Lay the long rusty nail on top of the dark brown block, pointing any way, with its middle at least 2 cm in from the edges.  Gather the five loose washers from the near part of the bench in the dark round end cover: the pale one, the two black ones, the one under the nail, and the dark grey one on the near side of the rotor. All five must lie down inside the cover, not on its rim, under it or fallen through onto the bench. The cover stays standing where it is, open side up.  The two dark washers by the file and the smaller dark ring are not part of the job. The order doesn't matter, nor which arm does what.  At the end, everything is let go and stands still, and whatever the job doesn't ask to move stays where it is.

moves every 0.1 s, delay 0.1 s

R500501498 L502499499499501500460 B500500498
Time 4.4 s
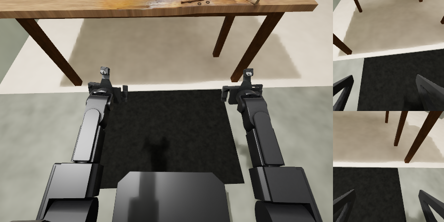C563 R576630346511553584599486496099e580607228 L443632348494556583599514498099e434607232

R502497498 L501497498499501501460
R502498489 L507489494497505503460
R502498480 L517481491495509504466
R502498468 L525468487494514507481
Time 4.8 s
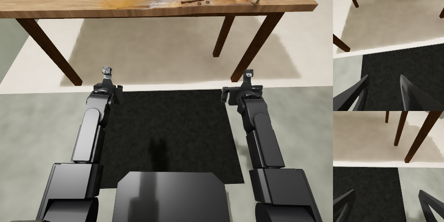C563 R576631344511553584599486496099e580607226 L446631346497561579599515493042e434606232

R503496462 L528464482491517509495
R504495457 L534458480491519509500
R505493456 L537456481490520509500
R505492457 L538452484491520509500
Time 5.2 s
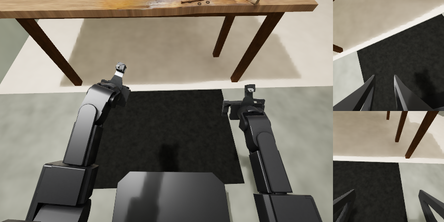C563 R575632328510555583599487497099e580606211 L459623336506577563591521465029e429605234

R506492457 L536450487492520508500
R506492457 L537455484491520508500
R506493456 L537457484491519509500
R506493457 L533459482491521512500e407371622
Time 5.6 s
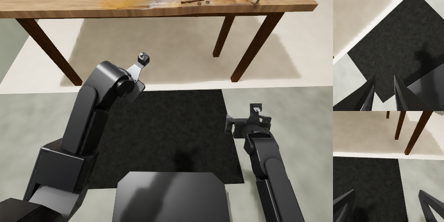C563 R574632313510554583599487497099e580603195 L474609328514588545578518440029e427602246

R506493457 L525463475488524518500e439351625
R505494457 L531464468484525517500e485356611
R504494456 L535462466483526518500e518369593
R504495458 L530460474487524517500e535389569
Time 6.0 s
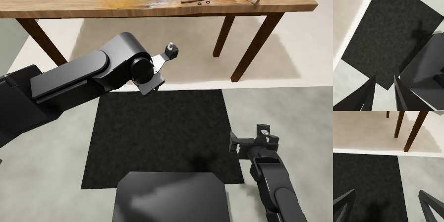C563 R574632295510554584599487497099e579596178 L490596320516595525558511419029e407562286

R505495460 L535462484492522511500
R504495469 L532477482491516506500
R504495476 L523484491494511505500e532462517
R503494488 L511489500497505503500e518467510
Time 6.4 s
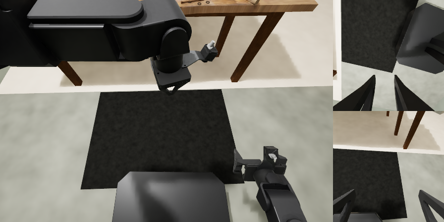C563 R575632279510554584599486497099e579586164 L502582308503600503529502404029e422528307

R503495494 L506493507
R503495500 L502499502
R503496500 Le503493501
R503496500 L502500501e503493501
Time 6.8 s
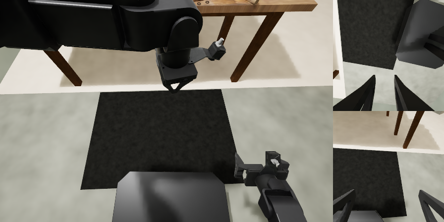C563 R575631275510554584599486498099e579584161 L505579307500600500524500403029e427520309

R503496500 L501498503
R503496500 L503498502
R502497500 L503499502
L502499502
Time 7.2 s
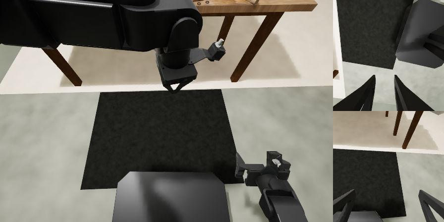C563 R575630275510553584599486497099e579584161 L505579307499600500524500403029e427519309

hold
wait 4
B505499500
B510498500
B514497500
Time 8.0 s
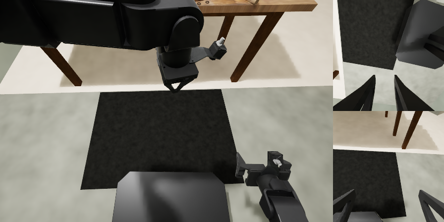C563 R575630275511553584599486496099e579583161 L505579308500600500524501403029e427518310

B518497500
B520496500
B520496500
B520496500
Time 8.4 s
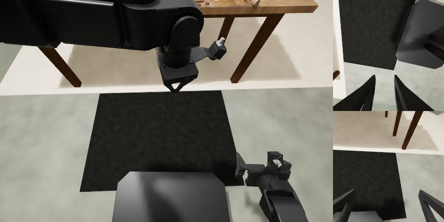C563 R574633278510553584599486497099e578587163 L503582310500600500525501403029e426521310

B520496500
B520496500
B520495500
B520495500
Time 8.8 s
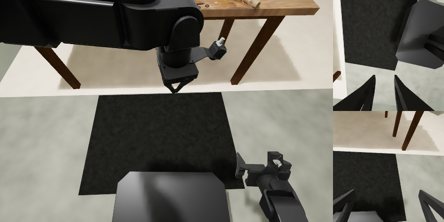C563 R576636274511553584599486496099e579589160 L506584307500600500524501403029e428524308

B520495500
B520496500
B520496500
B520496500
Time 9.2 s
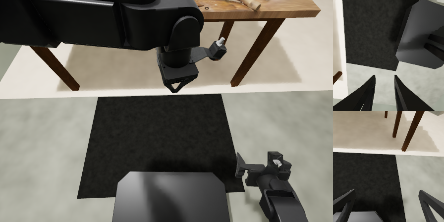C563 R577632275511553584599486496099e580585160 L506581307500600500524501403029e429520308

B520496500
B520496500
B521496500
B521495500
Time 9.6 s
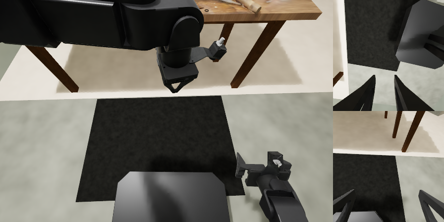C563 R576629274511553584599486496099e580582159 L506578306500600500524501403029e428517307

B521495500
B520495500
B520496500
B520496500
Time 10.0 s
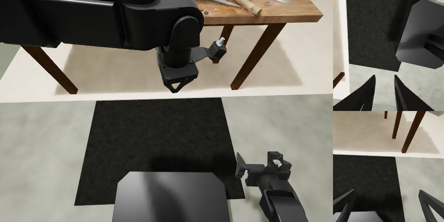C563 R575630276511553584599486496099e578583161 L504579308500600500524501403029e427518309

B520496500
B520496500
B520496500
B520496500
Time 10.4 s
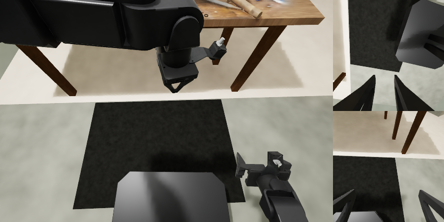C562 R575629277511553584599486496099e578582163 L504578310500600500524501403029e427517311

B520495500
B520495500
B520495500
B520496500
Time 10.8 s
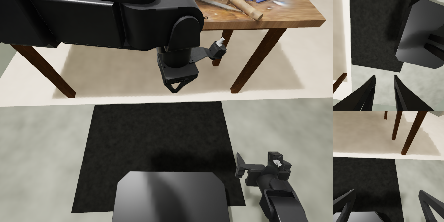C563 R576629277510553584599486497099e579582162 L505578309500600500525501403029e427517310

B520496500
B520496500
B520496500
B520496500
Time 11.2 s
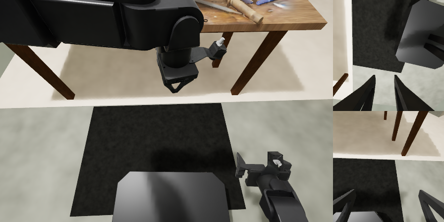C562 R574632275511553584599486496099e577585161 L504581308500600500523501403029e426520310

B520496500
B520495500
B520495500
B521495500
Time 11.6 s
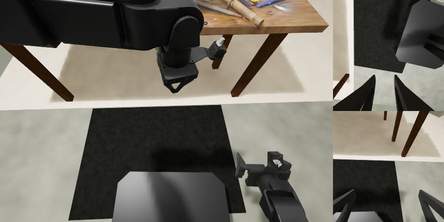C563 R576629277510553584599486497099e580583163 L505578309500600500525501403029e428517310

B521496500
B521496500
B520496500
B520496500
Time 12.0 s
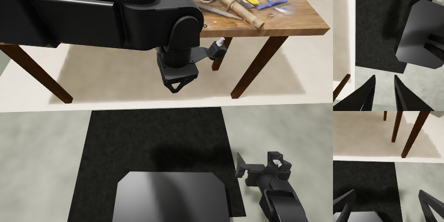C563 R578628275510553584599486496099e582581160 L508576307500600500524501403029e430516308

B520496500
B520496500
B520495500
B520495500
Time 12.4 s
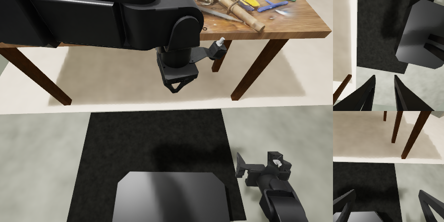C563 R574634274510553584599486497099e577588160 L503583306500600500524501403029e426522307

B520495500
B520496500
B520496500
B520496500
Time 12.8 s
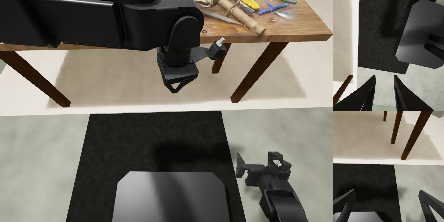C563 R573632277510553584599486497099e577585163 L502581309500600500525501403029e424520309

B520496500
B520496500
B520496500
B520495500
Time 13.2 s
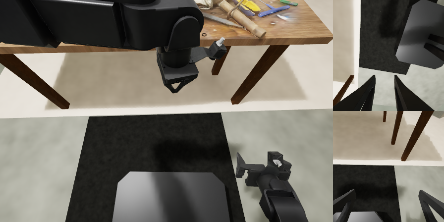C563 R575630277511553584599486496099e579583162 L505578309500600500524501403029e427518310

B520495500
B520495500
B521496500
B521496500
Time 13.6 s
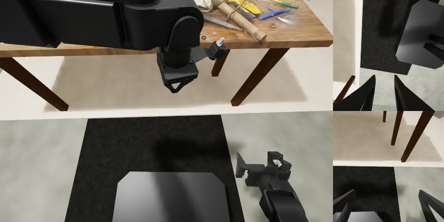C562 R573629277511553584599486495099e576583162 L503578310500600500523501403029e425518312

B521496500
B520496500
B520496500
B520496500
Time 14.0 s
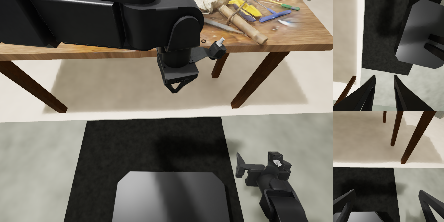C563 R574632275510553584599486497099e579585161 L504581307500600500525500403029e426520308

B520495500
B520495500
B520495500
B520496500
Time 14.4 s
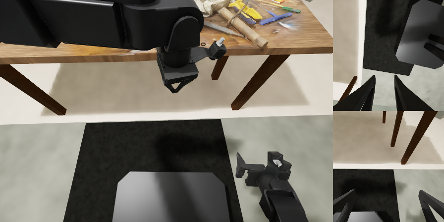C562 R572632278510553584599486497099e576586164 L501581310500600500525500403029e423520311

B520496500
B520496500
B520496500
B520496500
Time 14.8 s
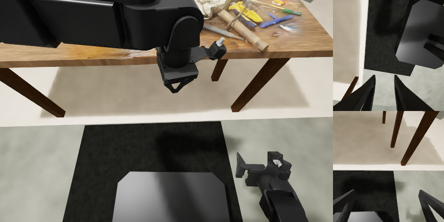C562 R575631276511553584599486495099e578584162 L505580309500600500523500403029e427519311

B520496500
B520496500
B520495500
B520495500
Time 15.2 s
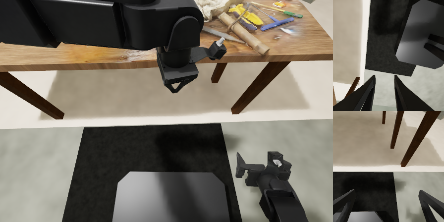C563 R576631275511553584599486496099e580584161 L505580307500600500524500403029e428519309

B520495500
B521496500
B521496500
B521496500
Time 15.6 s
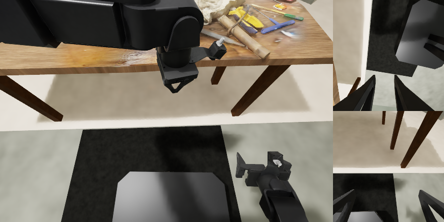C563 R579628275510553584599486497099e582581160 L508577307500600500524500403029e430516308

B520496500
B520496500
B520495500
B520495500
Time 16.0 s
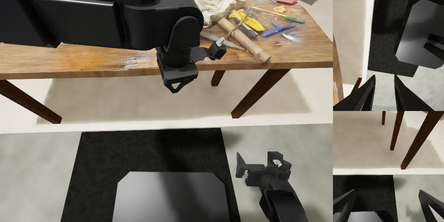C563 R576628280510553584599486497099e580581165 L505577311500600500525500403029e428516313

B520495500
B520496500
B520496500
B520496500
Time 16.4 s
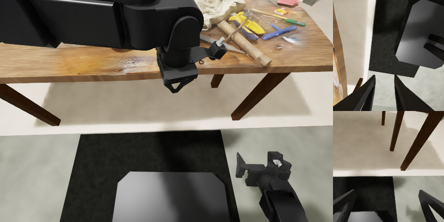C562 R576633276511553584599486496099e579586162 L505582308500600500524500403029e428521310

B520496500
B520496500
B520496500
B520496500
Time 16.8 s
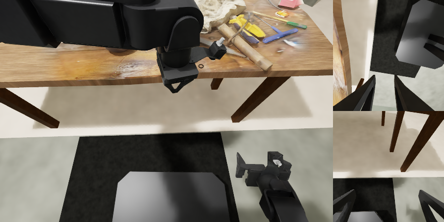C563 R576631275511553584599486496099e580584160 L506580307500600500524500403029e428519309

B520495500
B520495500
B520495500
B520496500
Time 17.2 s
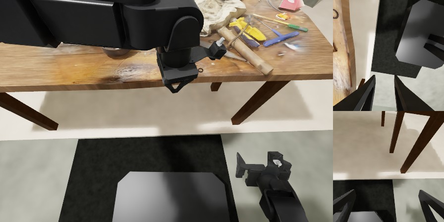C563 R575632278510553584599486497099e579586163 L505581310500600500524500403029e427521311

B520496500
B520496500
B521496500
B521496500
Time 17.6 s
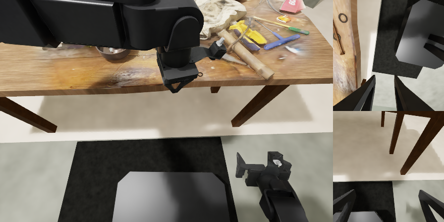C563 R574630278510553584599486497099e578583163 L503579309500600500525500403029e426518310

B521496500
B520495500
B520495500
B520495500
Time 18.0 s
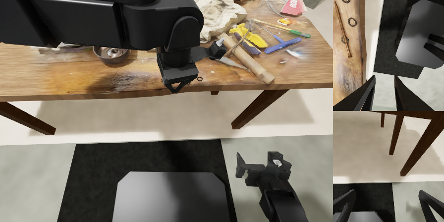C562 R576631278511553584599486496099e579584163 L506580310500600500524500403029e428519312

B520496500
B520496500
B520496500
B520496500
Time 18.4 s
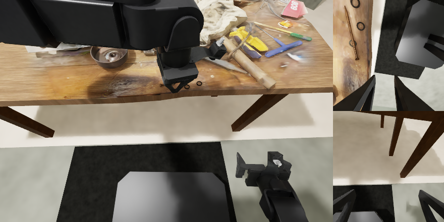C562 R573630279509553584599486498099e578583164 L502579310500600500526500403029e425518310

B520496500
B520496500
B520495500
B520495500
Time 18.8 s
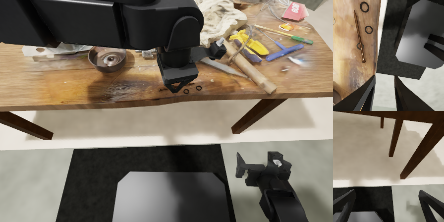C562 R576629279510553584599486497099e579583165 L505578311500600500524500403029e428518312

B520495500
B520496500
B520496500
B520496500
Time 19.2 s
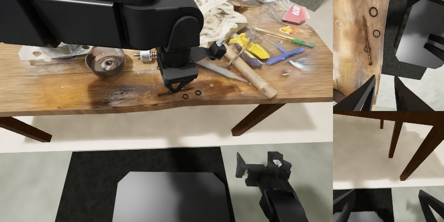C563 R576628278511553584599486496099e579581163 L505577310500600500524500403029e428516312

B520496500
B521496500
B521496500
B521495500
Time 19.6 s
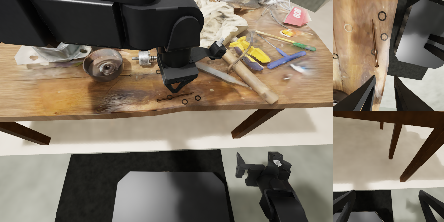C563 R575631276509553584599486498099e581585161 L504580307500600500526500403029e427519307

B520495500
B520495500
B520496500
B520496500
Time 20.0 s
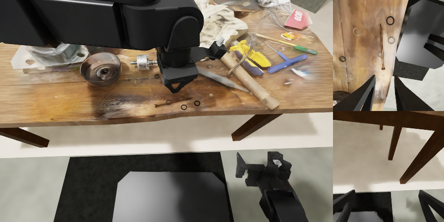C563 R575629276511553584599486496099e579582161 L505578308500600500524500403029e427517309

B520496500
B520496500
B515496500
B510497500
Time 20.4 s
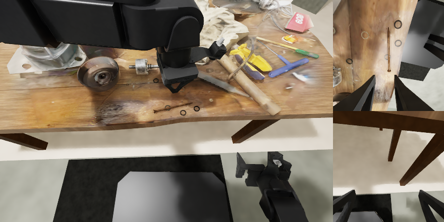C563 R577633275510553584599486497099e581586160 L507582307500600500525500403029e429521307

B506498500
hold
hold
hold
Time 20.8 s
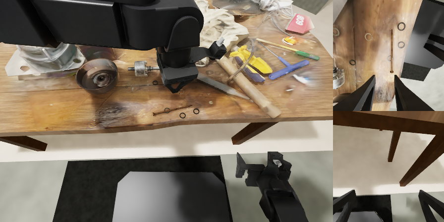C562 R576631274510553584599486496099e579584159 L505580306500600500524500403029e428519307

hold
L501504499
L501508498
L502518493e509493503
L503525490499499501500e513493505
L501528487499500503500
L506528488500500501500
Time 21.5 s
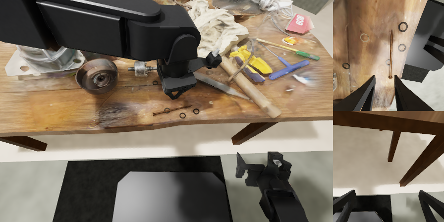C562 R576631274510553584599486496099e579584159 L505586305500600500528501404029e430518308

L504530488e515507505
L503533486497501501500e516506504
L499522492
L500514497
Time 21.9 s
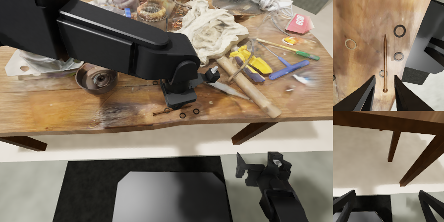C562 R576631274510553584599486496099e579584159 L507596302500600500528501404029e435520309

L501509499
L501508497e505500501
L502506496e505500501
L501504497
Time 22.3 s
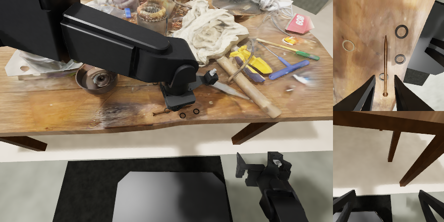C562 R576631274510553584599486496099e579584159 L506598302500600500528500404029e435520310

L502501499
L502501499
L502501499
L501501499
hold
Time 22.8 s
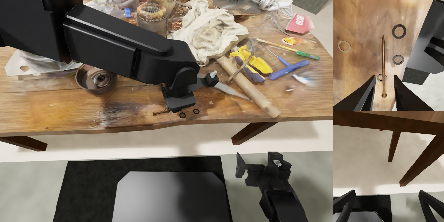C562 R576631274510553584599486496099e579584159 L507599301499600500528500404029e436520310

hold
L500504501
L500507501500499500500
L500506502
L499508498
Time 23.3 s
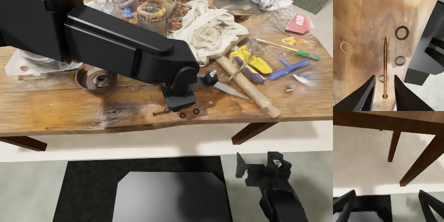C562 R576631274510553584599486496099e579584159 L507599302499600500529501404029e437520310

L500510498e505500501
L499511497e505500501
L498507498
L499505500
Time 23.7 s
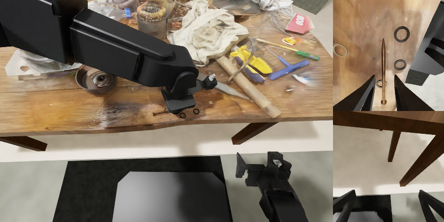C562 R576631274510553584599486496099e579584159 L507602302499600500529500404029e438520310

L499505500
L499505500
L499506499
L499507499
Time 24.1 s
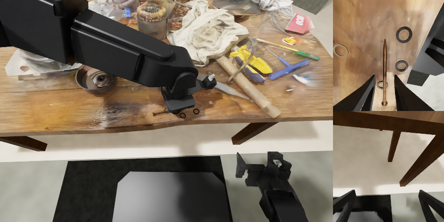C562 R576631274510553584599486496099e579584159 L507603302499600500529500404029e438520310

L499508498
L500508497
L500508497
L500508498
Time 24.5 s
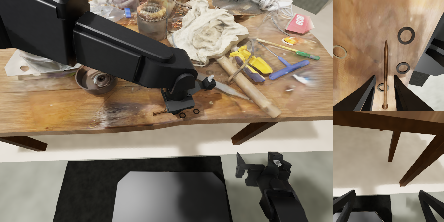C562 R576631274510553584599486496099e579584159 L507604302499600500529500404029e439521310

L499508498
L500500500
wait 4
L501500501
L500500501501500500470
L500500501501500500470
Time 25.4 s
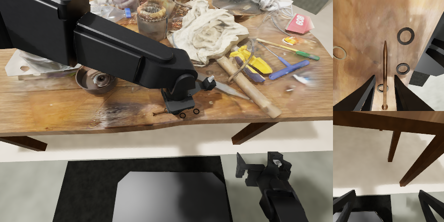C562 R576631274510553584599486496099e579584159 L507604302499600500529501404029e439521310

L500500500500500500484
L500500499500500499495
L500500500500500500495
L499500499500500500495
L500494499
L499488499
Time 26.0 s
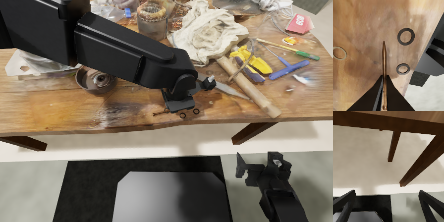C562 R576631274510553584599486496099e579584159 L507604302499600500529501404005e439521310

L497476501500498500495
L497461503500495499495
L487450514502490498495
L476449521502486498495
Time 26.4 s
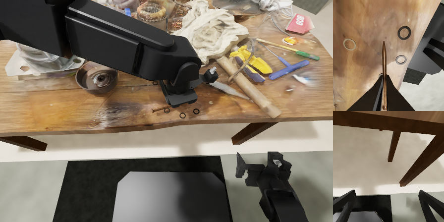C562 R576631274510553584599486496099e579584159 L507598302498600499533500406005e438517310

L462453533502483498495
L455457540502483498495e455462476
L448469547502481499495e458467475
L445477557504480501495
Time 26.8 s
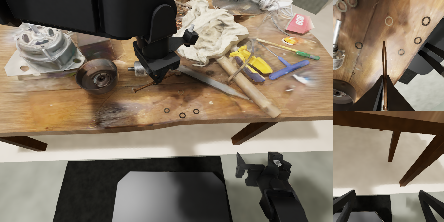C562 R576631274510553584599486496099e579584159 L493579314500600498554498416005e421505303

L442493553500479501495
L441498552500479500495
L441497553501479500495
L440498552501478500495e486495489
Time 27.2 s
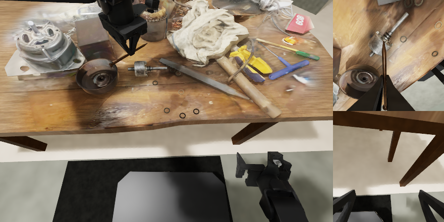C562 R576631274510553584599486496099e579584159 L473575334500600500572500431005e410501297

L440499551501478500495e492496493
L438497553502479502495
L441495551501478500495
L442498548501478500495
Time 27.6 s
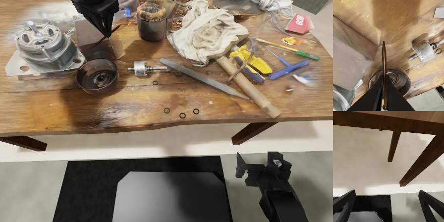C562 R576631274510553584599486496099e579584159 L456575351500600500585500448005e407500295

L453500538501479500495
L465504528500480500495
L484508516499485500495e513501509
L495510508499489500495e512500508
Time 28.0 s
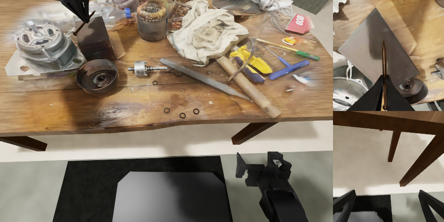C562 R576631274510553584599486496099e579584159 L436574366500600501597501474005e408502296

L496513503500495502495
L498514502
L499514500
L500515498
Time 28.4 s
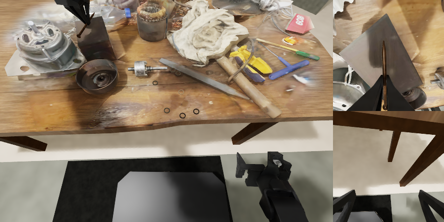C562 R576631274510553584599486496099e579584159 L435577369500600502599500484005e411502298

L501509499
L502505499
L502503499499500500523
L502503499499500500523
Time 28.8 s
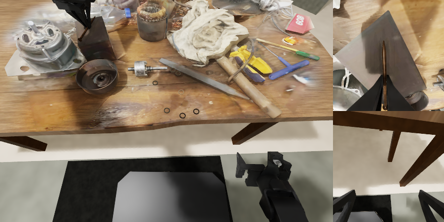C562 R576631274510553584599486496099e579584159 L435580368500600501599500484007e411504298

L502503500500500500518
L502503500
L502503499
L502503499
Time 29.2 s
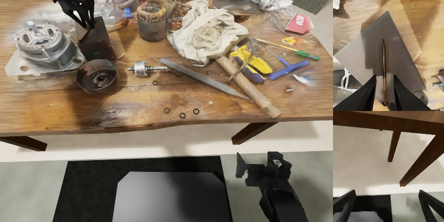C562 R576631274510553584599486496099e579584159 L435580368500600501599500484027e411504298

L501502499
hold
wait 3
L500496500499500500509
L500490500499500500509
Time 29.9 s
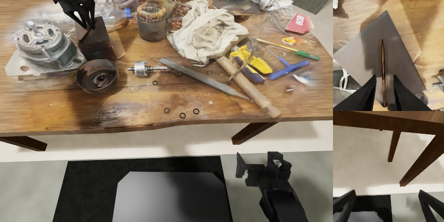C562 R576631274510553584599486496099e579584159 L435581368500600501599500484029e411504298

L502484500501502500505
L504479500502504500500
L512480493502507500500
L521486486502510500500
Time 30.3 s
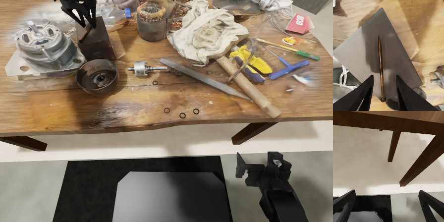C562 R576631274510553584599486496099e579584159 L436579367500600499599500483035e412503298

L532493474501512500500
L538494468501513501500
L546492463501514500500
L549493461501514500500
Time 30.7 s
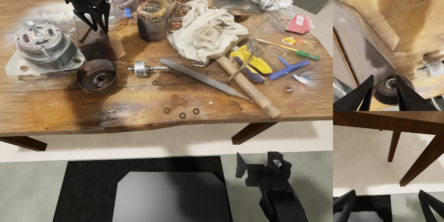C562 R576631274510553584599486496099e579584159 L448577359501600499595499470035e410500297

L551493460501515500500
L554493460501515500500
L557492460501516500500
L557492460501516500500
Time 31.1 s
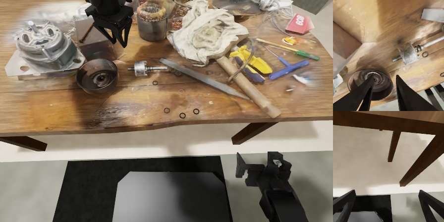C562 R576631274510553584599486496099e579584159 L465578344500600499590500457035e412498297

L556491461501515500500
L555491461501515499500
L555496461502516499500
L553502461502515499500
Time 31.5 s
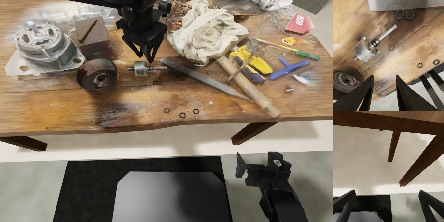C562 R576631274510553584599486496099e579584159 L488577327499600499580500440035e425497303

L553513458500515500500
L553521456499515500500
L550529457498514500500
L547530460499514500500e548533513
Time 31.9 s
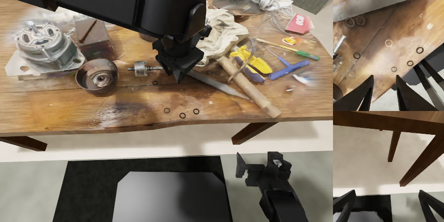C562 R576631274510553584599486496099e579584159 L509583313499600501568501427035e441501309

L537531470500513500500e539533509
L529532473498512500500
L515527490501508500500
L506526499501504501500
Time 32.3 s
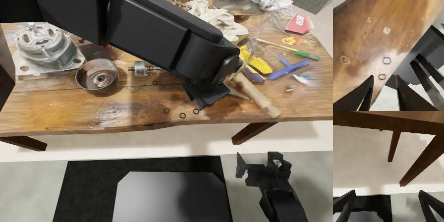C562 R576631274510553584599486496099e579584159 L523593301501600499555499417035e456512312

L499519504
L499513505
L500506504
L500503503
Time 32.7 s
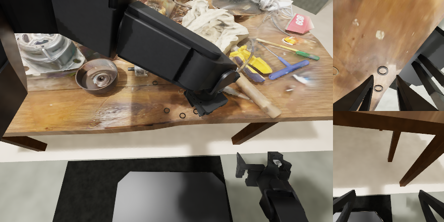C562 R576631274510553584599486496099e579584159 L524600300500600499552499415035e459516312

L500501503
L500501503
L500501503
L500501503
L500501503
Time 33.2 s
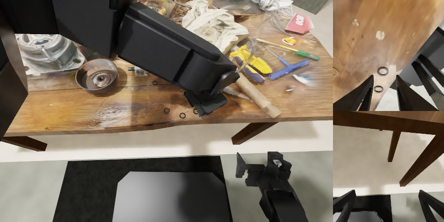C562 R576631274510553584599486496099e579584159 L524601300500600500552500415035e459517312

L500501502
hold
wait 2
L500502502
L499506503
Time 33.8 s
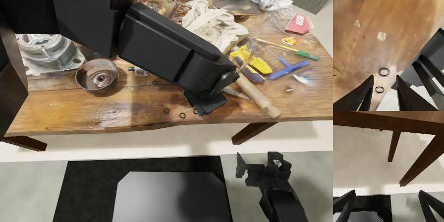C562 R576631274510553584599486496099e579584159 L524601300500600500552500415035e459517312

L499509502
L499510500
L500509499
L500506499
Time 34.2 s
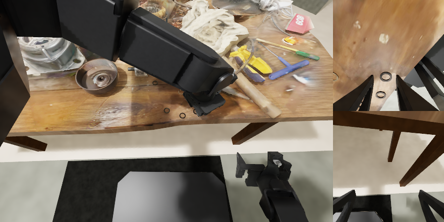C562 R576631274510553584599486496099e579584159 L524604301500600501552501415035e460518312

L500505499
L500504499
L500503499499500500495
L500502499499500500495
L499502499500500500492
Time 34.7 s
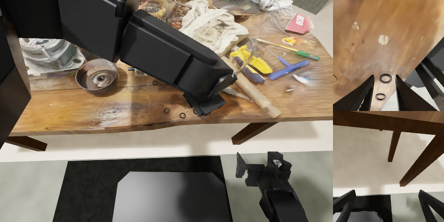C562 R576631274510553584599486496099e579584159 L524604301500600500552500415032e460519312

L499502499500500500492
L499502498499500500492e498506500
L499502498499500501492e498507500
L499503499500499500492
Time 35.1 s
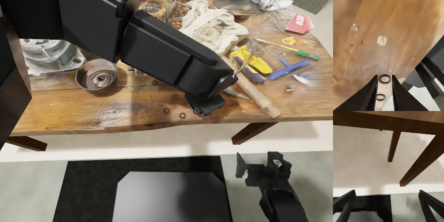C562 R576631274510553584599486496099e579584159 L525604301500600501551500414021e460519312

L499502500500499500492
L498502500499499500492
L497502500499499500495
L498502500499499500495
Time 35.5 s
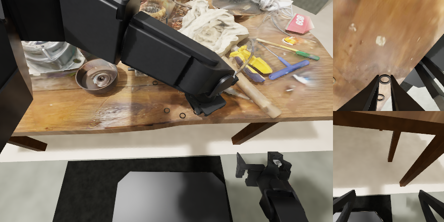C562 R576631274510553584599486496099e579584159 L525604301500600501551500414018e460520312

L498502500499499500506
L498502499
L498502499
L498501499
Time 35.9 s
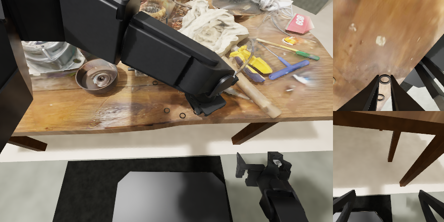C562 R576631274510553584599486496099e579584159 L525604301500600501551500414018e460520312

L500500500500500500500
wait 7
L500494500
L500489500
L497476501
L496465502
L484456507
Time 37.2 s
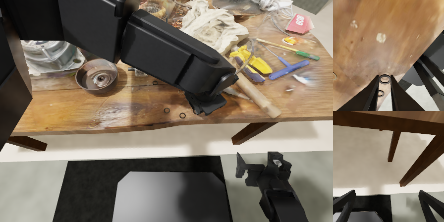C562 R576631274510553584599486496099e579584159 L524601301499600500552500415018e458518312

L473457509501502499500
L456468512
L448477514e439481488
L440487514501501500500e434488483
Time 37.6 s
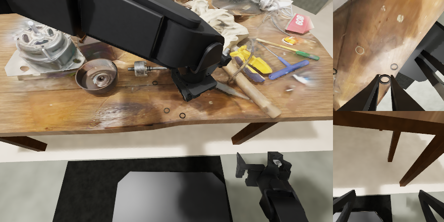C562 R576631274510553584599486496099e579584159 L515590304500600500551500414018e447508311

L438492514
L437493515
L436494515501501501500
L437495515
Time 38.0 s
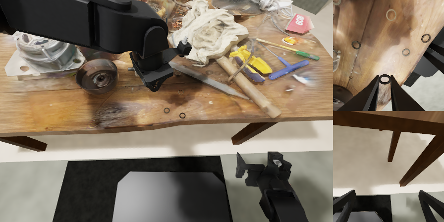C562 R576631274510553584599486496099e579584159 L489587311501600499549499413018e419505302

L437494518
L436495520e452498464
L435495523502497501500e455501462
L439496521501497500500
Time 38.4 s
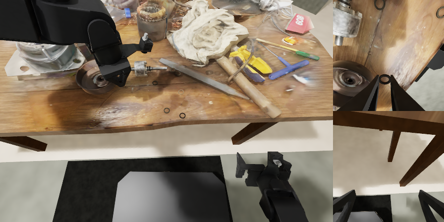C562 R576631274510553584599486496099e579584159 L468587315500600499545499411018e402503292

L442496522502498500500
L453500519
L461503517502497500500
L477510511e492510492
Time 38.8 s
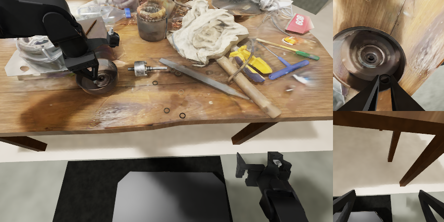C562 R576631274510553584599486496099e579584159 L445588321500600499545499411018e390505280

L486517507e495514497
L496521501
L498518501
L499512502
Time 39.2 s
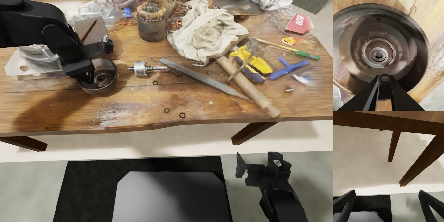C562 R576631274510553584599486496099e579584159 L440595323499600499546500411018e388509279

L500510501
L501504502500500500514
L502501502500501500512
L503499502500501500507
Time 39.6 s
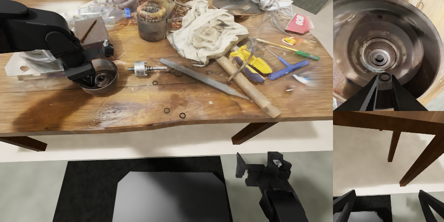C562 R576631274510553584599486496099e579584159 L439598323500600500546500411025e388510280

L503499503
L504499503
L503499502e500503500
L503498501e499503499
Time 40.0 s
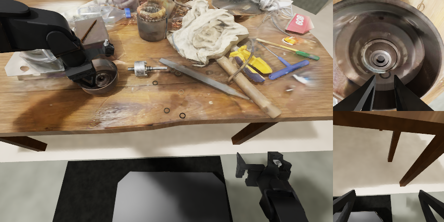C562 R576631274510553584599486496099e579584159 L439598324499600500546500411029e388511280

hold
L500498501
L500499501
L500498501
L499499501
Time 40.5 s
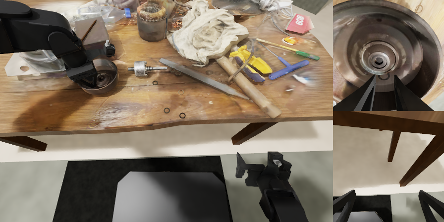C562 R576631274510553584599486496099e579584159 L440599324500600499546500411029e389511280

hold
hold
hold
L499495500
L500490500
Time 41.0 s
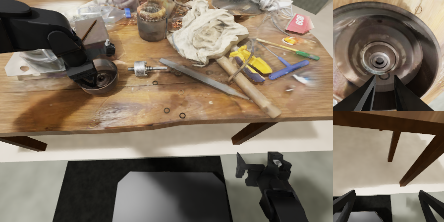C562 R576631274510553584599486496099e579584159 L440598324499600499546500411029e388511280

L503479500
L506469499
L518467496503499498507
L530473489502500498507
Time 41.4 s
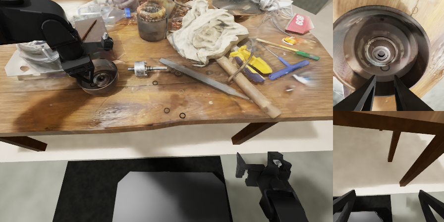C562 R576631274510553584599486496099e579584159 L440593324498600498547499412029e388509279

L547485479
L560492478500503499500
L572495473500505498500
L572498469499505498500
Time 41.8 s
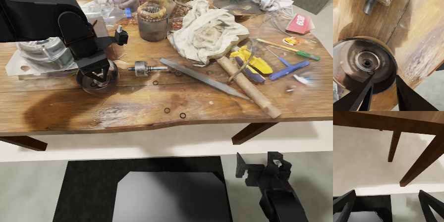C562 R576631274510553584599486496099e579584159 L452587320498600501553502415035e391507283

L570500466498505499500
L569503465497505499500
L569503466498505499500
L566505467498504499500e563506534
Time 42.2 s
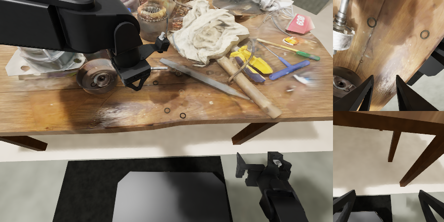C562 R576631274510553584599486496099e579584159 L482586311499600502554503416035e411509298

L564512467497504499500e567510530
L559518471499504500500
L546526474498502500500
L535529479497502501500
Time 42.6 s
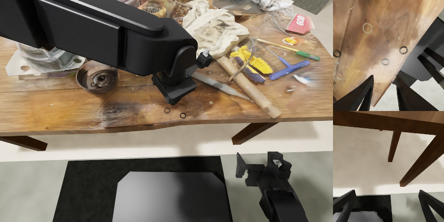C562 R576631274510553584599486496099e579584159 L503589302500600503553502415035e433513309

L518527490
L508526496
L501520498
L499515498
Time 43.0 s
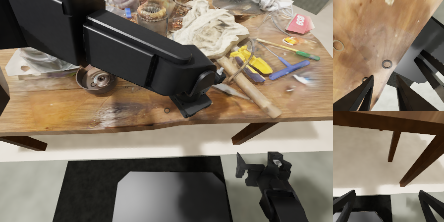C562 R576631274510553584599486496099e579584159 L513598297500600500552500414035e445522311

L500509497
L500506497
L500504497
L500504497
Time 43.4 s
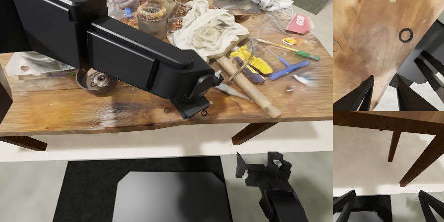C562 R576631274510553584599486496099e579584159 L513600297500600500552500415035e445523311

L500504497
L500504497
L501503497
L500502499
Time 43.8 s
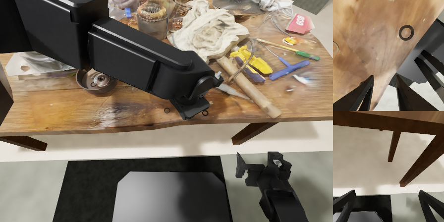C562 R576631274510553584599486496099e579584159 L513601297499600500552500414035e446523311

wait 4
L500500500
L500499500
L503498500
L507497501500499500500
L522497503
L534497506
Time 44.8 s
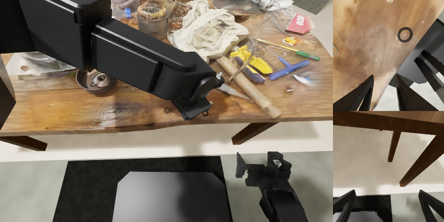C562 R576631274510553584599486496099e579584159 L515601297499600500552501414035e449524312

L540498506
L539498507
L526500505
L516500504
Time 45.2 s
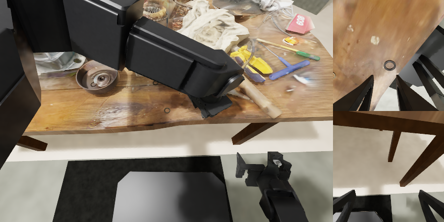C562 R576631274510553584599486496099e579584159 L527601299498600501551502414035e459524312

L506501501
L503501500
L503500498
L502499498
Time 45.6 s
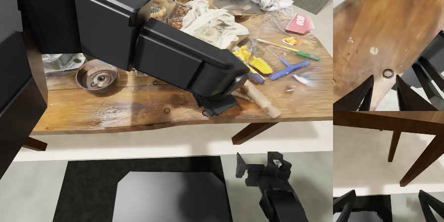C562 R576631274510553584599486496099e579584159 L530602300499600501552502415035e463525312

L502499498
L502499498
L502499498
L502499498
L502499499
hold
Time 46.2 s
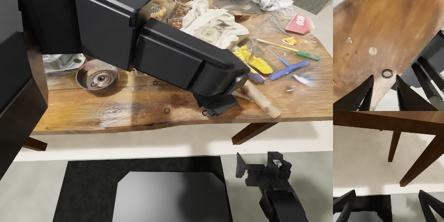C562 R576631274510553584599486496099e579584159 L530602300499600501552501415035e463525312

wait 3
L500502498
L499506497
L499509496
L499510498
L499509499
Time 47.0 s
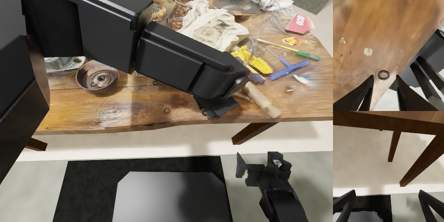C562 R576631274510553584599486496099e579584159 L531603299500600499552500415035e463526312

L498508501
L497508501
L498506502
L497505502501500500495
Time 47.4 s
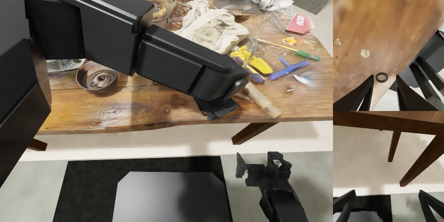C562 R576631274510553584599486496099e579584159 L531604298500600499553499415035e463528312

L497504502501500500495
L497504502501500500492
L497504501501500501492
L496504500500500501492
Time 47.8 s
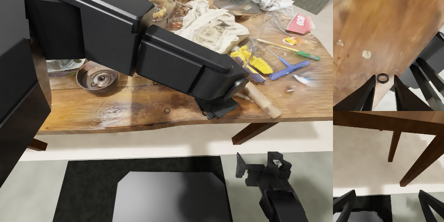C562 R576631274510553584599486496099e579584159 L532604299501600500553499415027e463528312

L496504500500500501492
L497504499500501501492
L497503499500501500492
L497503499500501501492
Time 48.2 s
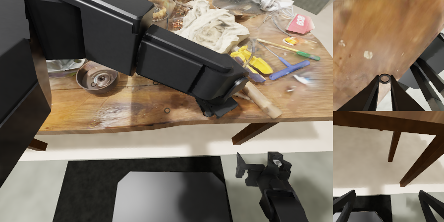C562 R576631274510553584599486496099e579584159 L532604299500600500553500415018e463528312

L497503499500501501495
L497503499500501500495
L497503499500501500506
L497503499
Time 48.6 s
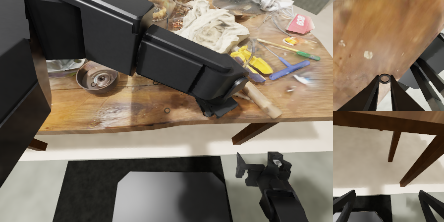C562 R576631274510553584599486496099e579584159 L532604299500600500553500415017e463528312

L497502499
L497501499
L500500500
hold
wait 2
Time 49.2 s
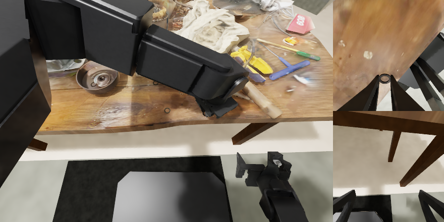C562 R576631274510553584599486496099e579584159 L532604299500600500553499415017e463527312

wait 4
L500494500
L500489500
L497477501
L496465503
L485457509502501499500
L473459513
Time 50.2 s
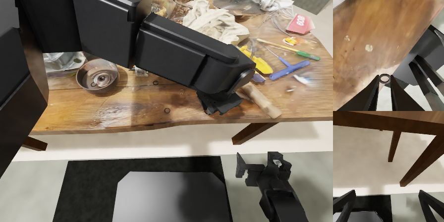C562 R576631274510553584599486496099e579584159 L531597298500600498552499415017e461523312

L453471521502500499500
L445479524e442467493
L437488524502500500500e439471488
L434492526503501502500
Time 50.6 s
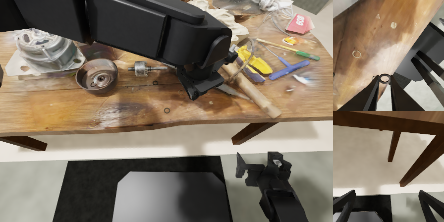C562 R576631274510553584599486496099e579584159 L516587305502600497551497414017e443513311

L434498523
L433499524502499502500
L435496525503499502500
L435496527503498501500
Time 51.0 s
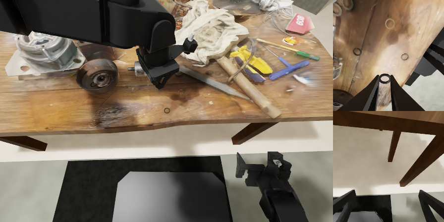C562 R576631274510553584599486496099e579584159 L492587313501600497547497412017e421508304

L434497529502498501500
L432497531502496502500
L435497531503496502500
L437496529503497501500
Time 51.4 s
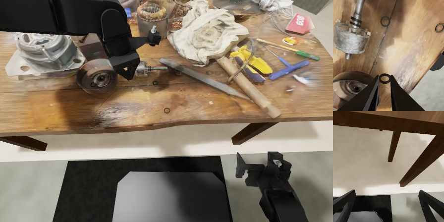C562 R576631274510553584599486496099e579584159 L470587322501600497544497410018e405506294

L447500524503496501500
L455503521503496502500
L473510513502498502500
L482516509502497502500
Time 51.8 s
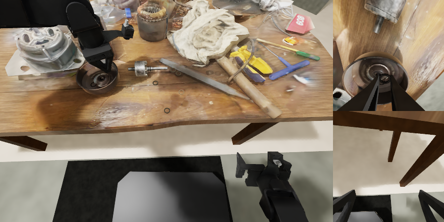C562 R576631274510553584599486496099e579584159 L455588328501600498544498410018e397505288

L489519502
L491524498
L493519498
L494513500e498512499
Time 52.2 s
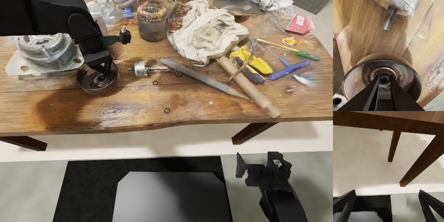C562 R576631274510553584599486496099e579584159 L452594331501600501545500411018e397508288

L496507501500500501514e497509499
L498504500500499499512
L497498503501499500507
L496498502
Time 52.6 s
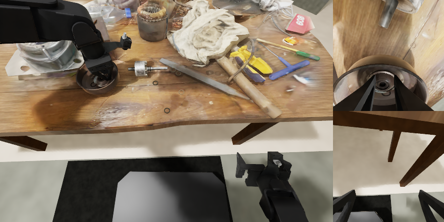C562 R576631274510553584599486496099e579584159 L451598330500600499545500411029e397511289

L496499502
L496499502
L497499502
L497499502
L498499502
L498499501
hold
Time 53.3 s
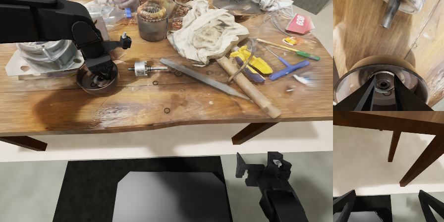C562 R576631274510553584599486496099e579584159 L451597330500600500545500411029e397511289

hold
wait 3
L500495500
L500490500
L503479499
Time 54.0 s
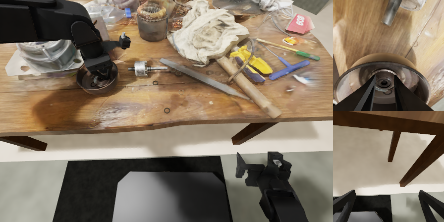C562 R576631274510553584599486496099e579584159 L450597330499600500546500411029e397510288

L506470499
L518472493501500499507
L528480485501500499507
L544490474499503498500
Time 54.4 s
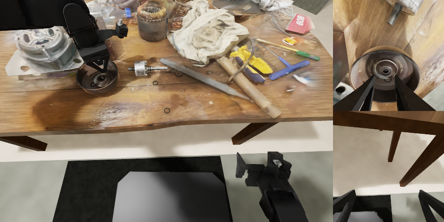C562 R576631274510553584599486496099e579584159 L451588330498600501550501414033e396507287

L555494469499504498500
L564497465499505499500
L565499460498505499500
L563502459498506499500
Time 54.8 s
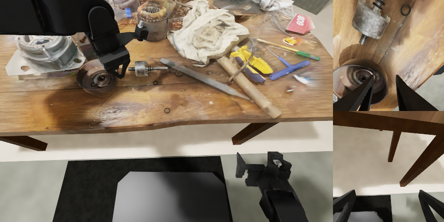C562 R576631274510553584599486496099e579584159 L465586323498600502554503416035e401506291

L561507457497506499500
L558516457497505499500e551511530
L556520459497504499500e554516528
L543525465497504501500
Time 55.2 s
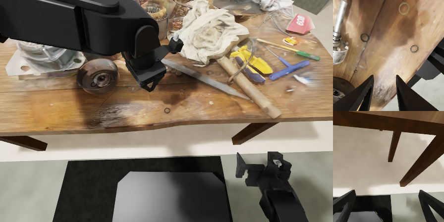C562 R576631274510553584599486496099e579584159 L487587312500600503555503416035e417508302

L533531468496504500500
L518530478497503501500
L510527485498503501500
L504521491
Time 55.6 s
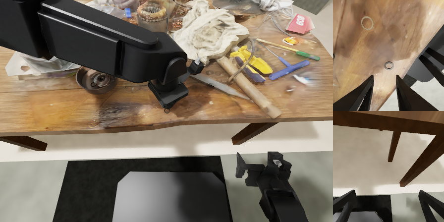C562 R576631274510553584599486496099e579584159 L501596303501600502553501415035e431517308

L502516494
L502510496
L503507495
L503506495
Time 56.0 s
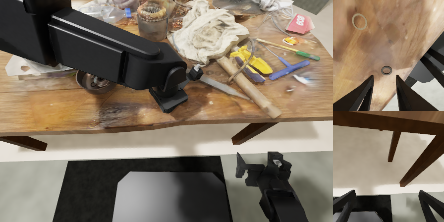C562 R576631274510553584599486496099e579584159 L501600302500600501553501415035e432520309

L503506495
L503506495
L503506495
L502504496
L501502498
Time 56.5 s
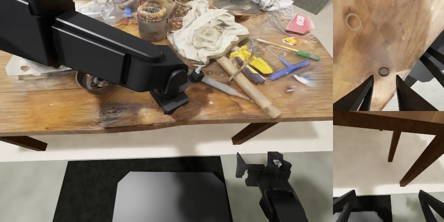C562 R576631274510553584599486496099e579584159 L501601301500600501552501414035e433520309

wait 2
L499503501
L498507503
L498509503
L498510501
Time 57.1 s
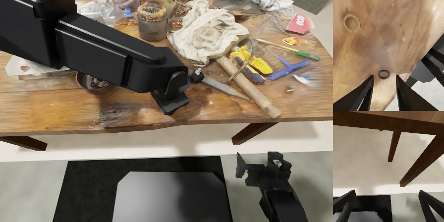C562 R576631274510553584599486496099e579584159 L501603301500600501551501414035e434521309

L499508500
L499507500
L499505500
L499504500
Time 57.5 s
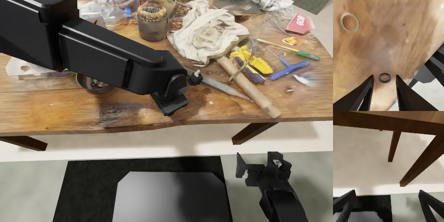C562 R576631274510553584599486496099e579584159 L501604302500600501552501414035e434522309

L499503500499499500495
L499503500499499500495
L498503500499499500492
L498502501499499501492
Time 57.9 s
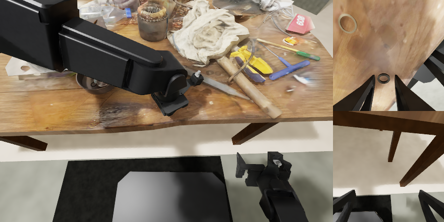C562 R576631274510553584599486496099e579584159 L502604301500600500551500414030e434522309

L498502501499499501492
L498502501500499500492
L498502500499499500492
L498502499499499501492
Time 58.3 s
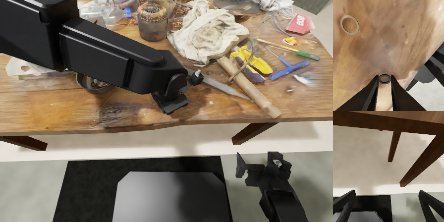C562 R576631274510553584599486496099e579584159 L502604302500600501551500414019e434522309

L498502499499499501492
L498502499499499500495
L498502499499499500495
L498502499499499501506
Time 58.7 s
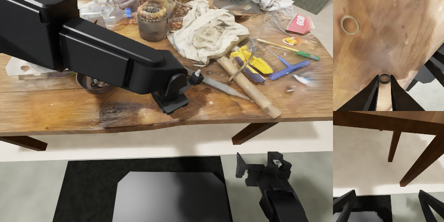C562 R576631274510553584599486496099e579584159 L502604302500600501551500414018e434522309

L498502499
L498501499
L498501499
L500500500500500500500
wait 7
L499494500
L499489499
L499475501500503500500
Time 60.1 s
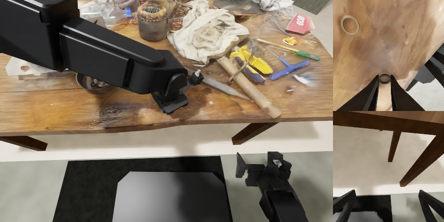C562 R576631274510553584599486496099e579584159 L502604302500600501551500414018e434522309

L497464502500506499500
L489454511503510498500
L477455514502513498500
L462465520502514499500
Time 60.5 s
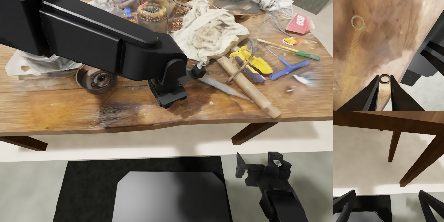C562 R576631274510553584599486496099e579584159 L499595303499600499541499409018e429514307

L454474524502514499500
L447484529503512500500
L444491534503510501500
L444494533502511501500
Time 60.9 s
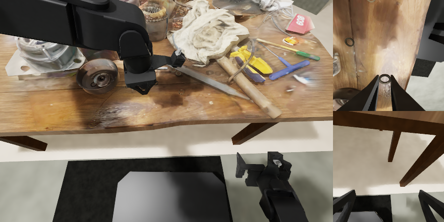C562 R576631274510553584599486496099e579584159 L482587309500600498516498401018e413505299

L444493535503511500500
L445493534503510500500
L446493533503510501500
L457497528503510501500e483505487
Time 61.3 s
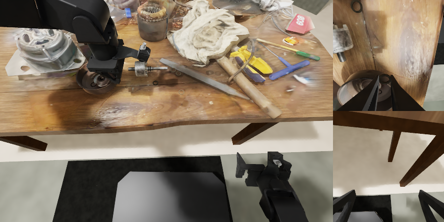C562 R576631274510553584599486496099e579584159 L462588319500600497493497400018e402503291

L466501524503510500500e488509491
L483510514502509498500
L490516507501506500500
L497517502500504499500
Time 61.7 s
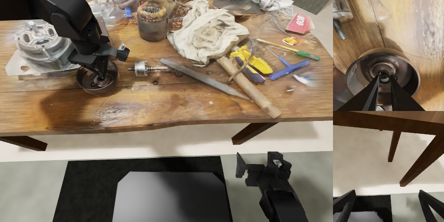C562 R576631274510553584599486496099e579584159 L451592326498600500477499403018e398506289

L500516503
L501511503
L503506502
L505500503501501499514
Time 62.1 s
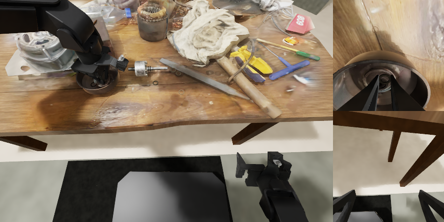C562 R576631274510553584599486496099e579584159 L449599326498600499475498403018e398511290

L505497503501501499511
L504495504502501500506
L504495503
L504495503
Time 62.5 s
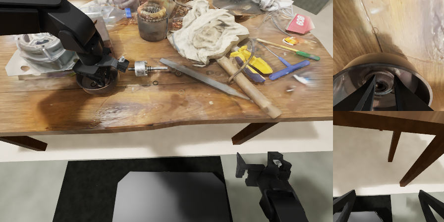C562 R576631274510553584599486496099e579584159 L449599326498600498475498403029e399511290

L504496502
L503497501
L502498501
hold
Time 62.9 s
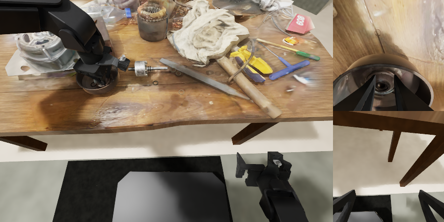C562 R576631274510553584599486496099e579584159 L450599327499600499475499403029e399511290

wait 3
L500495500
L500489500
L501477500
L500469500
L501472500500506499507
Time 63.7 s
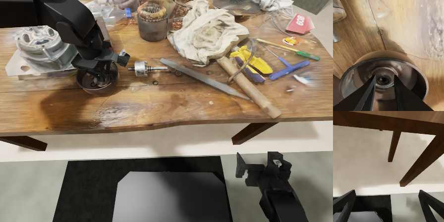C562 R576631274510553584599486496099e579584159 L451593327499600500475499403029e399509290

L502478499500510499507
L515489501501514500505
L528493503501518500500
L551497502500521499500
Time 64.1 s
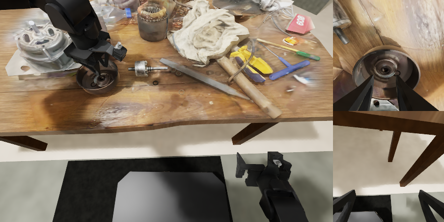C562 R576631274510553584599486497099e579584159 L453587327498600500459499409035e401504291

L559500504500521499500
L562502502499521499500
L560504503499519499500
L548504503499518500500
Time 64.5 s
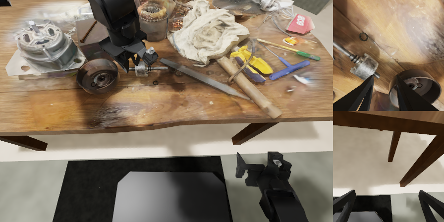C562 R576631274510553584599486496099e579584159 L477585327499600501432500427035e417505302

L538503503499518500500
L520506502498516499500
L511508500498515498500
L504515499498510498500
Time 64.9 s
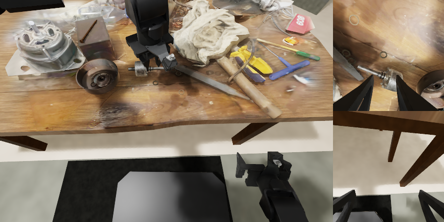C562 R576631274511553584599486496099e579584159 L490585329497600503413499451035e429512307

L505520497497505497500e501521501
L503524495497503499500
L500526494
L502530491e504511501
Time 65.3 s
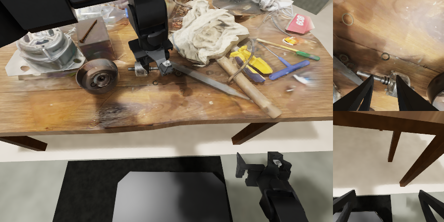C562 R576631274510553584599486496099e579584159 L490592331499600503410500456035e429521308

L503526492e505500502
L494518497500501503500
L497509498
L498505498e503491501
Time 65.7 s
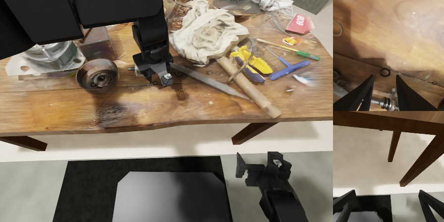C562 R576631274510553584599486496099e579584159 L491600329501600500410501457035e430524308

L497504498e502490501
L494500499
L499499498
L500498498
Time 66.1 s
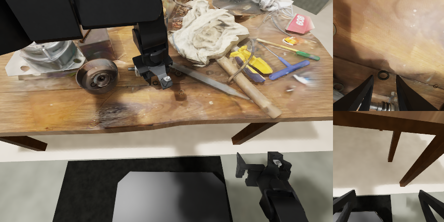C562 R576631274510553584599486496099e579584159 L491603329500600500410500456035e431523308

L500498498
hold
hold
hold
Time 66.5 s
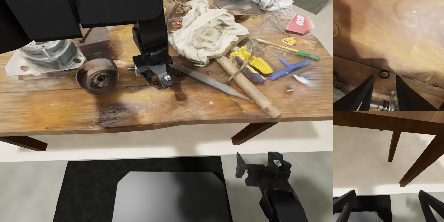C562 R576631274510553584599486496099e579584159 L491602328500600500410500457035e431522308

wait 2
L499503501
L499507502
L498510503e509490503
L499513500e511488504
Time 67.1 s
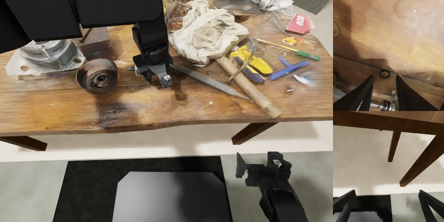C562 R576631274510553584599486496099e579584159 L492603329501600500410501457035e431522308

L494509501500501504500
L497508501
L498509502
L498508501e505498501
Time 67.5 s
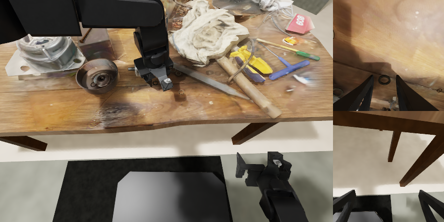C562 R576631274510553584599486496099e579584159 L491604328500600499409500458035e434518309

L498507501500499501495e505497501
L498505500501499502495
L497504501500499502492
L498506499499500501492
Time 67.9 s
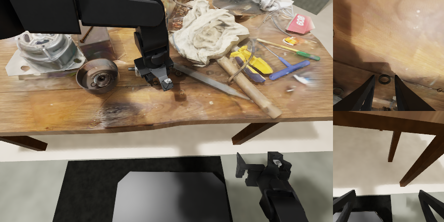C562 R576631274510553584599486496099e579584159 L491604328500600500410500457030e435517309

L498506501500500501492
L497506501500500501492
L497506501500500501492
L497506500500499501492
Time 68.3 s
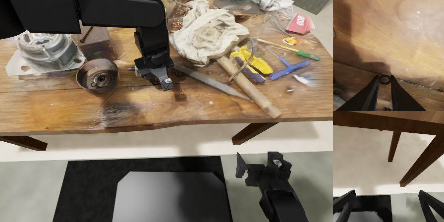C562 R576631274510553584599486496099e579584159 L492604328500600500409500458019e435517309

L497504501500499501492
L497504501500499501495
L498504500500499501506
L498504500
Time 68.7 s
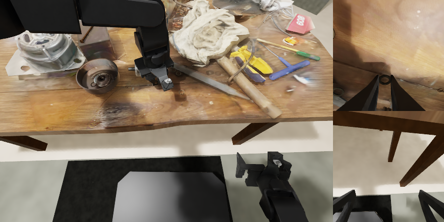C562 R576631274510553584599486496099e579584159 L492604328500600500409500458018e435517309

L497504501
L497503500
L498502500
L500500500500500500500
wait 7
L500495500
L500489500
L501477499
L501464503e501463497
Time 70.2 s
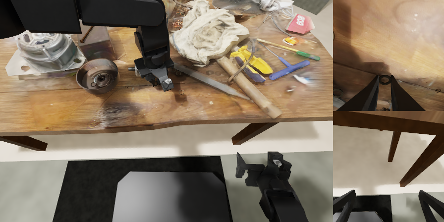C562 R576631274510553584599486496099e579584159 L491603327499600499410499457018e435515309

L502458505502499499500e502456496
L497459504
L499473500502495500500
L498481498501489499500
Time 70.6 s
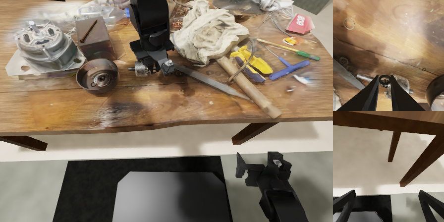C562 R576631274510553584599486496099e579584159 L491590328499600499411499454018e435503308

L481490503502485500500e489478492
L468494504501482500500e477483489
L445496504501481501500
L439498501500481500500
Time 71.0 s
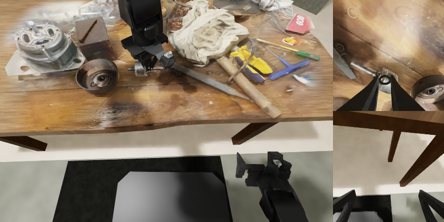C562 R576631274511553584599486496099e579584159 L484587329499600500423499436018e431496305

L433496499500481500500
L434495501501482499500e441508470
L437495499501481499500e443512468
L443497500500479496500
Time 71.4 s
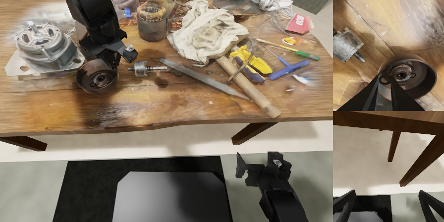C562 R576631274510553584599486496099e579584159 L457586330496600501443499418018e412496296

L454502500500481498500
L463503501500480498500
L475507501500484499500e482512487
L484511502501487500500e486517491
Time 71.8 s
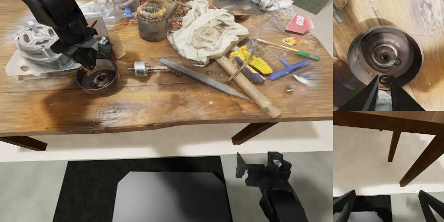C562 R576631274510553584599486496099e579584159 L441587330499600500465499406018e399499288

L496517500500492498500
L499519498499497498500
L499513501
L499509502
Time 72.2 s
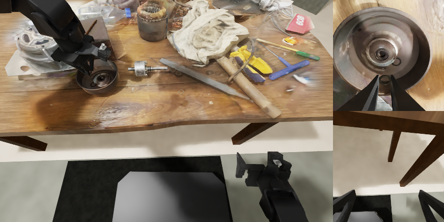C562 R576631274510553584599486496099e579584159 L439592330498600500473499404018e396503287

L499503503501499499514
L500501502501499499511e496507497
L500500502501499499506
hold
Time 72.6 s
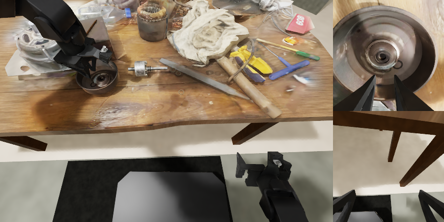C562 R576631274510553584599486496099e579584159 L439595330499600500473500404029e396505287

L497500501
L498499501
L497500501
L498501500
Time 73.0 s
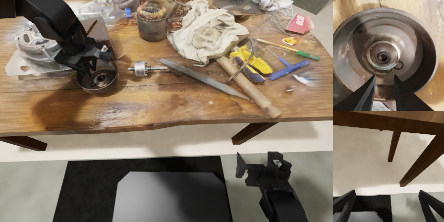C562 R576631274510553584599486496099e579584159 L439595330500600500474500404029e396506287

hold
hold
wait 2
L500495500
L500489500
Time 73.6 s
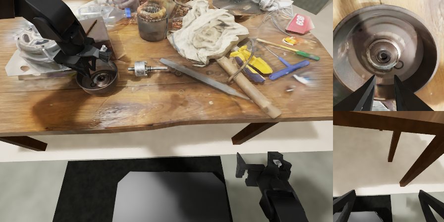C562 R576631274510553584599486496099e579584159 L439595330500600500474500403029e395506286

L503480500500498500500
L506473502501496500500
L517476501502492501507
L528487495501489501507
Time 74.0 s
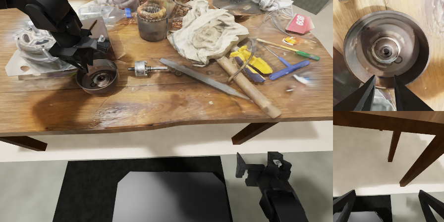C562 R576631274510553584599486496099e579584159 L440588331500600500483500402030e396503286

L545496488499492501504e512503512
L562497487499492500500e519507519
L574500485499493498500
L574502481498494499500
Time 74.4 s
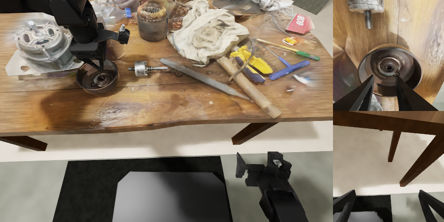C562 R576631274510553584599486496099e579584159 L454586330498600502506502400035e400503289

L574500481499493499500
L572500481499493499500
L572503480498493499500
L571506480498492499500
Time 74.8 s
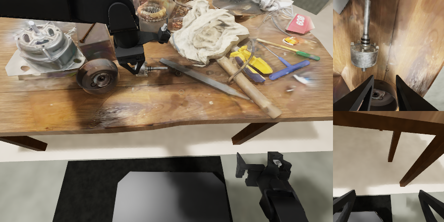C562 R576631274510553584599486496099e579584159 L480586327499600502526502403035e414505300

L569512480499492500500
L566517480498492500500
L554523481497492499500
L542525487499491499500
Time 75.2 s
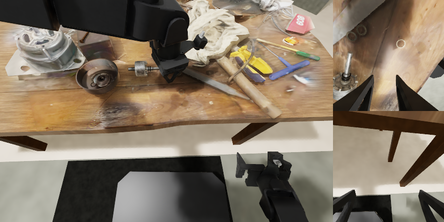C562 R576631274510553584599486496099e579584159 L501590322499600502541502409035e432509308

L523524494499492500500
L513522496499495500500
L507517497
L505513496
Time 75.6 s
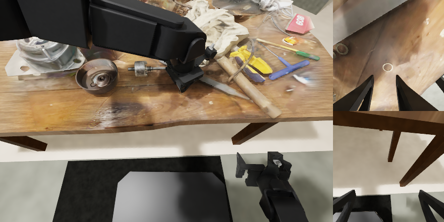C562 R576631274510553584599486496099e579584159 L512599319500600501552501415035e442518311

L505506497
L504504497e509497502
L504503497e509496501
L503501497
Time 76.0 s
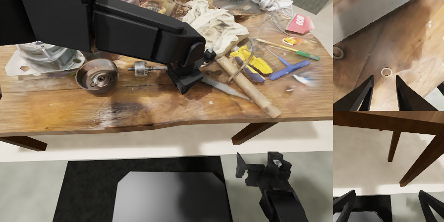C562 R576631274510553584599486496099e579584159 L512602319501600500553500415035e443520311

L504499499
L504499499
L503499499
hold
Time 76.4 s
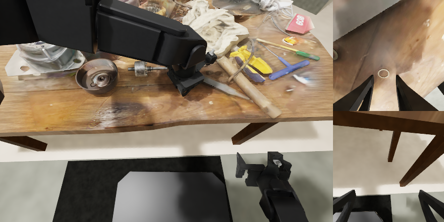C562 R576631274510553584599486496099e579584159 L513602318500600500552500415035e444520311

L500498501
hold
hold
hold
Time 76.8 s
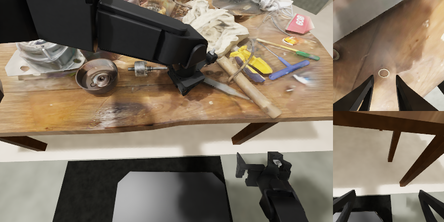C562 R576631274510553584599486496099e579584159 L513602319500600500552500414035e444519311

hold
L499502500
L498506501
L498509502
L498512502
L498511500
L499511498
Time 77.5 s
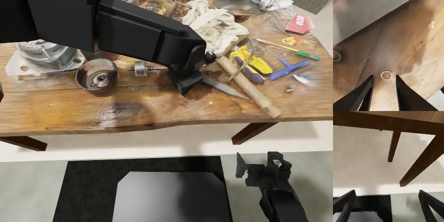C562 R576631274510553584599486496099e579584159 L513603320500600501552501415035e445519311

L500512497
L500512497
L499511497498500500495
L499510497498500500495
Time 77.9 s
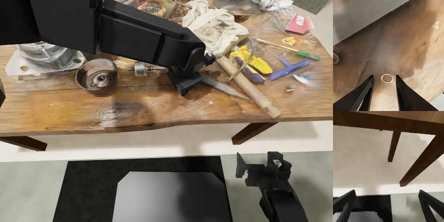C562 R576631274510553584599486496099e579584159 L513604320500600501552501414034e445520311

L499510498499499500492
L499510498499499500492
L498510497498499501492
L498510497498499501492
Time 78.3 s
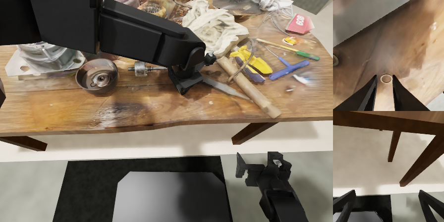C562 R576631274510553584599486496099e579584159 L513604320501600501551500414024e445520311

L498510497499499500492
L498510496499500500492
L498510496498500501492
L497510496498500501495
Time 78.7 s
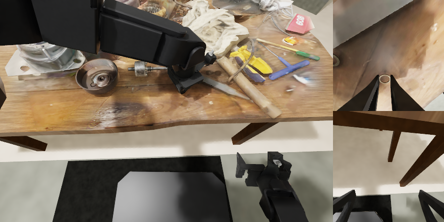C562 R576631274510553584599486496099e579584159 L513604320500600501551500414017e445520311

L497510496499499501495
L497510496499499501506
L497509495
L497507496
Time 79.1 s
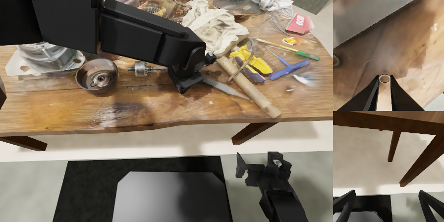C562 R576631274510553584599486496099e579584159 L513604320500600501551500414017e445520311

L497506495
L500500500500500500500
hold
hold
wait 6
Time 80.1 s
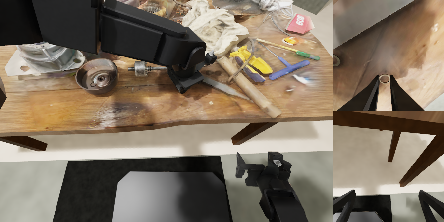C562 R576631274510553584599486496099e579584159 L513604320500600501551501414017e445520311

L500495499
L499490499
L497477500500498500500
L497465500500497499500
L486456503502494498500
L474457504502490499500
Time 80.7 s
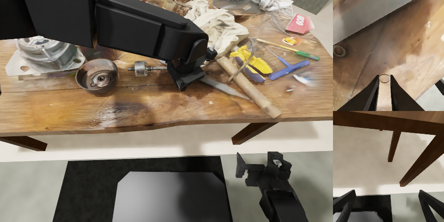C562 R576631274510553584599486496099e579584159 L513600320499600499554500416017e444517311

L457469501500490499500
L450477500501490499500
L442487499500488500500
L442491498500490500500
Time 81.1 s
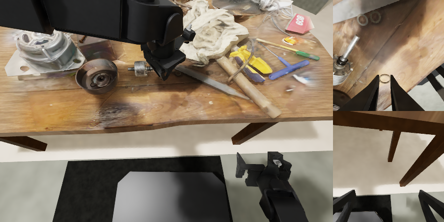C562 R576631274510553584599486496099e579584159 L495588322499600500568501427017e427510306

L441494498500489499500
L439494499500489500500
L438496499500488500500
L441495500501488500500
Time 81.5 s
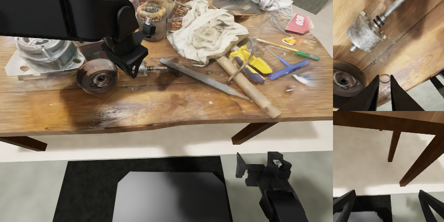C562 R576631274510553584599486496099e579584159 L475587322500600499578500438017e409509298

L443495499501489500500
L445495499501489500500
L455498500501488500500
L464502502501488500500
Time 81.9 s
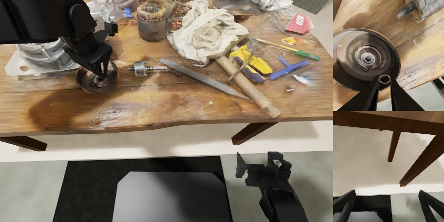C562 R576631274510553584599486496099e579584159 L450587322500600499588499453017e393508284

L480509501500491500500
L487516501500491501500
L494522498499494500500
L497524496498498500500
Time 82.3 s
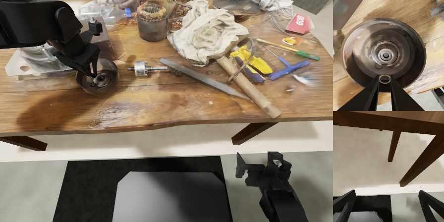C562 R576631274510553584599486496099e579584159 L444591324500600502593501463017e389509280

L497517497
L499512499
L501506500499500500514
L501504499499500500512
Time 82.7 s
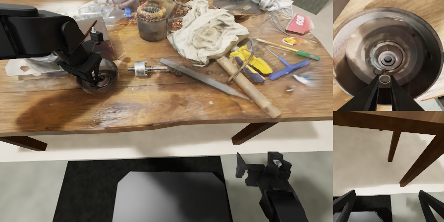C562 R576631274510553584599486496099e579584159 L443596323500600500594500465019e389512281

L500502500499500500507
L501502499
hold
L501502499
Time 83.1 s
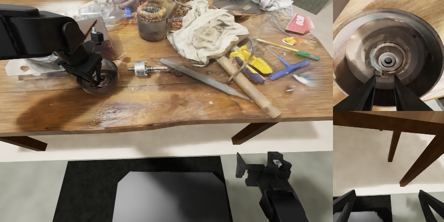C562 R576631274510553584599486496099e579584159 L443597323500600500594500465028e389512281

L501502499
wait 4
L500495500
L500489500
L500476499
L501464498
L501457489504501499500
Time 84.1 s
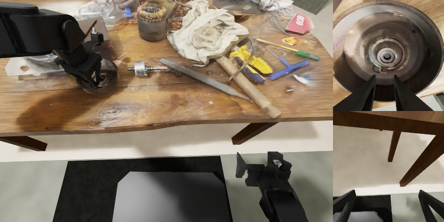C562 R576631274510553584599486496099e579584159 L443594322499600497594500465028e389511281

L498460478503501499500
L499470471502501498500
L501478473503501498500
L501487479502502499500
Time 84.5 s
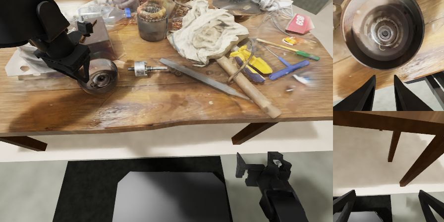C562 R576631274510553584599486496099e579584159 L441583314499600497594501466028e385505275

L501490488503502499500
L500493496
L500493498
L499493500
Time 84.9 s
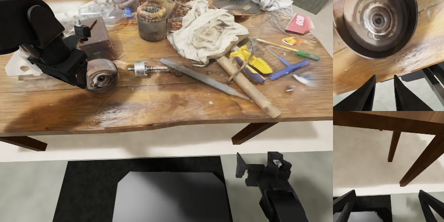C562 R576631274510553584599486496099e579584159 L442582309499600497594500465028e383505272

L499493500
L499493500
L499493501
L499495501
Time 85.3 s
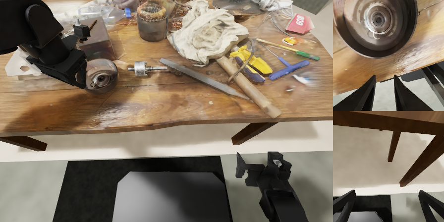C562 R576631274510553584599486496099e579584159 L442582309499600497594500465028e383505272

L500497501
L500498500
hold
hold
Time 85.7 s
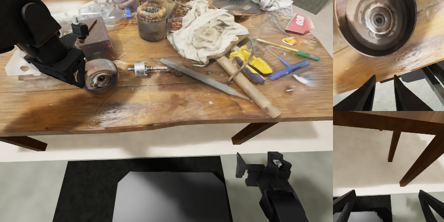C562 R576631274510553584599486496099e579584159 L442581309499600498594500465028e383504271

hold
hold
hold
hold
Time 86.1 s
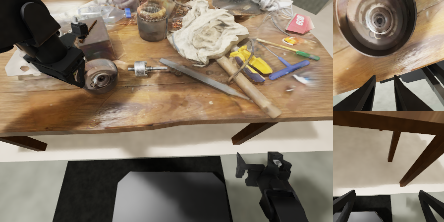C562 R576631274510553584599486496099e579584159 L442581309499600499594500465028e383504271

hold
hold
hold
hold
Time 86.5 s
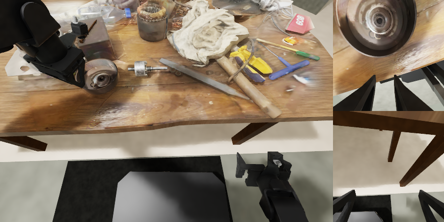C562 R576631274510553584599486496099e579584159 L442580309499600499594500465028e383504271

hold
hold
hold
hold
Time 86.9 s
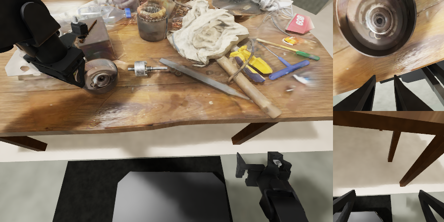C562 R576631274510553584599486496099e579584159 L442580309499600499594500465028e383504271

done
